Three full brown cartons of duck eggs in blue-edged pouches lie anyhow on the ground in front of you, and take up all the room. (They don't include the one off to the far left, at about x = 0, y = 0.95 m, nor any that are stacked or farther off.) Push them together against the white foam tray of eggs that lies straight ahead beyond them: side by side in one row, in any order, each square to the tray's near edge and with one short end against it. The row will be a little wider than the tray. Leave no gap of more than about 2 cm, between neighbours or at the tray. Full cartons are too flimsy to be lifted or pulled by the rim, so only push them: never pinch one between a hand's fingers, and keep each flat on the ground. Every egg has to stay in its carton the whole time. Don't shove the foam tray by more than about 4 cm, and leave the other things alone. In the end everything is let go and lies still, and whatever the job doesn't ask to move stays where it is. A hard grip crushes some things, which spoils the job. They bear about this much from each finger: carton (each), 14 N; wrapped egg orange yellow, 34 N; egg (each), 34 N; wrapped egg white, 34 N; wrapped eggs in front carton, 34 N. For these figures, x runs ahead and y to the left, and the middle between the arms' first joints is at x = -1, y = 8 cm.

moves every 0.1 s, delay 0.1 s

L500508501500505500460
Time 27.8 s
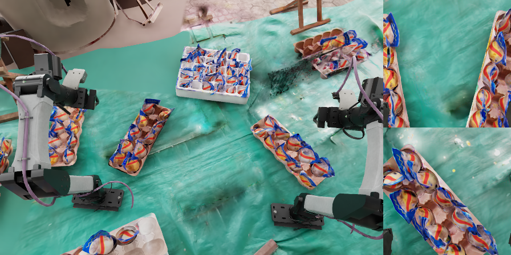C561 R623668352503588547600501492090 L403665372505588547600500490090

L501515503501510500460
L502526504501518500460
L503528506504523499460
L505528507506527499464
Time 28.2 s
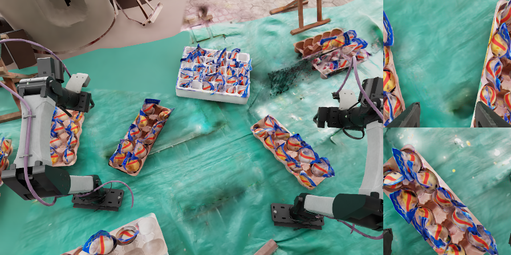C561 R623668352503588547600501492090 L402673373508589544598500482032

L507527509508530499483
L509526510509531499500
L509527510509531498500
L509529510509531497500
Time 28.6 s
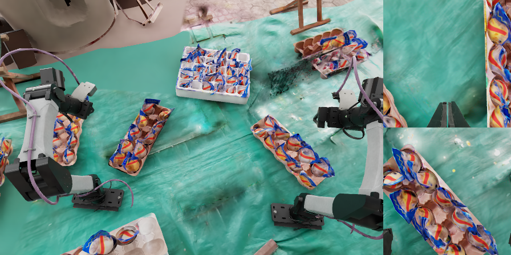C561 R623668352503588547600501492090 L403684373520588542591499459001

L508532510508531496500
L509533509508531496500
L510533509508532496500
L510533507508531495500
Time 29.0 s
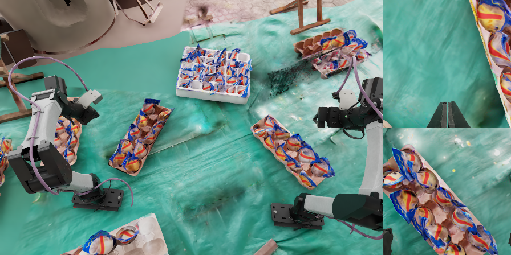C561 R623668352503588547600501492090 L403696375533587538577498436001

L510532506508531494500
L511533504507530494500
L512533503507530493500
L514532500506530492500
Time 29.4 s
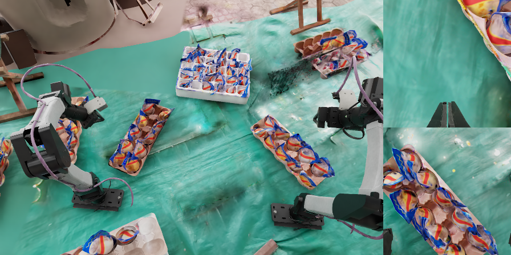C561 R623668352503588547600501492090 L404708377545584530556499417001

L514531499505529491500
L517531495503528490500
L519527494502525489500
L517515496503519490500
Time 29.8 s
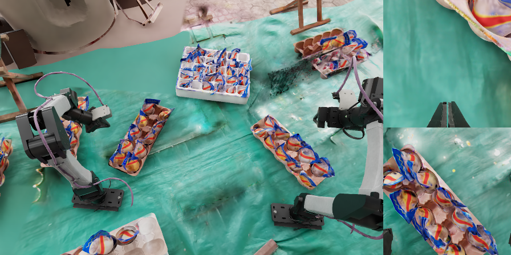C561 R623668352503588547600501492090 L407722376556581516532496405001

L518508497501515490500
L519505496499512490500
L520506495497510490500
L519505491495508490500
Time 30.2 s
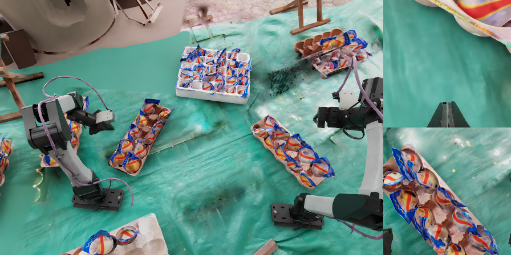C561 R623668352503588547600501492090 L409728376561579508517496402001

L517502491494506490500
L516499492494505491500
L516498492494504491500
L517497491494504491500
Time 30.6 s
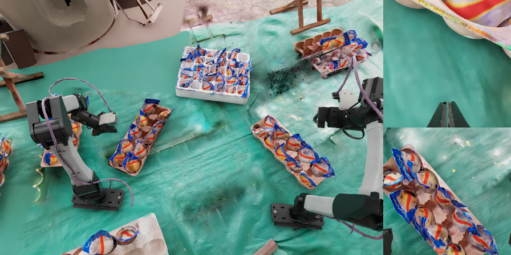C561 R623668352503588547600501492090 L412731375564577502511493401001

L517497491493504491500
L516497491493503491500
L513495492494502492500
L511493492495501493500
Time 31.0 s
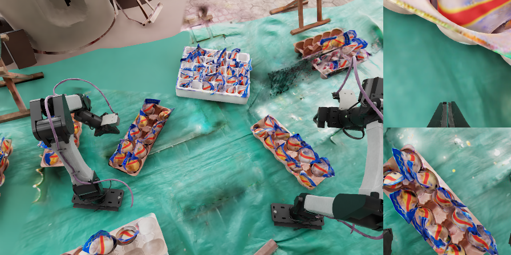C561 R623668352503588547600501492090 L414733374565576497507491401001

L510492493495500493500
L509492493495500493500
L509492493495500493500
L509492493495500493500
L508494494495500494500
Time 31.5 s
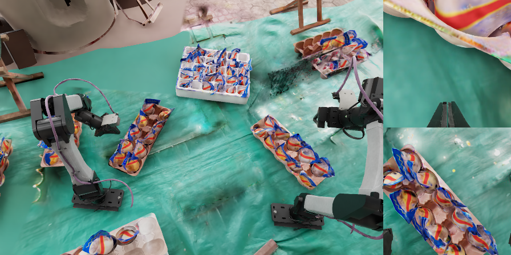C561 R623668352503588547600501492090 L415732373567574496506490401001

L506496494496500496500
L504497496497500498500
L502498497
hold
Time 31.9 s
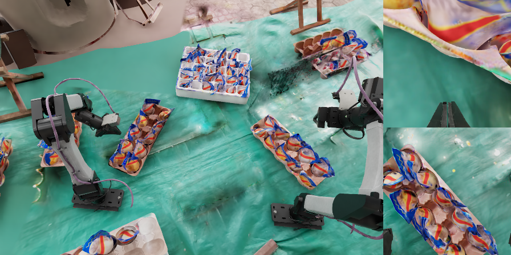C561 R623668352503588547600501492090 L416731372570571494506486401001

hold
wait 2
L506502502503502500500
L514503503504504500500
L519504501505504500500
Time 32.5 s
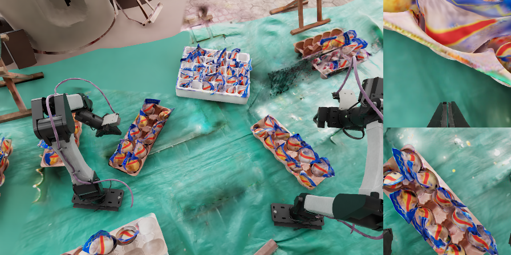C561 R623668352503588547600501492090 L418731372570571493504485401001

L521505497506504500500
L516503496506502500500
L512499500507501500500
L510495504507499500500
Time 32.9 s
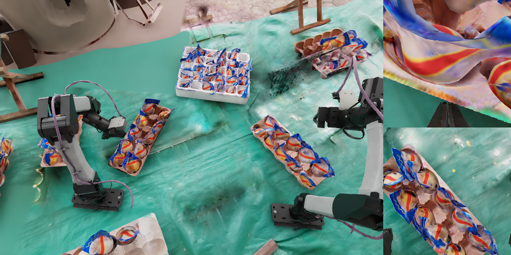C561 R623668352503588547600501492090 L424733369570571490498488401001

L512495502506499498500
L516494499505499496500
L520493496504499494500
L524492494504499492500
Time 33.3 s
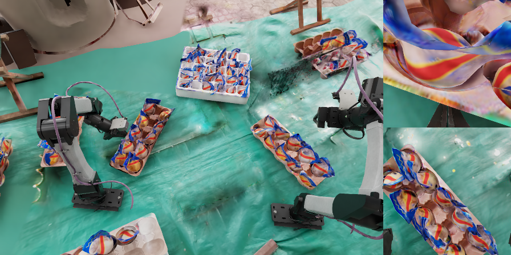C561 R623668352503588547600501492090 L426733369570571492497492400001

L526492493503499490500
L526491493504499490500
L526491494504498490500
L525490495504498489500
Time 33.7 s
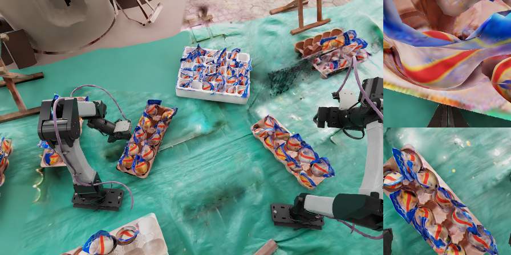C561 R623668352503588547600501492090 L432733366573567492496493400001

L525490497504497488505
L525491498504497487505
L525491498505496487500
L525491499505496487500
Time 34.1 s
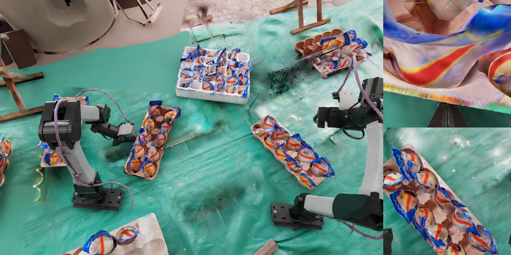C561 R623668352503588547600501492090 L437733363579562494496495400001

L525490499505496488500
L525490501505496488500
L525489502505496489500
L525489502505496489500
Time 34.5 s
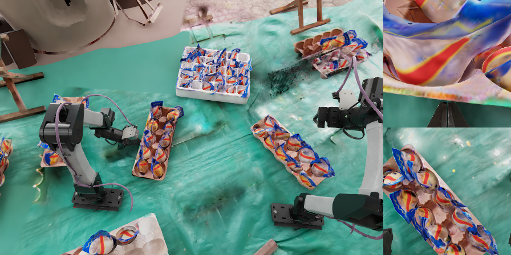C561 R623668352503588547600501492090 L443734360583555496499495400001

L524489503505496490500
L524488503505496490500
L523488504505496491500
L522487505505496491500
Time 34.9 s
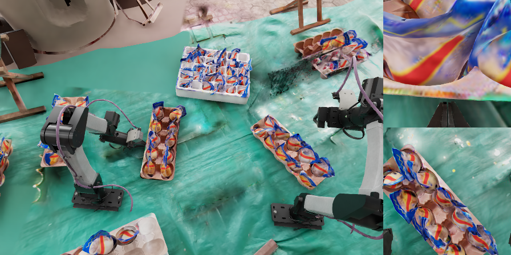C561 R623668352503588547600501492090 L450734357586550499501495400001

L522487505505496491500
L522487506506497492500
L522486506506497492500
L523486507507497493500
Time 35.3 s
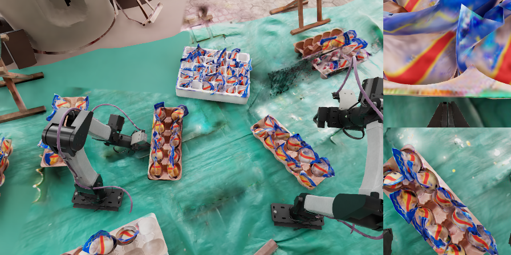C561 R623668352503588547600501492090 L455734355588547500504494400001

L523486507507497493500
L523486507507497494500
L523487508508496495500
L521489508508496496500
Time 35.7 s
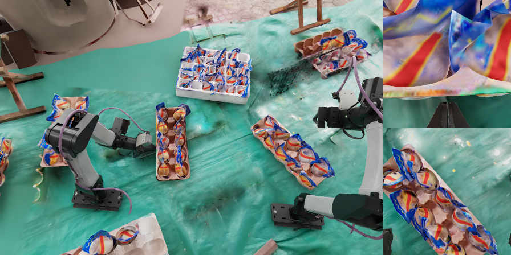C561 R623668352503588547600501492090 L461734353590544500504492400001

L519490508508496496500
L516492509507496497500
L513495509507496497500
L509496508507496498500
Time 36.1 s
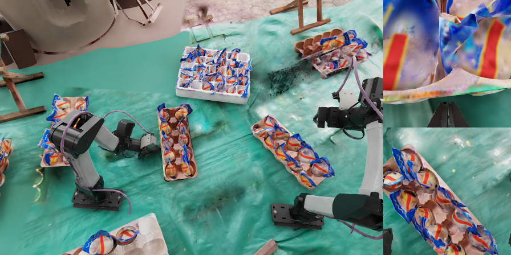C561 R623668352503588547600501492090 L466733351590543501505492400001

L506496506507496498500
L497495508507496499500
L492496510507497499500
L488496511506497499500
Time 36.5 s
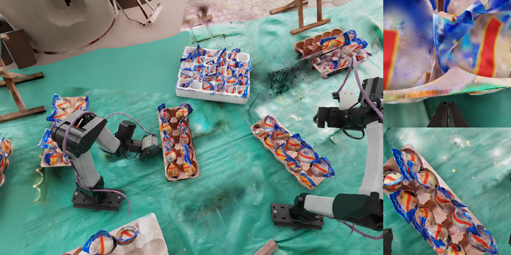C561 R623668352503588547600501492090 L467734351591542503506493400001

L489496509506498499500
L490495508506499498500
L492494507507500498500
L491494509507500498500
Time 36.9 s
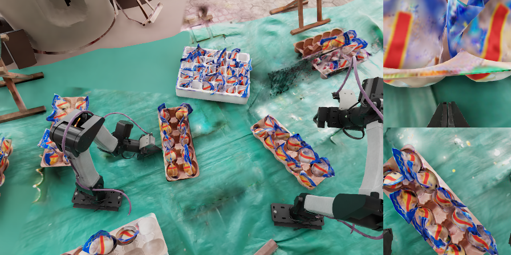C561 R623668352503588547600501492090 L463734352590543504508493401001

L492494509507500498500
L493493510507500498500
L496493509507500498500
L498493508506500499500
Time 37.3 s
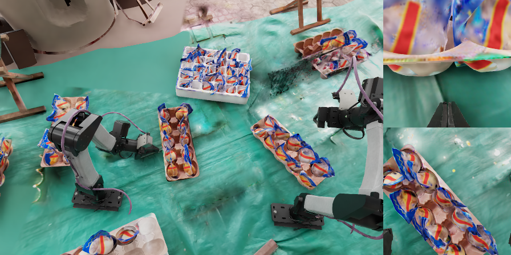C561 R623668352503588547600501492090 L461735353590542505508493401001

L499493507506500499500
L499493508507500499500
L499492509507500498500
L500492510507500498500
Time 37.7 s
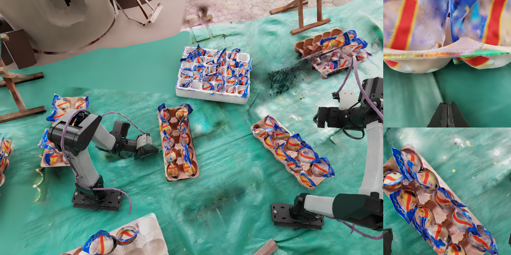C561 R623668352503588547600501492090 L461735352590543504508492401001

L500492509507499498500
L501493507506500499500
L500495504504500499500
L500498502
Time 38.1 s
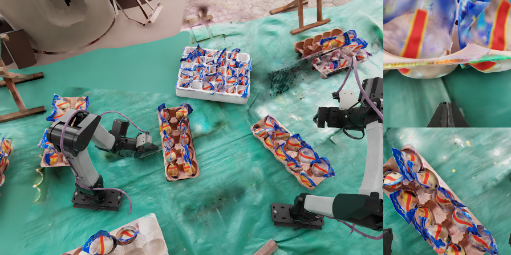C561 R623668352503588547600501492090 L461733354591541506508497400001

hold
hold
hold
hold
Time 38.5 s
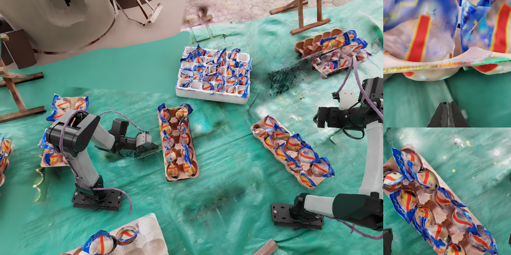C561 R623668352503588547600501492090 L461733355591541507508499400001

R492501496498500500460 L501500506
R485503491496499500460 L502499512
R474507484493498500460 L503499521
R467511478490499500460 L503502523
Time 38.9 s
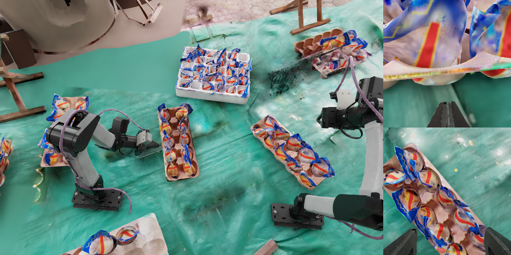C561 R620669352502589546600501494047 L461731358591540507508501400001

R464516474488499500464 L503506518496500501500
R466519473487500500483 L503508512495500501500
R469522473487501499500 L504508506495500501500
R470523473488501498500 L506507505495500501500
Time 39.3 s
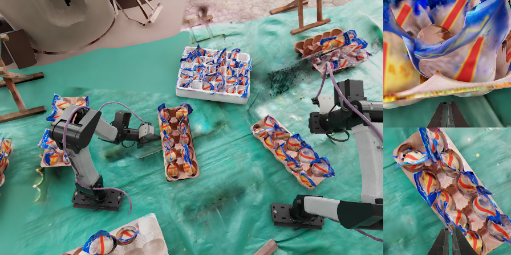C561 R607673348498593537600502501003 L463730365592539508508503400001

R469522474489501498500 L510507504495499502500
R470521474490501498500 L513506506495497502500
R471520475492502498500 L520505508496496503500
R472520475493502498500 L524505509497495503500
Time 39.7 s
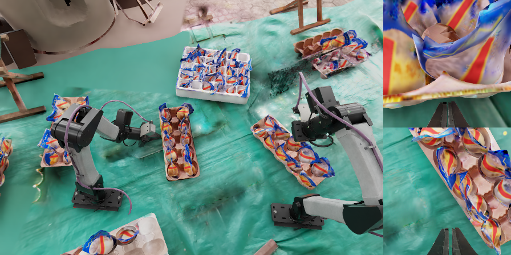C561 R594680342497596527600502506003 L465731366591540508509500400001

R472518475495502498500 L526504511498494503500
R472516476497502498500 L526504512498493503500
R471514476499502498500 L526503514499493503500
R471513477501502499500 L527503515499493503500
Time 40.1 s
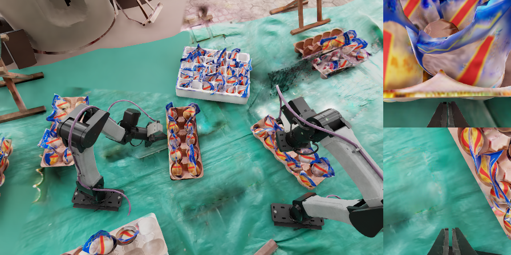C561 R583687334497598520599501511003 L472731367590543510511498401001

R471512477503503499500 L527502514500493503500
R472511477504503500500 L527503513500493502500
R472510477506504500500 L527502512500493502500
R473509477507505500500 L528503512500494502500
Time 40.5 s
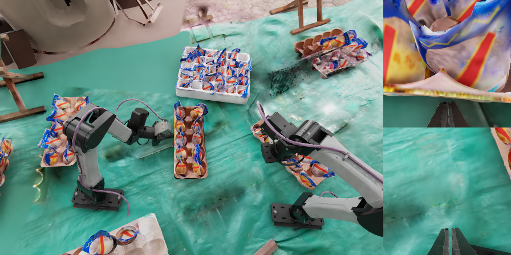C561 R570691326496598521599501516003 L480732369588545512515498401001

R473509478509505501500 L529502511500494502500
R474509479511506501500 L529502510500495501500
R474510480512506501500 L529502509500496501500
R473510480513506501500 L529503508500496501500
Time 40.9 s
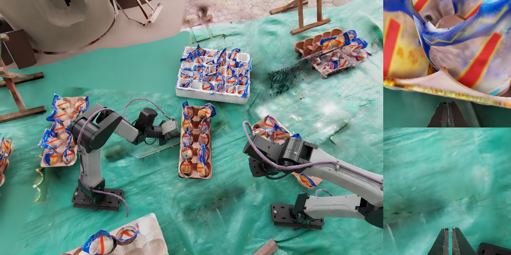C561 R559694317494596527598501519003 L488732370587547514517498401001

R473513482513506501500 L530502507501497501500
R473514483514507501500 L530502506
R473516485516507502500 L529502505
R473516485517506503500 L529502504500498501500
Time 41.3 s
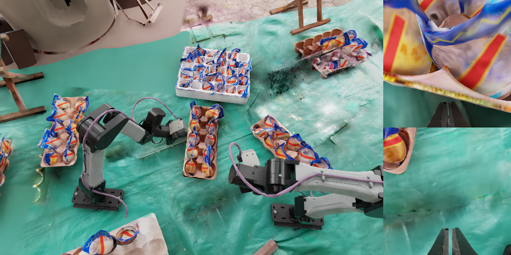C561 R548698308492593536598500521003 L496732371587548515518499402001

R473519487517506503500 L526502503499499500500
R473519489518506504500 L524503502
R473522492518506504500 L519505501
R473523493519505505500 L516506500
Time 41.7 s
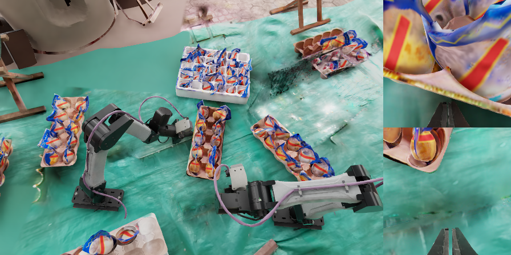C561 R538705301491587548598499520003 L502731372587547515517499401001

R473525497519504505500 L509505500499499501500
R473527499519504505500 L504504501
R472527504520504505500 L495504503
R471526508521503505500 L486505505
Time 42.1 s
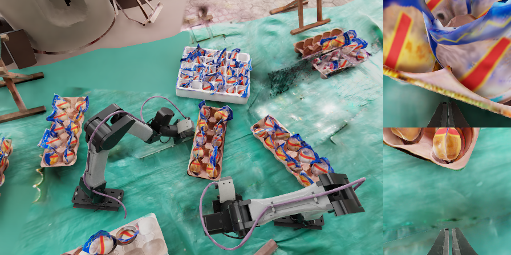C561 R529715297491580560598498518003 L503732372587548515517499402001

R469523513522503506500 L482506505
R469518516522503508500 L478508506
R475508514518502507500 L484507502
R481505515518502506500 L492505499
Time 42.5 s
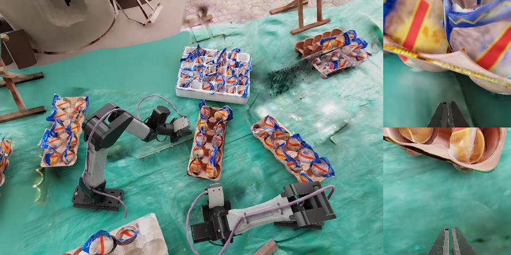C561 R522727300492569572599496515003 L499733374587547515518498402001

R485503516517502505500 L497503497
R488505517517503504500 L498503497
R491505516516503502500 L498503498
R493501513513502502500 L497503498
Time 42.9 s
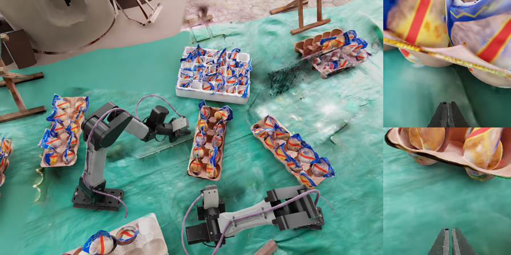C561 R517731302490560580599498513003 L498733374587547514517498401001

R494498513512502502500 L498503499
R496497514512502501500 L498502499
R497499514512502500500
R498500514512502500500
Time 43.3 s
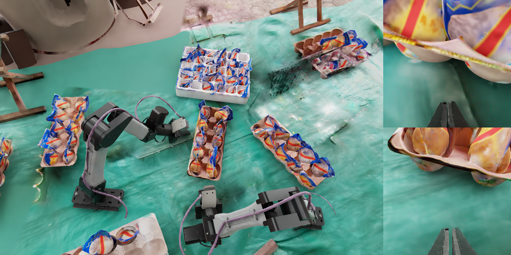C561 R515733304491554584599499512003 L497734373587548514517498401001

R498499514512502500500 L500499502
R498497512511501500500 L500498502
R498496510509501499500 L500499502
R500495508508500499500 L501499502
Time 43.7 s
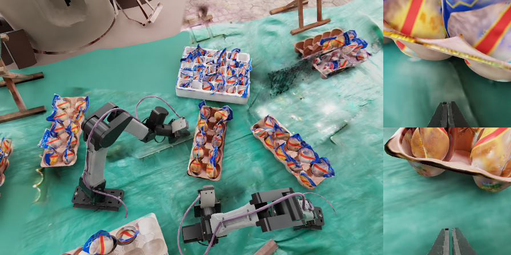C561 R515734306491549587599499510003 L497734373586548514517498401001

R501495507507500499500 L501498501
R502495507507500498500 L501498501
R503496506506500497500 L501498501
R503497506505501497500 L501498501
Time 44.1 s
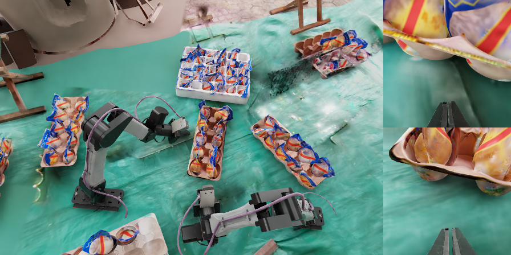C561 R514733307491547588599500510003 L497734374586549514518498402001

R503498504504501497500
R502498502
R502498501
hold
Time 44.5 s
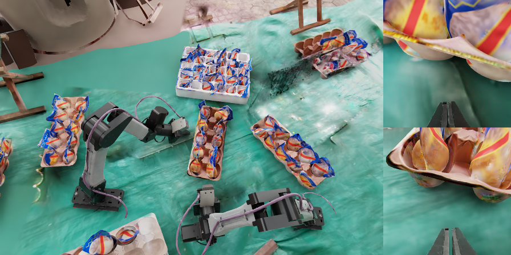C561 R515733308492544590600498510003 L497734374586548515518498402001

hold
hold
hold
hold
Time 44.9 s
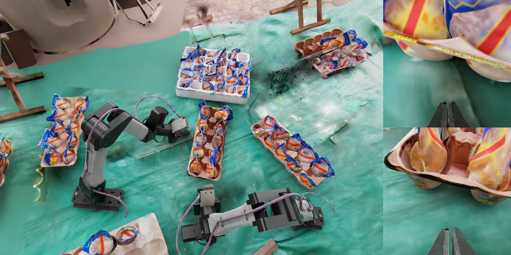C561 R515733309493543590599497509003 L497734374586548515518498402001

R496501506499500501500 L491499498
R494502514499500502500 L481499495500500501500
R495503520 L468498492499498504500
R499504523499500502500 L458500490498498507500
R501502518 L454499489497497509500
R499497514499498503500 L453500489496497510500
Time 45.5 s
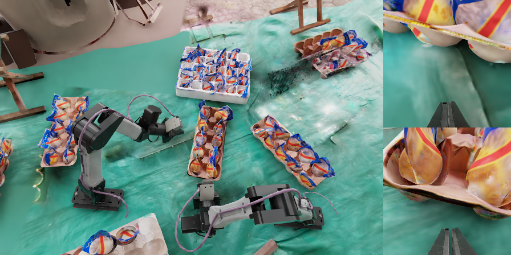C561 R516735315496544590600496507003 L488731374584551519521501402001

R495492510500497504500 L452502488494497511500
R493489509500497505500 L451504488493496512500
R494489511502497505500 L451506487492496512500
R496490515503497505500 L450508485492496513500
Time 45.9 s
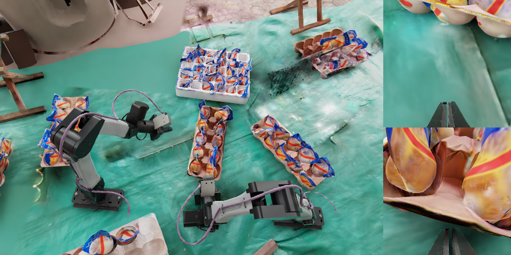C561 R516736318494544590600496508003 L475725375579557523527503404001

R499489520505498505500 L451508485491496513500
R501488524506498505500 L451507485491495513500
R503487525507499504500 L451506485490495512500
R502486525507499505500 L452505486490495512500
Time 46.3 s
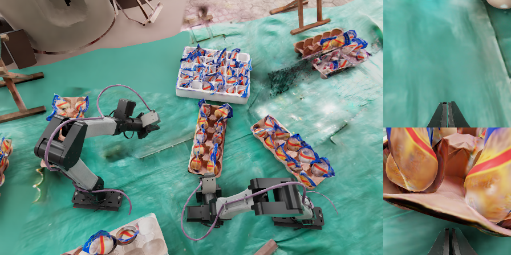C561 R518737322492542590599496511002 L460722375571565527533504406001

R501485525507499505500 L453503487490495512500
R502485525506499505500 L455500489491496511500
R502486523506499505500 L456497490491496511500
R502486521505499505500 L456496489491496510500
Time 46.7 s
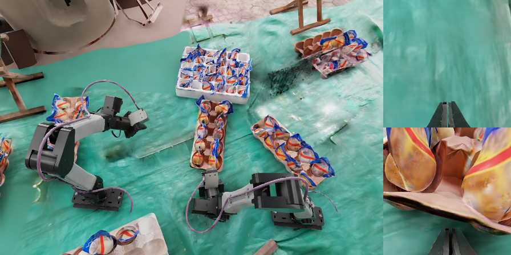C561 R520737328490538592599495512002 L446720375562573529540503408001

R501486518504499506500 L456497488490496510500
R500487517503499506500 L456497487490496509500
R500487516503499505500 L456496486490496509500
R499488515502499505500 L457496485490497509500
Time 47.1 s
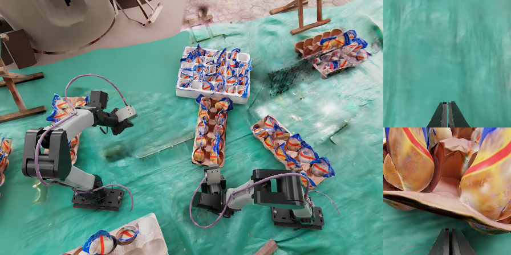C561 R522737333490536593599494513002 L432717376552580530546504411001

R499489514502499506500 L457495484490497508500
R499490514501499506500 L458495483490497508500
R500490512501499506500 L458495481490498508500
R502491511500499505500 L459495481490498507500
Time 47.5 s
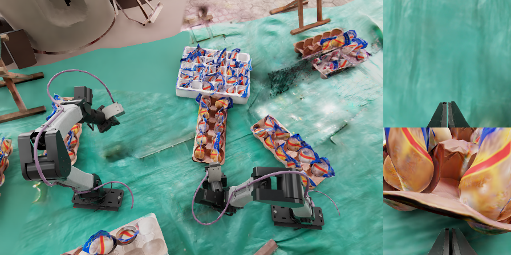C561 R523737335489535593599495514002 L418713376543585530551505414001

R503491505500500505500 L459495481489498507500
R504491500500501504500 L459495480489498506500
R502491492501502504500 L460497480488498506500
R499490484501502504500 L460500479487498505500
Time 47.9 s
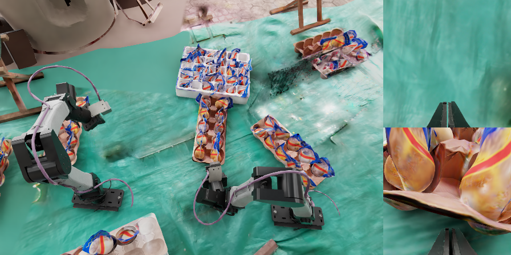C561 R523737335487535593599496515002 L403708375533589531555508417001

R500488480501501504500 L461502479486499504500
R501488476500499504500 L461502479486499504500
R515489480500499505500 L462501479487499504500
R526489483500499505500 L462501479487499503500
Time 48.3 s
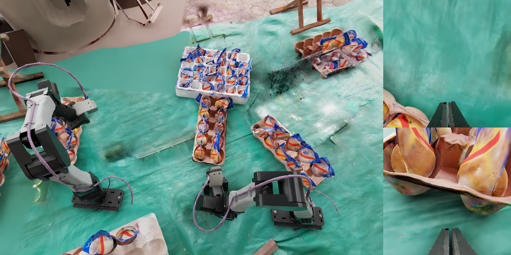C561 R524736329488534593599495515002 L389705373525593527558508419001

R537492490499500505500 L462501480487499503500
R540493495498501505500 L462502481487499502500
R538493502497502505500 L463503481487499502500
R537493506496503505500 L463503480487499502500
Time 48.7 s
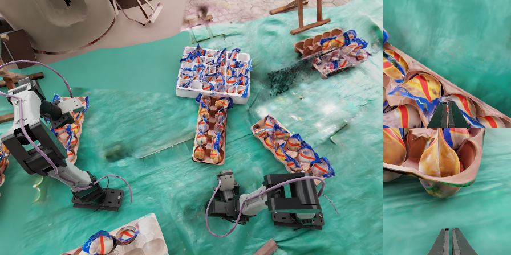C561 R536735326489535593599494514002 L374702371516596523560509421001

R534494513495505505500 L462504481487499501500
R533495518493506506500 L462504481487499501500
R530496522491507506500 L462506482487499501500
R527497523491506505500 L463507482487499500500
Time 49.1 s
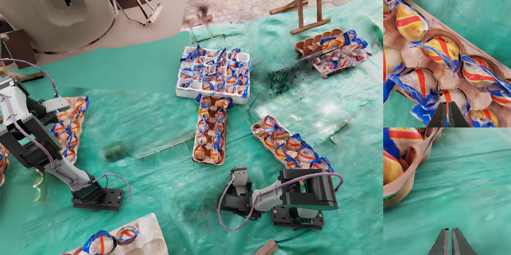C561 R550733330496537593600494506002 L359699369508598519562510422001

R521497526491507504500 L463509483487499500500
R519497528491507504500 L463510484487498499500
R516497530491508504500 L463513485488499499500
R515497532491508504500 L463515486488499498500
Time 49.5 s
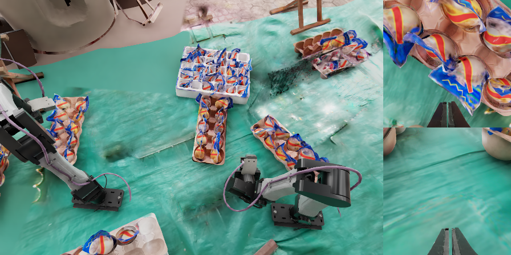C561 R561732340509543590600496492002 L345698368501599513564510424001

R511498534492509504500 L464518488489499497500
R506497537494510504500 L464521489490499496500
R502498539496511504500 L467527492492500495500
R503503539496512503500 L468531493493500493500
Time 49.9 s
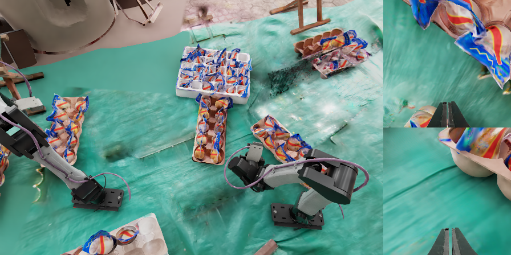C561 R569730352523548585597497475002 L330700369496599509565510425001

R502508532497510502500 L476539498496501489500
R500508525498508503500 L482546502498501486500
R497506513499504503500 L498551507502502480500
R496503506500501504500 L509553512506502476500
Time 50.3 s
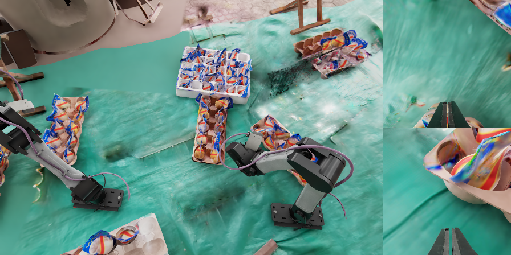C561 R572732362535550579592495462002 L319708371499600509565508425001

R495500503500500504500 L522550513509501473500
R495500502500499504500 L527544512510500472500
R495499502500499505500 L526533508508499476500
R495499503501499505500 L526531504506499477500
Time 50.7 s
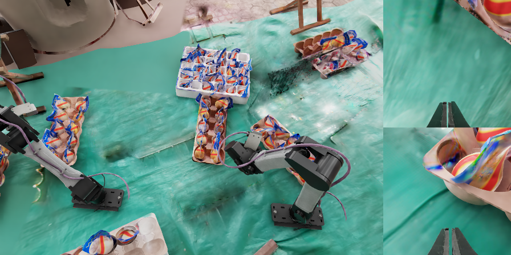C561 R572733362536550579592495461002 L320718375516597517565503424001

R495499503501499505500 L526530501505498477500
R495499502501499504500 L526531499504498477500
R496499501501499503500 L526531497502497478500
R498499500 L525527495500498480500
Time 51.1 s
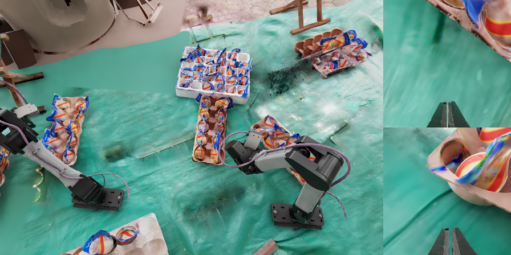C561 R571733363535551579592498461002 L322722377526593524566501425001

L524524495500498481500
L523523495500498482500
L523524494499497481500
L523525493499497481500
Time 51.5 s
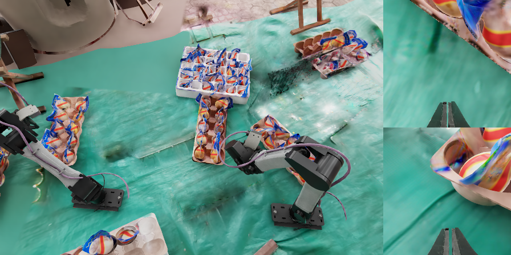C561 R570733363534551579592499461002 L324725377533591527566499425001

L523524493499498481500
L522521493498498483500
L520518493497498485500
L519515493497498486500
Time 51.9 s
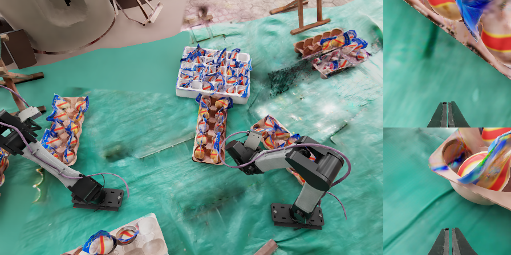C561 R571733363534551579592499461002 L325727377537588529567496426001

L519515493497499487500
L519515493497499487500
L518515492497499487500
L516514493497499488500
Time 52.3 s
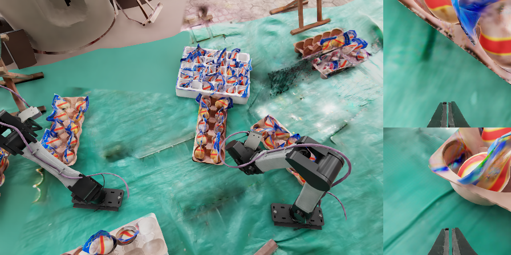C561 R571733363534551579592499461002 L326728377540587529567494426001

L511509494497499492500
L506503497499499496500
L503498499
L500497501
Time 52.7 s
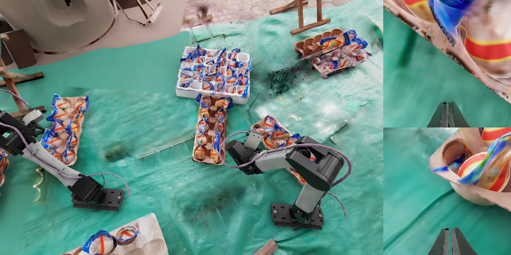C561 R571733363534551579592499461002 L329732375547584526567485427001

L498496501
L497495501
L497496501
L497496501
L497496501
L497496501
L497496501
L497496501
L497496501
L497496501
L498496501
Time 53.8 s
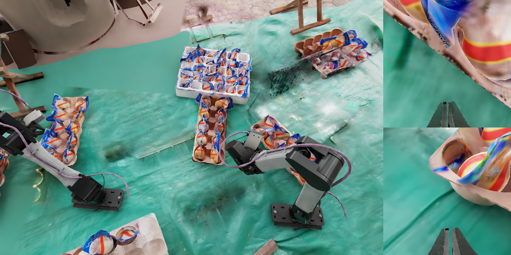C561 R571733363534551579592499461002 L330732375548584527567485427001

L498497501
L498499501
hold
hold
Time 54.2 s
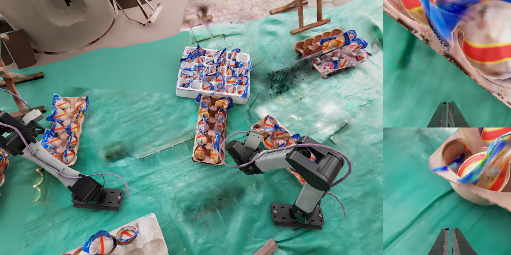C561 R571733363534551579592499461002 L329731375547584527567487427001

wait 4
L501502500
R502500507 L505503503500501500500
R504500514 L509505506500502500500
R508501517 L516506506500503500500
R509504517 L522505505500503500500
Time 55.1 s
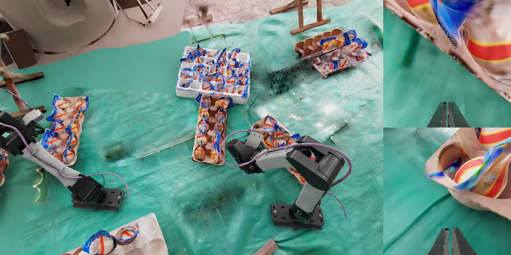C561 R573732364535550579592498460002 L329732375546584528567487427001

R506506512 L522501505501503501500
R505508509498497501500 L517498504502502502500
R505508508499498501500 L514498504502502501500
R509506509499501501500 L515499503502502499500
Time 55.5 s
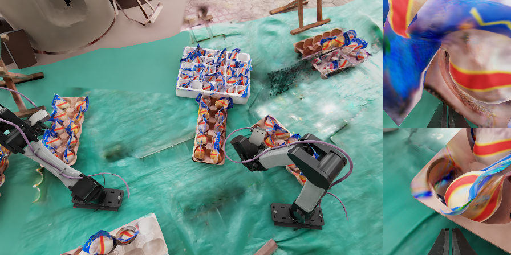C561 R576732367535550579592499460002 L335732376546585527565488425001

R514506510500505500500 L522499504501502495500
R517506512500508500500 L529499504500503493500
R520506513500510499500 L535499505500504490500
R520505515501511499500 L539499506500504489500
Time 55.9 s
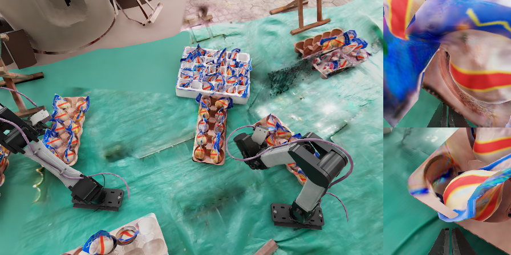C561 R579733370537551578591500458002 L337732376545585527564490424001

R521504514501512498500 L540498505500504488500
R522504513501513498500 L540496504500504488500
R523503513501514498500 L539495504500503487500
R524503513501515497500 L538495503500503486500
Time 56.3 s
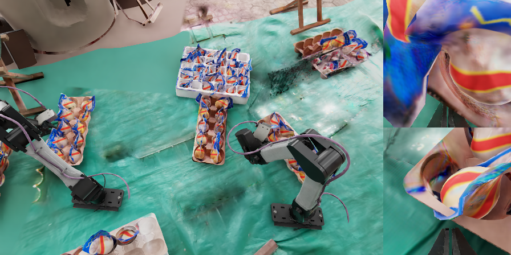C561 R583733373543551575587500450002 L343733377550583525561487422001

R525503514502515497500 L537494502500502485500
R525504514502516496500 L537494501499502484500
R526503514502516496500 L538495501499502483500
R526503514501516496500 L539495501499502483500
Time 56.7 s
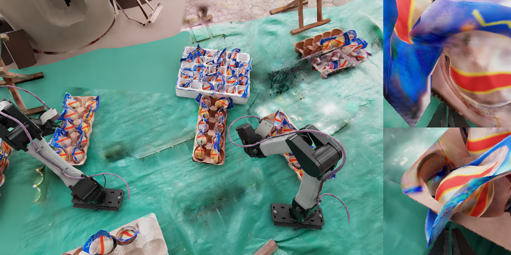C561 R588734377551550570581501441002 L348733378555580526560484421001

R527502513501515496500 L540497500499501482500
R527503512501514496500 L540498499499501481500
R528503512501513496500 L539498499499500481500
R527504511501513496500 L538499499499500482500
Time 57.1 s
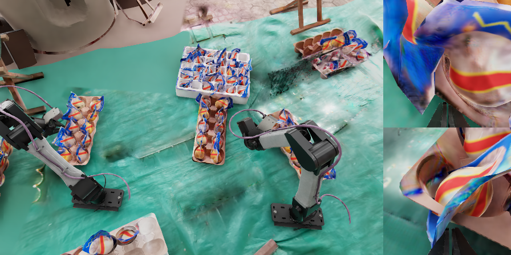C561 R593733381559549564573501432002 L352732379561575526558481421001

R527503512501512496500 L539500499500499482500
R527504511500512496500 L540500499500499482500
R528504511500511496500 L538500500501499484500
R528504510500510497500 L535498501502499486500
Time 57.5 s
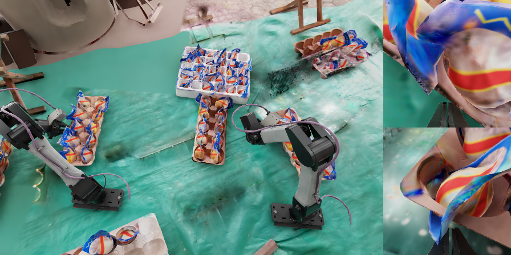C561 R598733385564548559567501426002 L358733379568568528558475422001

R528504509500509497500 L533498502503499488500
R528504509500508497500 L531496502504499489500
R526506508499507497500 L528495502505498490500
R524507507498506496500 L526496501505498491500
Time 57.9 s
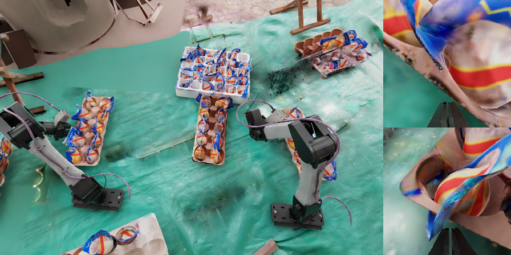C561 R605733387569548555562502421002 L365734378572562530557471423001

R520508505498505497500 L524496500504498492500
R517509503498504497500 L522496500504499493500
R510508501499504497500 L515494499502499494500
R505508500498503497500 L509493498500499494500
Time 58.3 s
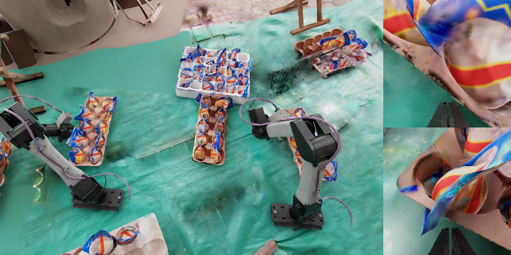C561 R608733388571547553559501420002 L368734378574558534558472423001

R498507500498503497500 L502493499499499493500
R493506501499503498500 L497493499498498493500
R489506501500503498500 L495495499497498493500
R489506500 L498501496496498492500
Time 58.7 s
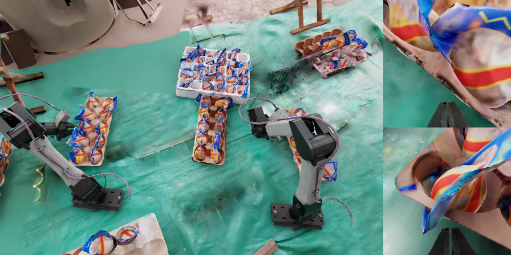C561 R608733388572547551558500418002 L366732379573558536559474423001

R489507499 L501506494495499491500
R491507500 L503507494495499491500
R491507500 L501507495495499492500
R490507501 L500506495496499492500
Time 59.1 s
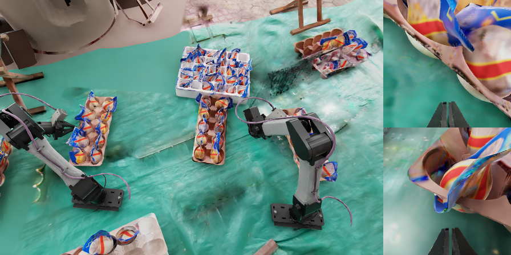C561 R605733388573546551557500418002 L363731380573558536560472425001

R490507501 L500507495496500493500
R493507501 L504507494496500493500
R496508501 L508507493496501493500
R498507500 L509507493496501493500
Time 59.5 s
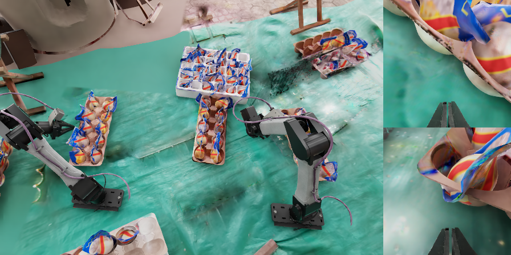C561 R603733388573546551557500418002 L360731380573558537561471426001

R498507501 L509507494496501493500
R498507501 L508508494497501494500
R498507502 L508508494497501494500
R498506501 L507507495497501495500
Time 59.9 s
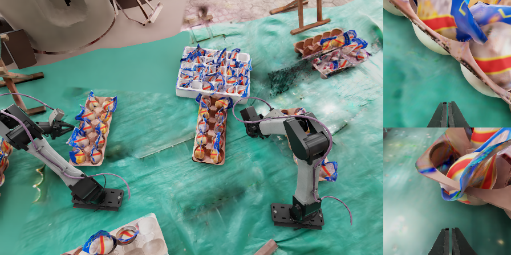C561 R603734388573546550557500418002 L361731380574557536560469426001

R498503501 L506504496498500496500
L503500498
L502499499
hold
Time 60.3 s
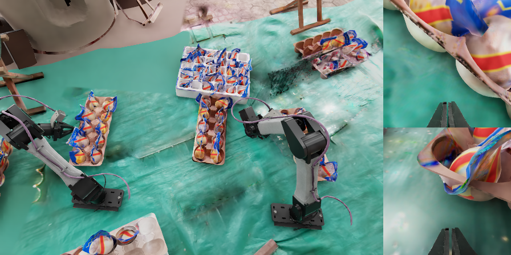C561 R602735389573546550556499417002 L362733379576555534558465427001

hold
hold
hold
hold
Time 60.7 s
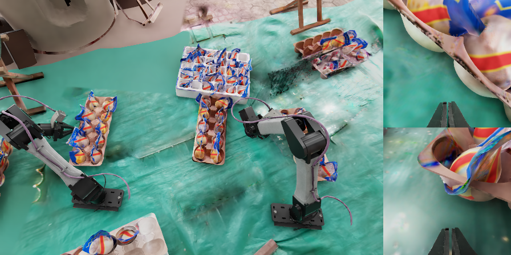C561 R602735389574546550556499417002 L362733378577555534558464427001

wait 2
R495496497499498501500 L504499499501500501500
R488493494498496502500 L509498498
R484481493496491504500 L512497498502501502500
R481469494495486507500 L509494502505502505500
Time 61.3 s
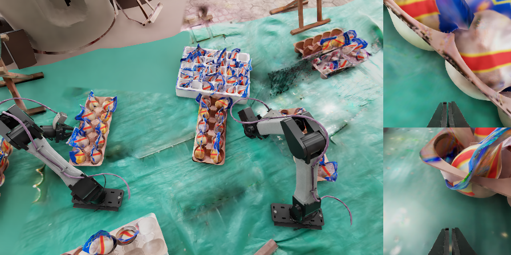C561 R601735388573546550558498419002 L365734376579552533557460428001

R487455494494482510500 L506490506506502507500
R492450495492478511500 L506491508507502507500
R495466496492482508500 L503492508506502506500
R500473496490480507500 L506493508505502505500
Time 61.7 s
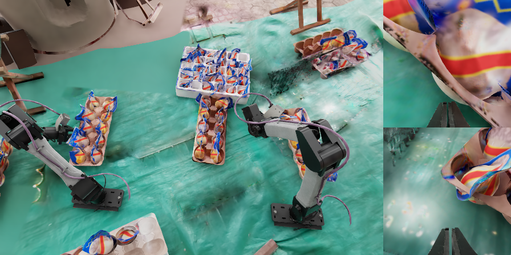C561 R597721386561553559569501428002 L368734375578553534557462427001

R504477494487477506500 L512494508505503504500
R512472491486473506500 L520493507505504503500
R515463494489471507500 L525493507505505502500
R518467495489469507500 L527493507505505502500
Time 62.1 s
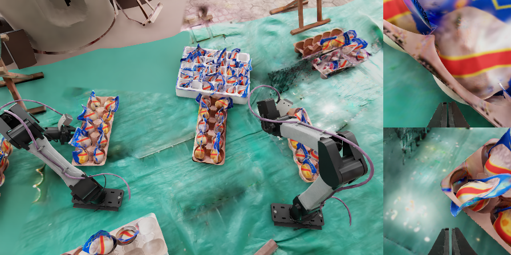C561 R602712385548562563580498440002 L372734375578552534556464425001

R520476493488468505500 L527493507506505502500
R522484493488467504500 L526492508506505502500
R522485493490467504500 L526492509507505502500
R522483496494467504500 L526492509507505503500
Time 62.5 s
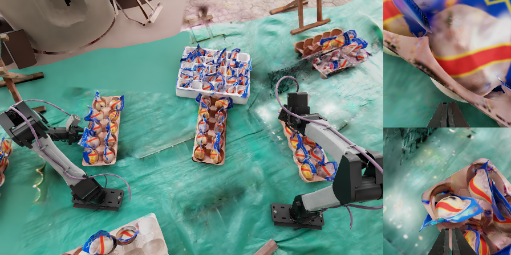C561 R614704383532571563591497458002 L380735374581551531552465422001

R522479499497467504500 L526492509508505503500
R522477502500467504500 L526492510508505503500
R522478502501468504500 L525492511509505503500
R523482502502468503500 L525492511510505503500
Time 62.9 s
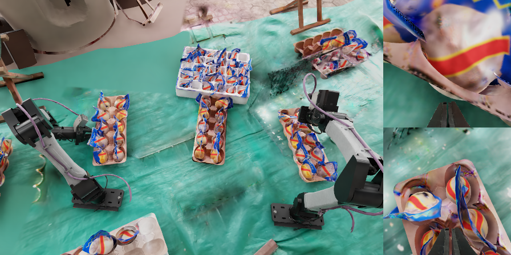C561 R628702381517577561597497477002 L389734374582550528547469417001

R523489502502468503500 L525492511510505503500
R523496500502469503500 L525492511511505503500
R523497500503469503500 L525492511511505503500
R523497499505469503500 L525492511512504503500
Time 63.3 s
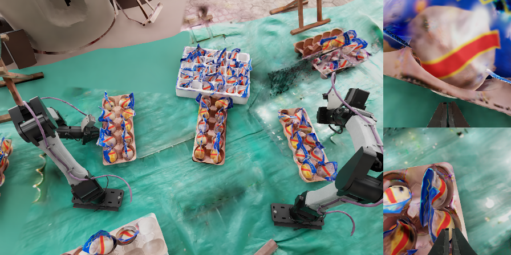C561 R642701380503580560600498497002 L397734374583549526542475413001

R524497500506469503500 L525492511512504504500
R523501498508470503500 L522492511512504504500
R522503497508470504500 L519492511511503503500
R519506494509470505500 L515493511510502503500
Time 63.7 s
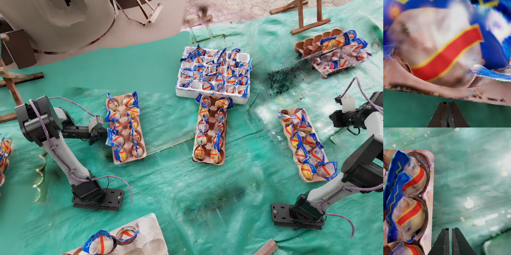C561 R655705379490580558598500518002 L405734373584549524537482409001

R518507494510470505500 L512494509509501502500
R514510491512471506500 L508493508507501502500
R510512490513471507500 L504492507506500501500
R504514488514472508500 L493491508502498500500
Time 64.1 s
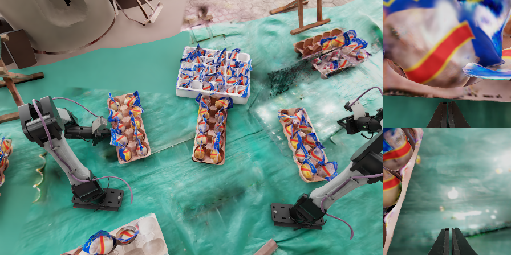C561 R666711376475579556592501539002 L408734373584549525536486408001

R500515488514473509500 L485492508499496499500
R491515484514475512500 L479492509497496498500
R486515481513477515500 L476496509496495498500
R478514479509483520500 L485499505496498498500
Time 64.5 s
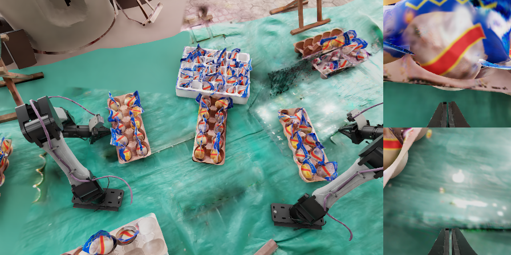C561 R670722371458574552580503559002 L404733375583548527539484409001

R476511480506488523500 L494500501
R477503485505493521500
R478499489503496520500
R480496492501498519500 L498501503
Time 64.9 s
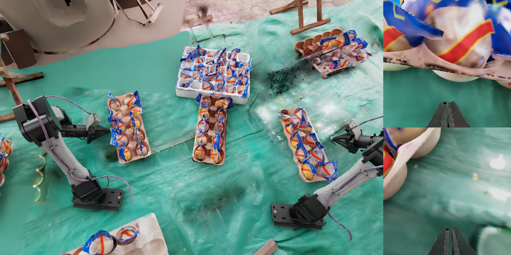C561 R665731365441567545571515569002 L402732375584547527540479411001

R482495494500500518500 L498501503
R484496495500501517500 L498501503
R486493496501502515500 L499502501
R488491498501503514500 L499502500
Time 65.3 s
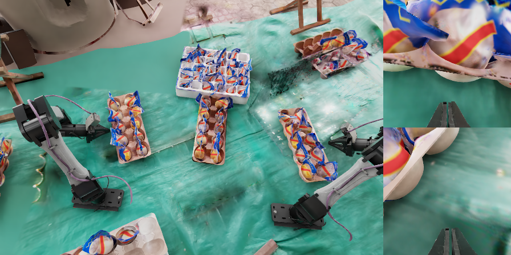C561 R662734362433563540566525571002 L402732376584547527540480411001

R488490499501503514500
R488491499500504514500
R488492498500503514500
R488492499500503513500
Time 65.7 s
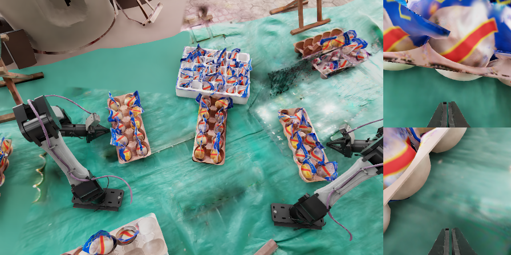C561 R660736361429560537564531571002 L402732376584548527540480410001

R490490500501504512500
R492488501502504510500
R493487502503504509500
R493487503503504509500
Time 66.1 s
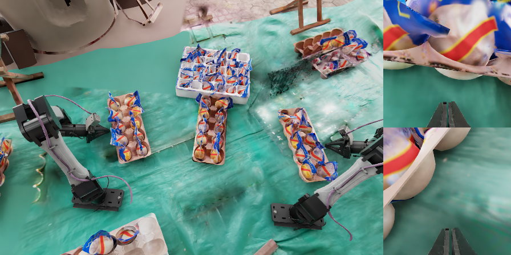C561 R659737360427559536562535570002 L401733376584548527540480410001

R494487503503504509500
R494487503503504509500
R495489503503504507500
R496491503503504505500
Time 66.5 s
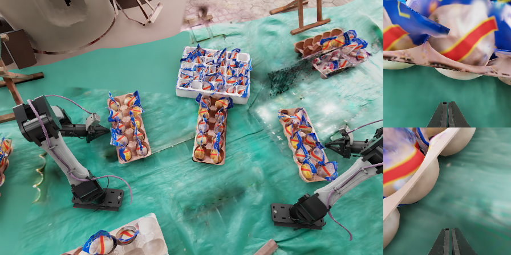C561 R658735360426556537562536570002 L401733376584548527540480410001

R498494502502503504500
R498497501
R498499500
hold
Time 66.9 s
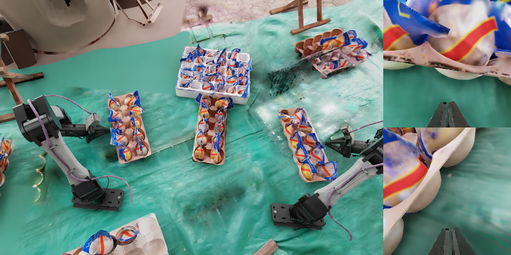C561 R658733361425552540562537569002 L401733376584548527540480410001

R499501499
hold
hold
hold
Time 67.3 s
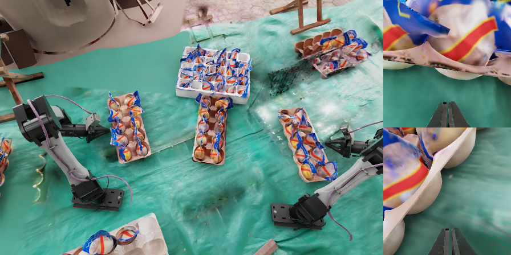C561 R657733361424551541562538569002 L401733376584548527540480410001

R499501501 L498498508501500501500
R498500502500499499500 L496496515502501501500
R495501504501498498500 L491496527503501501500
R493502506502498497500 L490498534502501500500
R489503508504497497500 L491499536501501499500
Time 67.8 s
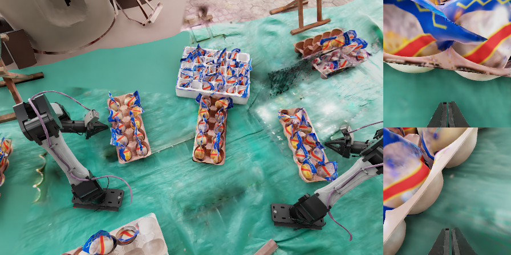C561 R656734361424551540562539569002 L399732382582549528539486409001

R487503511506497495500 L493499536501501499500
R488500512507497494500 L500498530501501498500
R490497511508498493500 L505498525501501498500
R494493511508499492500 L509498516
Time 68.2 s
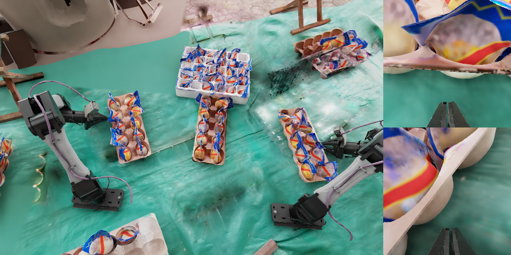C561 R650737361422549538559540571002 L396733394582551527536492407001

R496492510508499493500 L510498512500500497500
R498492509507499493500 L511497509501499497500
R497492508506499494500 L511497510502499497500
R493492505504498495500 L513497512503500498500
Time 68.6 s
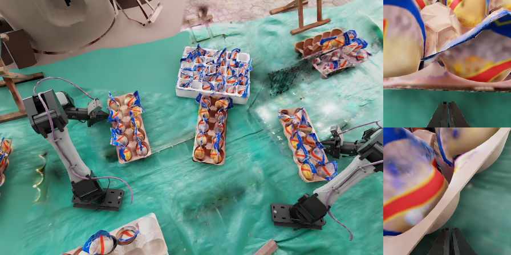C561 R648737362423550539559535573002 L399733397582551525534492406001

R487492504503497497500 L516497513504501498500
R481493502501495498500 L519497515504502499500
R474493500500494499500 L524496518505502499500
R469493498499493500500 L527495519505503498500
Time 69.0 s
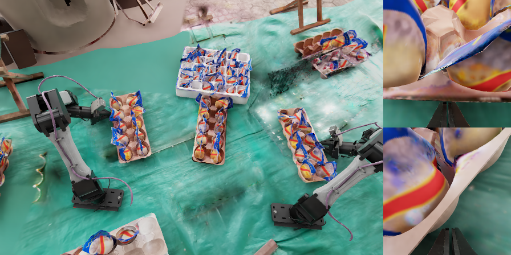C561 R646737362424552539559531574002 L403733399583551524531494405001

R468493497499493500500 L528495519505503498500
R471492498499493499500 L527494518504502498500
R473492498500493499500 L527493518504502497500
R474492499500493498500 L527493518504502497500
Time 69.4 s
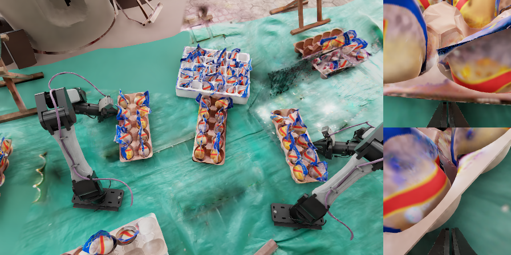C561 R638737361421551535555532577002 L411734402583552521526496404001

R474492499500493499500 L528493518503502497500
R473492499501493498500 L528493517503502497500
R473492499502493498500 L529493516503502497500
R473492499503494498500 L529494515502502497500
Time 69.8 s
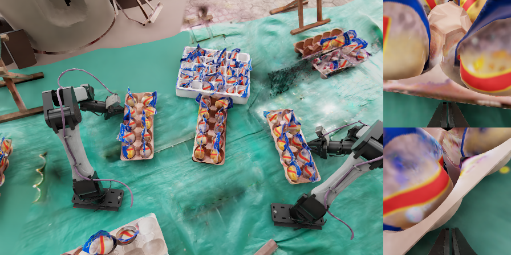C561 R631737360420551531551531580002 L418734405583552518523498403001

R473492500503494499500 L529494514502502497500
R474493501504494499500 L530494513502502496500
R473493502504495499500 L530495512502502496500
R473493502506495498500 L530495511502502496500
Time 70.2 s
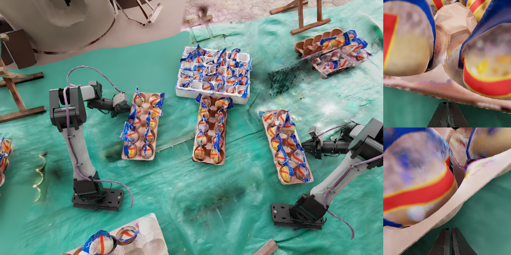C561 R624737359419552527547529584002 L426734407584553515519498402001

R472492502507495498500 L531495510502502496500
R472492503507495498500 L532495509501502496500
R473492504508496499500 L532495508501502497500
R474492505509496499500 L531496506501502497500
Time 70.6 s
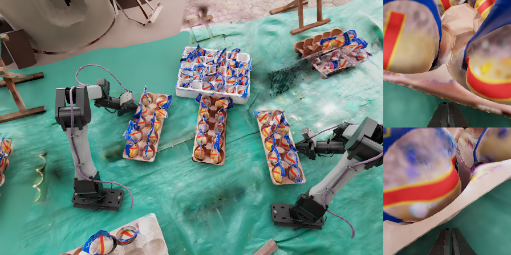C561 R617737358419553525542523588002 L434734409584552513516499401001

R475492505509497499500 L530496504501501497500
R477492505508497499500 L526496503501501497500
R479492504508498499500 L523497501501501497500
R483493504507499500500 L518497500501501497500
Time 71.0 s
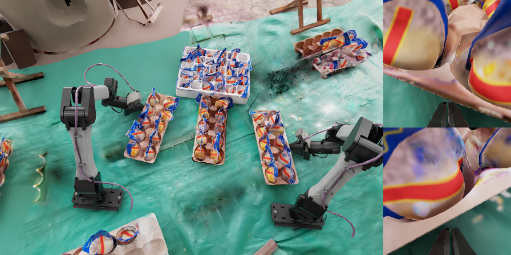C561 R611736358419553525539517590002 L442734409585552511514498401001

R485494503506499501500 L516498499501500497500
R490493503504500501500 L511497498
R493491503 L507495498
R500491504500501502500 L499493502502501498500
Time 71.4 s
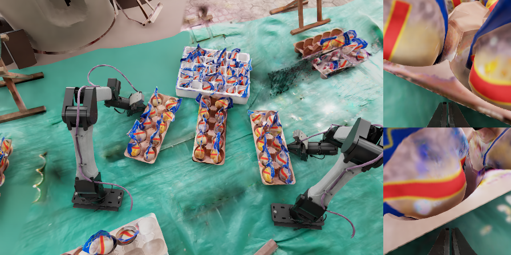C561 R608737357420553527539513591002 L445735408585552510513498401001

R504491504498502502500 L495492504502501498500
R508491504497503503500 L491492505502501497500
R508493505497503503500 L492494505502501497500
R509496505498503502500 L491497505501500497500
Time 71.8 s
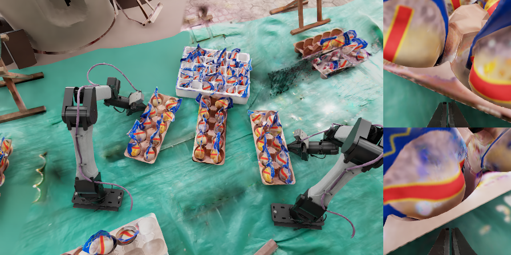C561 R609735357419553526540515591002 L444734409585552510512498401001

R509498505498502501500 L492498504501500497500
R510498506 L492497506502500497500
R511499507499502501500 L492496507502500497500
R511500506 L492496507502500497500
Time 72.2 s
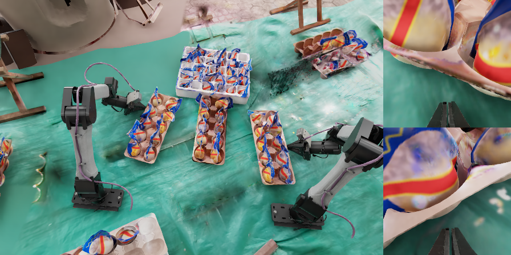C561 R611735358419552527541519589002 L441734410585552509512498401001

R508500504 L495496505502500497500
R505499504 L498496503502500497500
R503499504 L500496502502500497500
R503499505 L501496503502500497500
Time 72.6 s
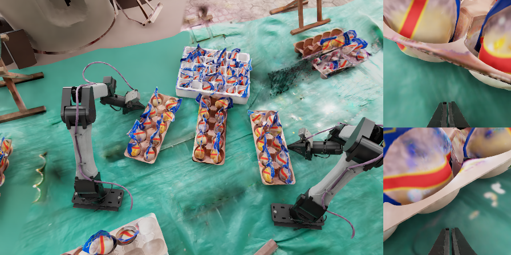C561 R613735358418551527542521588002 L439734411585552509512498401001

R504500505 L500496503502500497500
R504500505 L500496503502500497500
R503500504 L500497503502500497500
R502500502 L500497503
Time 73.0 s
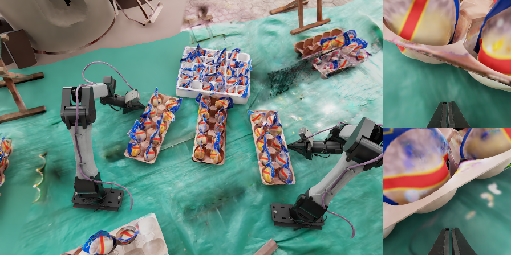C561 R613735359419551527542520588002 L439734411585551509512498401001

L500498503
L500499503
L500500502
hold
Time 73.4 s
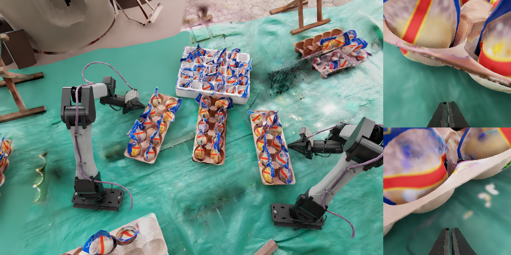C561 R614735359419552527542519589002 L439733411586550510512498401001

hold
hold
hold
hold
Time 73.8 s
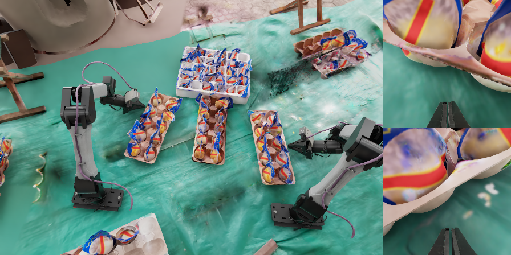C561 R614735359419552527542519589002 L439733411586550510512499401001

R499500500 L498499492
L497497484
R497499500 L494497471
R495499499501499499500 L492492462
R493499498 L491487460503500501500
R492499497 L492487461504501502500
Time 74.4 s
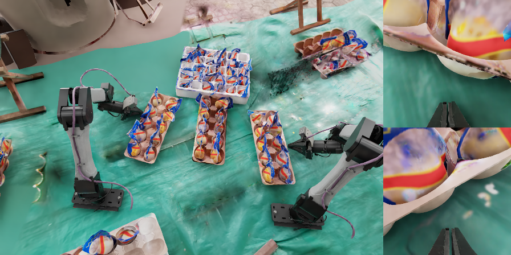C561 R614735359419551527542519589002 L437736400587549508513494401001

R490498496503499499500 L496487468505501502500
R489497498504498498500 L500488473505501502500
R490495500505498498500 L504489481505501502500
R490495502506498497500 L506490486505501502500
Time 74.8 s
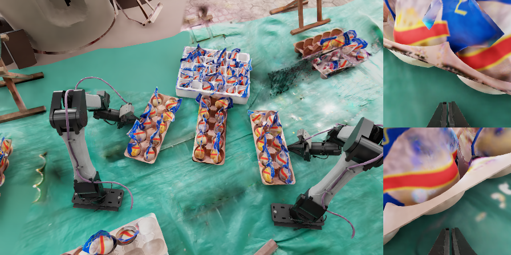C561 R611736357418551526541520589002 L436735390587549508513494401001

R492494502505499498500 L508491492505500502500
R493494503505499498500 L509491494504500502500
R491493504505499498500 L512491496503501502500
R487493504506498498500 L514491497
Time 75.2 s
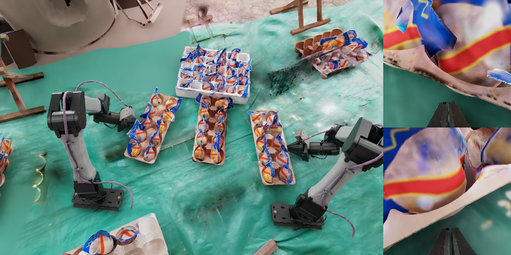C561 R609736357419552526539517590002 L437734387587549510512497401001

R481493502507497498500 L519491495
R476494502508496499500 L523492493500501502500
R468494500508494500500 L529491490500502502500
R464493499507494501500 L532492490500503502500
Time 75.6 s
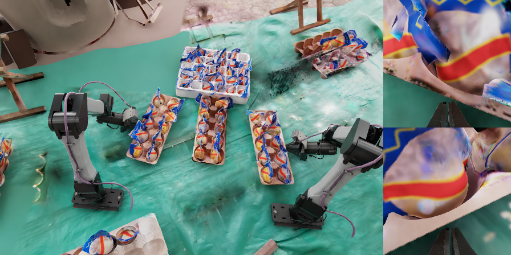C561 R606736357420554526537510592002 L442734386586549509511499401001

R462492499506494501500 L531492489500502503500
R463491499506495502500 L530491491500501503500
R464490501506497502500 L529491492
R464491501506498503500 L529491494500500502500
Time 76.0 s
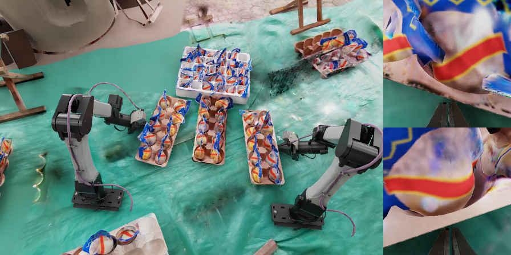C561 R597736357420555523530505595002 L451734383586551506507499400001

R464490502505499504500 L529491494
R464489504504500504500 L530491495
R464488504504501504500 L529490495
R464487503504502505500 L529490495502498502500
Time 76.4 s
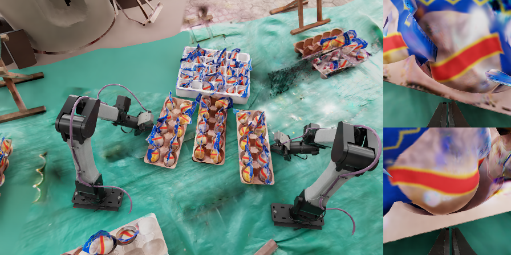C561 R587736356420556522528503596002 L459734380586552504506497400001

R468487503503502505500 L526490496502498502500
R471488504503502505500 L523490497503497501500
R476489504504502505500 L519490499503497501500
R478489504504501504500 L516490500503497500500
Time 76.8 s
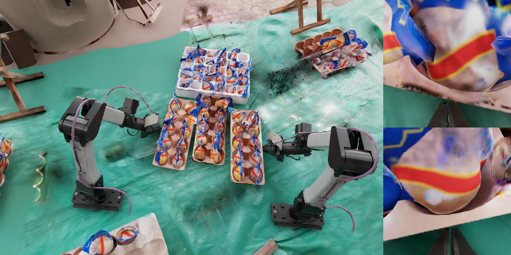C561 R580736356420556522529504596002 L466735377585553503506496400001

R480488504505501504500 L515489501504498500500
R480488505505500504500 L515489501504498500500
R481489504506500504500 L515489500504498500500
R481489504505500503500 L516488500504498500500
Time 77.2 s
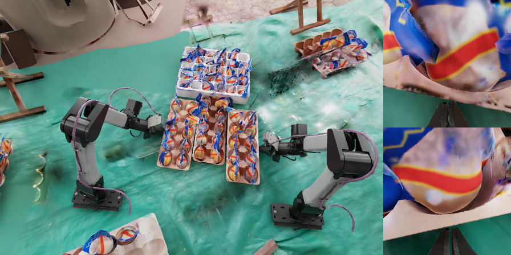C561 R576736355420556523531505595002 L469735376584554504508495400001

R482490503506500503500 L515489499505499500500
R482490502506499503500 L516489498505500499500
R484489499506497504500 L512487497505501498500
R487487498506496505500 L509487496505501498500
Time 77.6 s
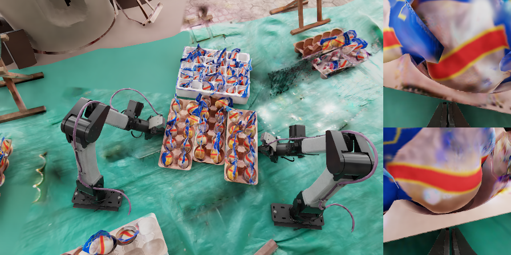C561 R575737355422557525534505594002 L470736376583555506510494401001

R494487498506496505500 L503487498505501498500
R498487498506496505500 L499488499505502498500
R502487500507496505500 L495488500504502499500
R502487500506496505500 L494488499504502499500
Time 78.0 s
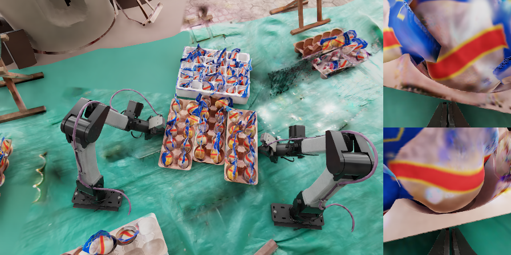C561 R575737355421557525533505594002 L470736376584555506510495401001

R504489504506497504500 L493489501504501499500
R504490506506497503500 L492489503504500499500
R506491506506498503500 L492489504504500499500
R506494504505498502500 L492489504504500499500
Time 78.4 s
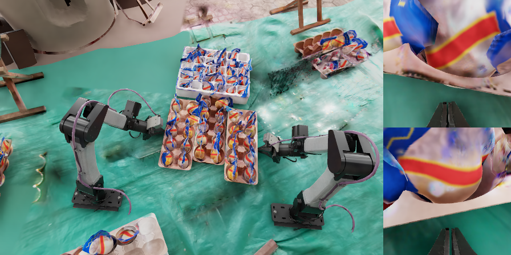C561 R577736355420555525532504595002 L467736376584554505509495401001

R505495503504498502500 L493489503504501499500
R501495503504498502500 L496489503504501500500
R499495504504499502500 L499489503504501500500
R498495503504499502500 L501489503504500500500
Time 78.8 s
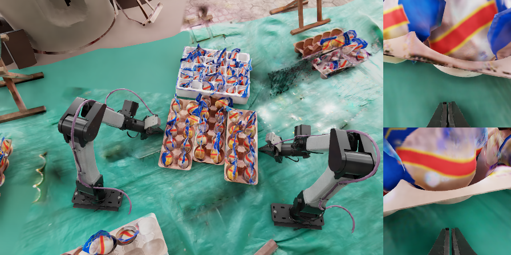C561 R579736355420555524531503595002 L465736376584554505509495401001

R498495503504499502500 L501489504504500500500
R498495503504499503500 L501489504504500500500
R498495504504499503500 L501489504504500500500
R498495504503499502500 L501490504504500500500
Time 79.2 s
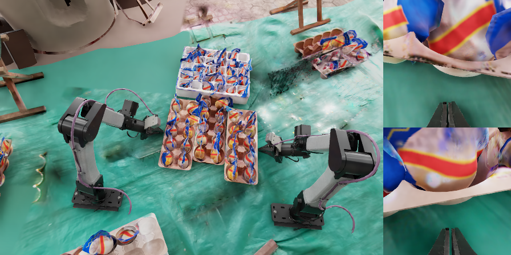C561 R579735355419554524531503595002 L465735376584554505509496400001

R499497504503500501500 L501493503
R500498503 L500497502
R500498503
hold
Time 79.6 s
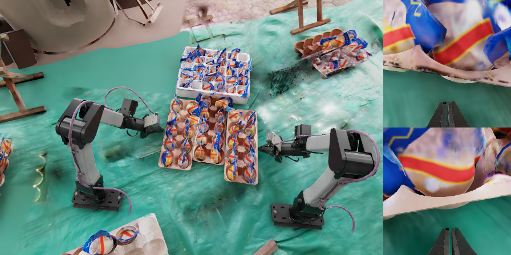C561 R578735355419552525530501595002 L465733377585553506509498400001

hold
hold
hold
R508496494498503496500 L491498498499496503500
R515493488497505492500 L483494494499493506500
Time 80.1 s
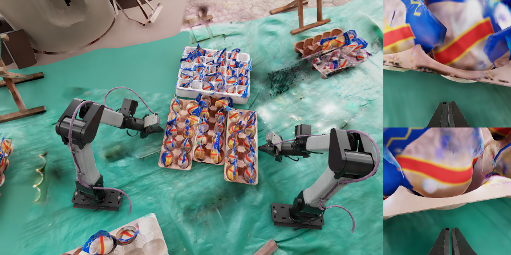C561 R578734356419552526530500595002 L465733377584553507509499400001

R523484486495509486500 L476487488498488510500
R527479485492512481500 L470485483495483513500
R521474489488513479500 L475482480492480515500
R516472492484515478500 L479481479490477516500
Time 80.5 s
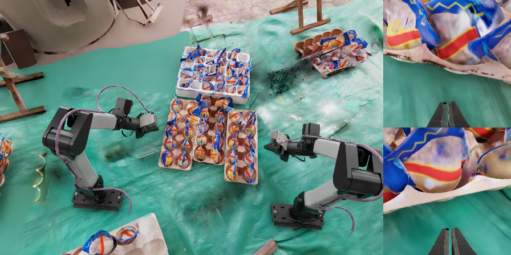C561 R584726354427560533538495593002 L460725375579559517518504402001

R507470495482516477500 L487482477488476516500
R500469494482517477500 L494484474486475515500
R495471487482517478500 L495488472484474514500
R494473483482518479500 L494491472484473514500
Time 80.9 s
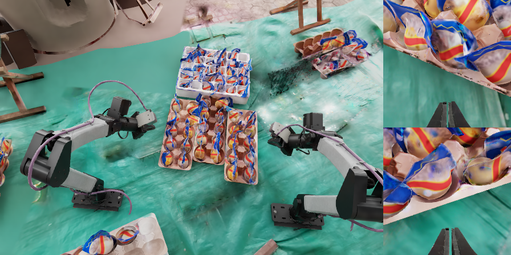C561 R583713355442575533546496589002 L459713369566569529535506406001

R492477479484518481500 L495490473485473513500
R490478477486518483500 L497487476488474511500
R488481475489517485500 L498488476490475510500
R486481475491516486500 L498490476491475509500
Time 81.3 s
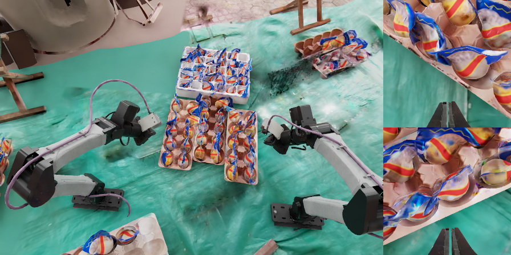C561 R575705349456586527554501584002 L461706359553578533550503414001

R485484474494515488500 L499492475491476508500
R485486474496515490500 L500492476493476507500
R485489473499514492500 L502493476494477506500
R484489475501514494500 L503495476495477505500
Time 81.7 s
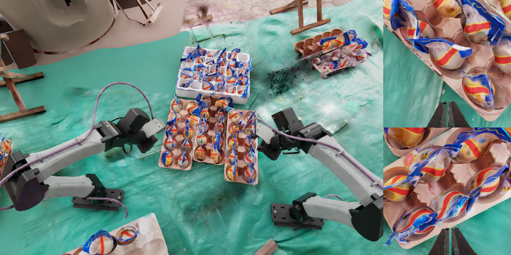C561 R566701339465591521559504581002 L465702349542584534562501421001

R483492475503513497500 L503497477496477504500
R483494476504514498500 L504498477497477503500
R483498476506514500500 L506501477499477503500
R484504475506514501500 L508503477500477502500
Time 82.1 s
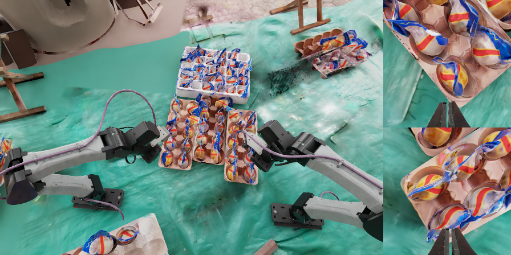C561 R557699327468592521562504578002 L469700338535587536571500430001

R485509477508514502500 L509508478500476502500
R484510480510515504500 L509511479501475502500
R483512482512516507500 L511514481503475501500
R482513485513517510500 L512517481505475499500
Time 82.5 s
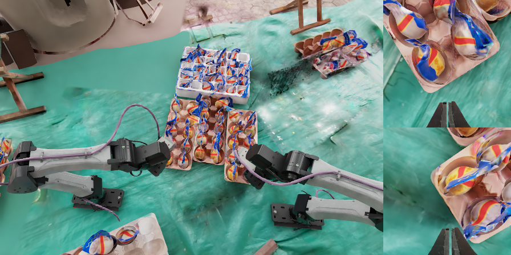C561 R551703314469592524565502576002 L473701327528588539580501440001

R483515488515518512500 L513521484508474498500
R483516491517519515500 L514524486510473496500
R485520495520520517500 L516528491514473495500
R487522499521522520500 L516531496517473493500
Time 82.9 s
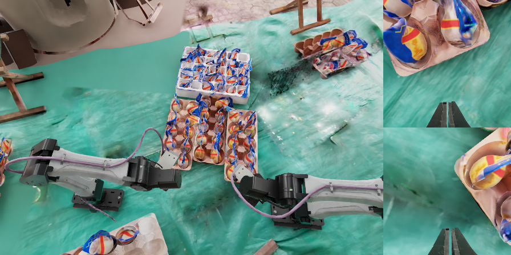C561 R547713304467588534570499572002 L478709317520586546589504454001

R489519510523524522500 L515531506521474491500
R489515518524524523500 L514528513524475490500
R493511524525524524500 L510526521527478490500
R496509525525522524500 L506525525529481490500
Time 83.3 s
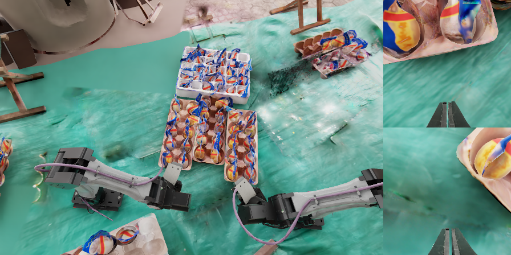C561 R547725301465578553579494561002 L482720315512578562596506473001

R503509526524520523500 L499523527528486492500
R506509526522518522500 L493522527527490493500
R506503526519514519500 L490517526523493495500
R503498525516511517500 L488514525520495497500
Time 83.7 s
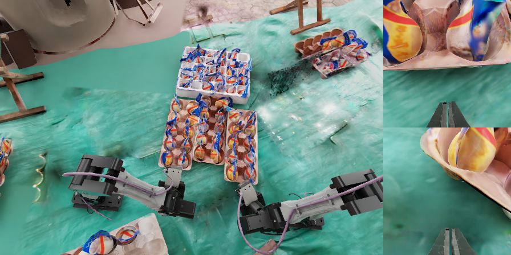C561 R552734306468564570588493547002 L483729320508563578599504487001

R499490522512508515500 L491508523515496498500
R499488521510506512500 L492504521511497498500
R500487521509505509500 L492503520509498500500
R501487520509503506500 L493503518508499502500
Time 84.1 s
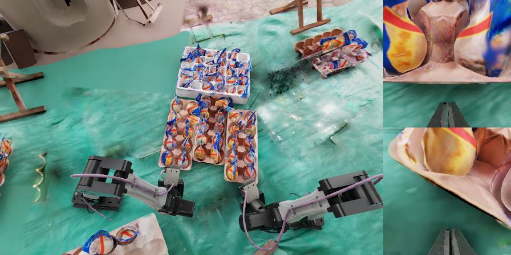C561 R554737310467557575591499541002 L483731324508555583600499491001

R501486521509505505500 L494501517507500503500
R501485522509507504500 L495500517507501503500
R501486523508509503500 L494500517507502504500
R503487524508509502500 L495498517507502504500
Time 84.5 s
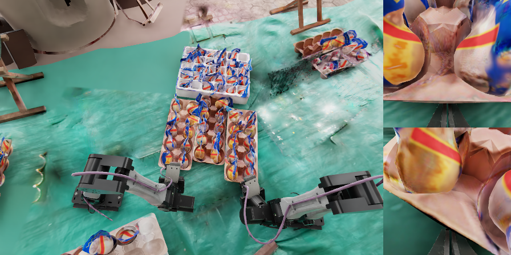C561 R554736314468556577593501538002 L483732327509555583600498490001

R504487528509511501500 L496496518507502503500
R505486529510511500500 L497494519507501502500
R504487529510510500500 L496494521507501502500
R503487529510510500500 L496495521507501502500
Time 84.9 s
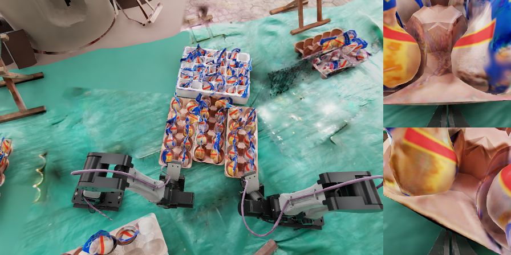C561 R556737320474557578595501531002 L484733330511554583599499487001

R501486523510508501500 L495495518506500502500
R500486522510507501500 L495496517506499502500
R500485521510507501500 L494496515506499502500
R500486523510507501500 L494497515506499501500
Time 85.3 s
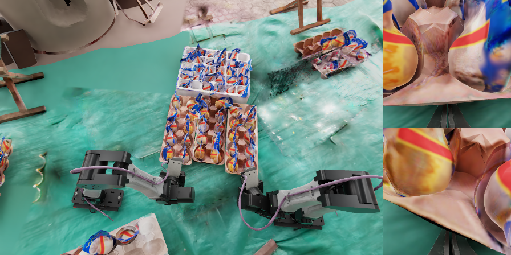C561 R556737323477557579596500528002 L485733333513554583599500485001

R500485520510507502500 L493497514506499501500
R500485520510506502500 L493497513505498501500
R500485520510506502500 L493497513505498501500
R501486521509506502500 L493497514505498501500
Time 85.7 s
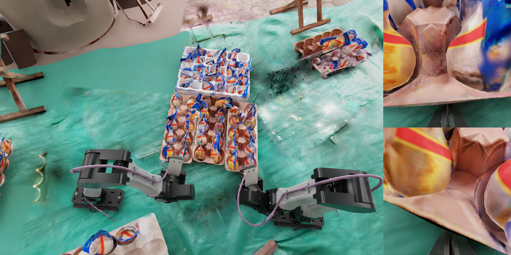C561 R556737326478556580596500527002 L485733335514553584599500484001

R502486519509506502500 L493497513505498501500
R502486516509506502500 L493497511505498501500
R502486514509505501500 L492497509505497501500
R502487513509505501500 L492498508505497501500
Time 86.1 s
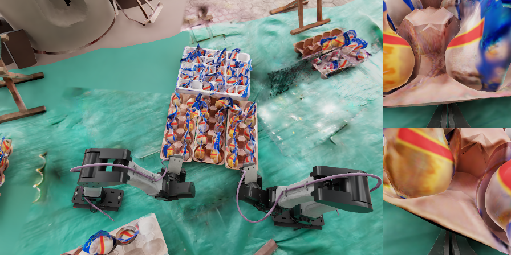C561 R556737328479556580597500526002 L486733336514553584599500484001

R502487512509506502500 L491498508505497501500
R502486512509506502500 L491498508504497501500
R502486512509506503500 L491498507504497502500
R503486512509506502500 L493497506504497502500
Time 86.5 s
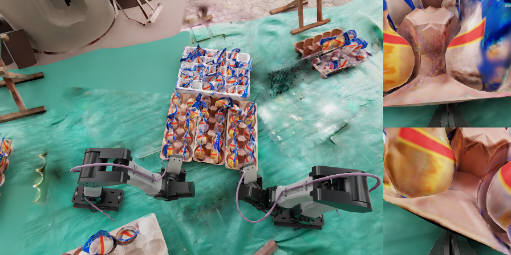C561 R556737328478556580596499527002 L485733337514553584599499484001

R503486511509506502500 L494497504504498502500
R503488509508505501500 L495498503503499502500
R504489508507505501500 L496499502503499502500
R504491507506504500500 L497499502
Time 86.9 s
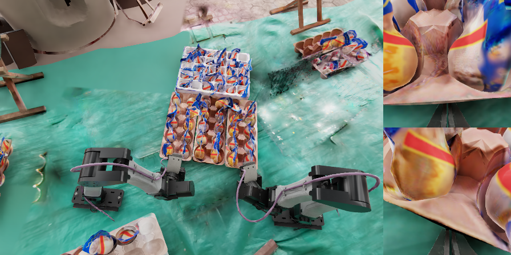C561 R556736329479553582597500525002 L484733338513551585599500485001

R503494505504503500500 L498499502
R502496503503502500500
R502496503503502500500
R502496503503502500500
R507497496502502500500 L496499495501500500500
R511498489 L493498489
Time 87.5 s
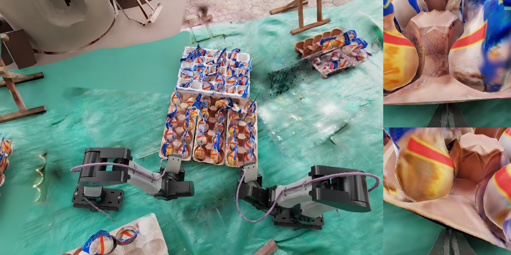C561 R556735330480552583597500524002 L484733338512551585599501485001

R508496481499500499510 L492496480497501501512
R505497475495497498510 L494496472491503501512
R501498472489494495531 L497492468485505500535
R499500471485493492526 L501489467482505499529
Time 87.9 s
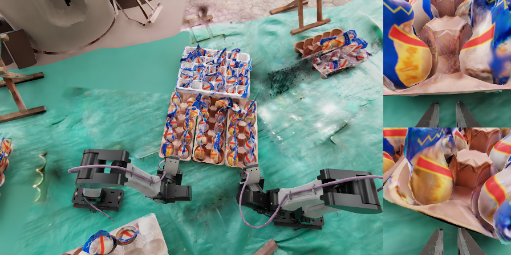C561 R556729327479546587598503522017 L481730335510547588599504486019

R500497474482493489540 L503486470479504500540
R502497475480494487527 L505486472477504502525
R502494479478495486540 L506483477475503503536
R502493481476496484527 L506481480474502504524
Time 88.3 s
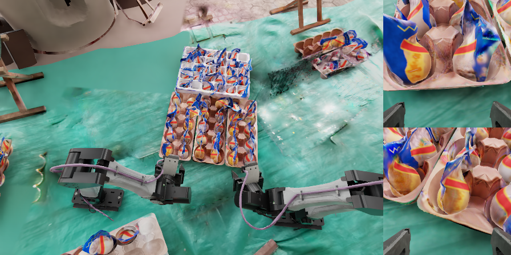C561 R551719325478549584597506523068 L482721332512553584599502484071

R507491483473498484515 L505478483473501504513
R513490484472500485500 L501476486473500505500
R521489482470501485500 L497475485472500505500
R525489479468503486500 L495473484471500505500
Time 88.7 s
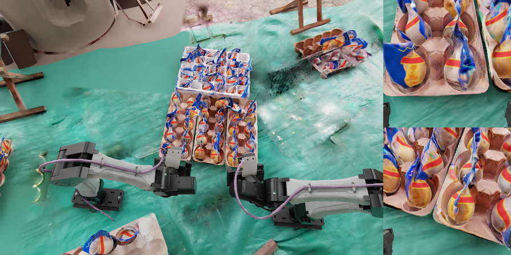C561 R548708326483560578598505518089 L485710333510564577599500488088

R525493477469503487500 L494477482473501505500
R525498475471502488500 L493482480474502505500
R522510473475500489500 L493494477478504504500
R519518473479498490500 L495502477482504503500
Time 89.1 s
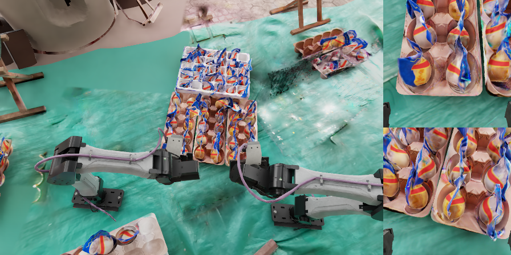C561 R550697327489571570599505511089 L485699335505573568600501492088

R515521473482497491500 L497505477484505502500
R511519475484497493500 L501505479486504500500
R508518477484497494500 L503504479487504498500
R507517478485497495500 L504503480487504498500
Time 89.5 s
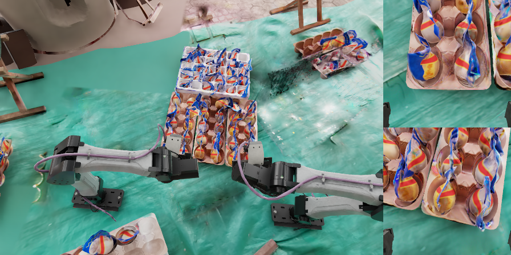C561 R553698326493574567600501509089 L482700334502576565600505492088

R505515480486497496500 L505502482488503497500
R504511483489497498500 L505503485490503498500
R501508486491497499500 L503504487492502498500
R500506490493498500500 L502506490494502499500
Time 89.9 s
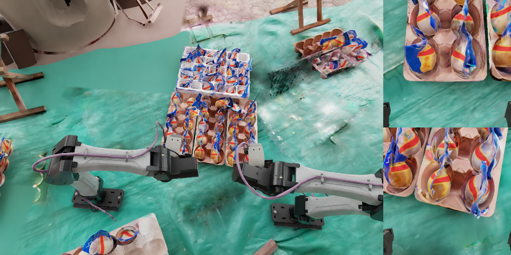C561 R555701323495579560599499510089 L483699332504580560599503490088

R499503493496498500500 L501505493496501500500
R498501496 L500503497
R498500499 L500502499
hold
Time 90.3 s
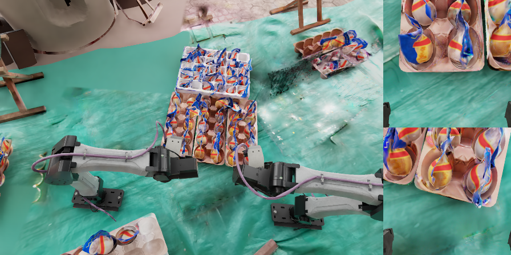C561 R555703320494583556599499512089 L483700330505583556599502488088

R499499502
R499499502
R499499502
R499499502
R499499502
R499499502
hold
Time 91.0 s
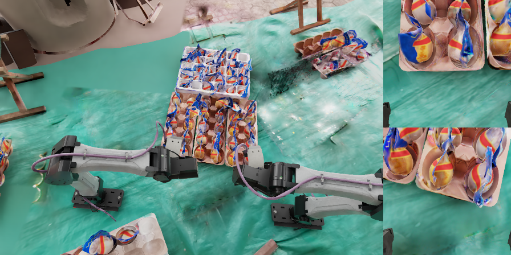C561 R555703320494583556599499512089 L483700330505583556599502488088

hold
hold
hold
hold
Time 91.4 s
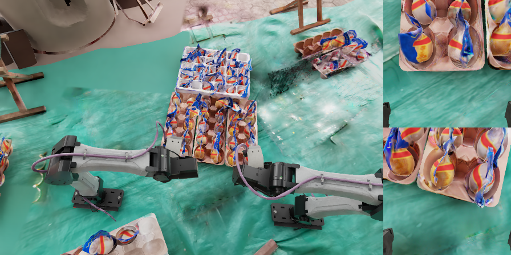C561 R554702320493583556599500512089 L483700330505583556599502488088

hold
hold
hold
hold
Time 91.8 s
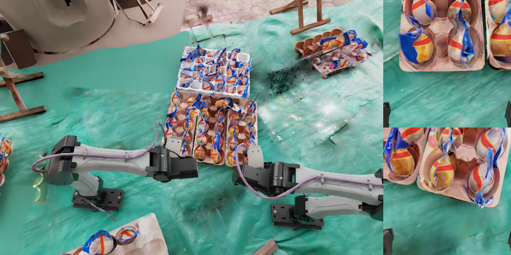C561 R554702320493582556599500512089 L483700330505583556599502488088

hold
hold
hold
hold
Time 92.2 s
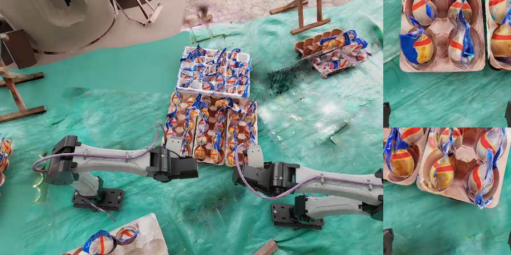C561 R554702321494582557599499512089 L483700330504582556599503488088

hold
hold
hold
hold
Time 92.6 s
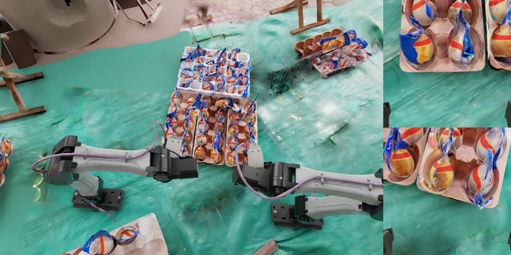C561 R554702321494582557599499512089 L483700330504582556599503488088

done
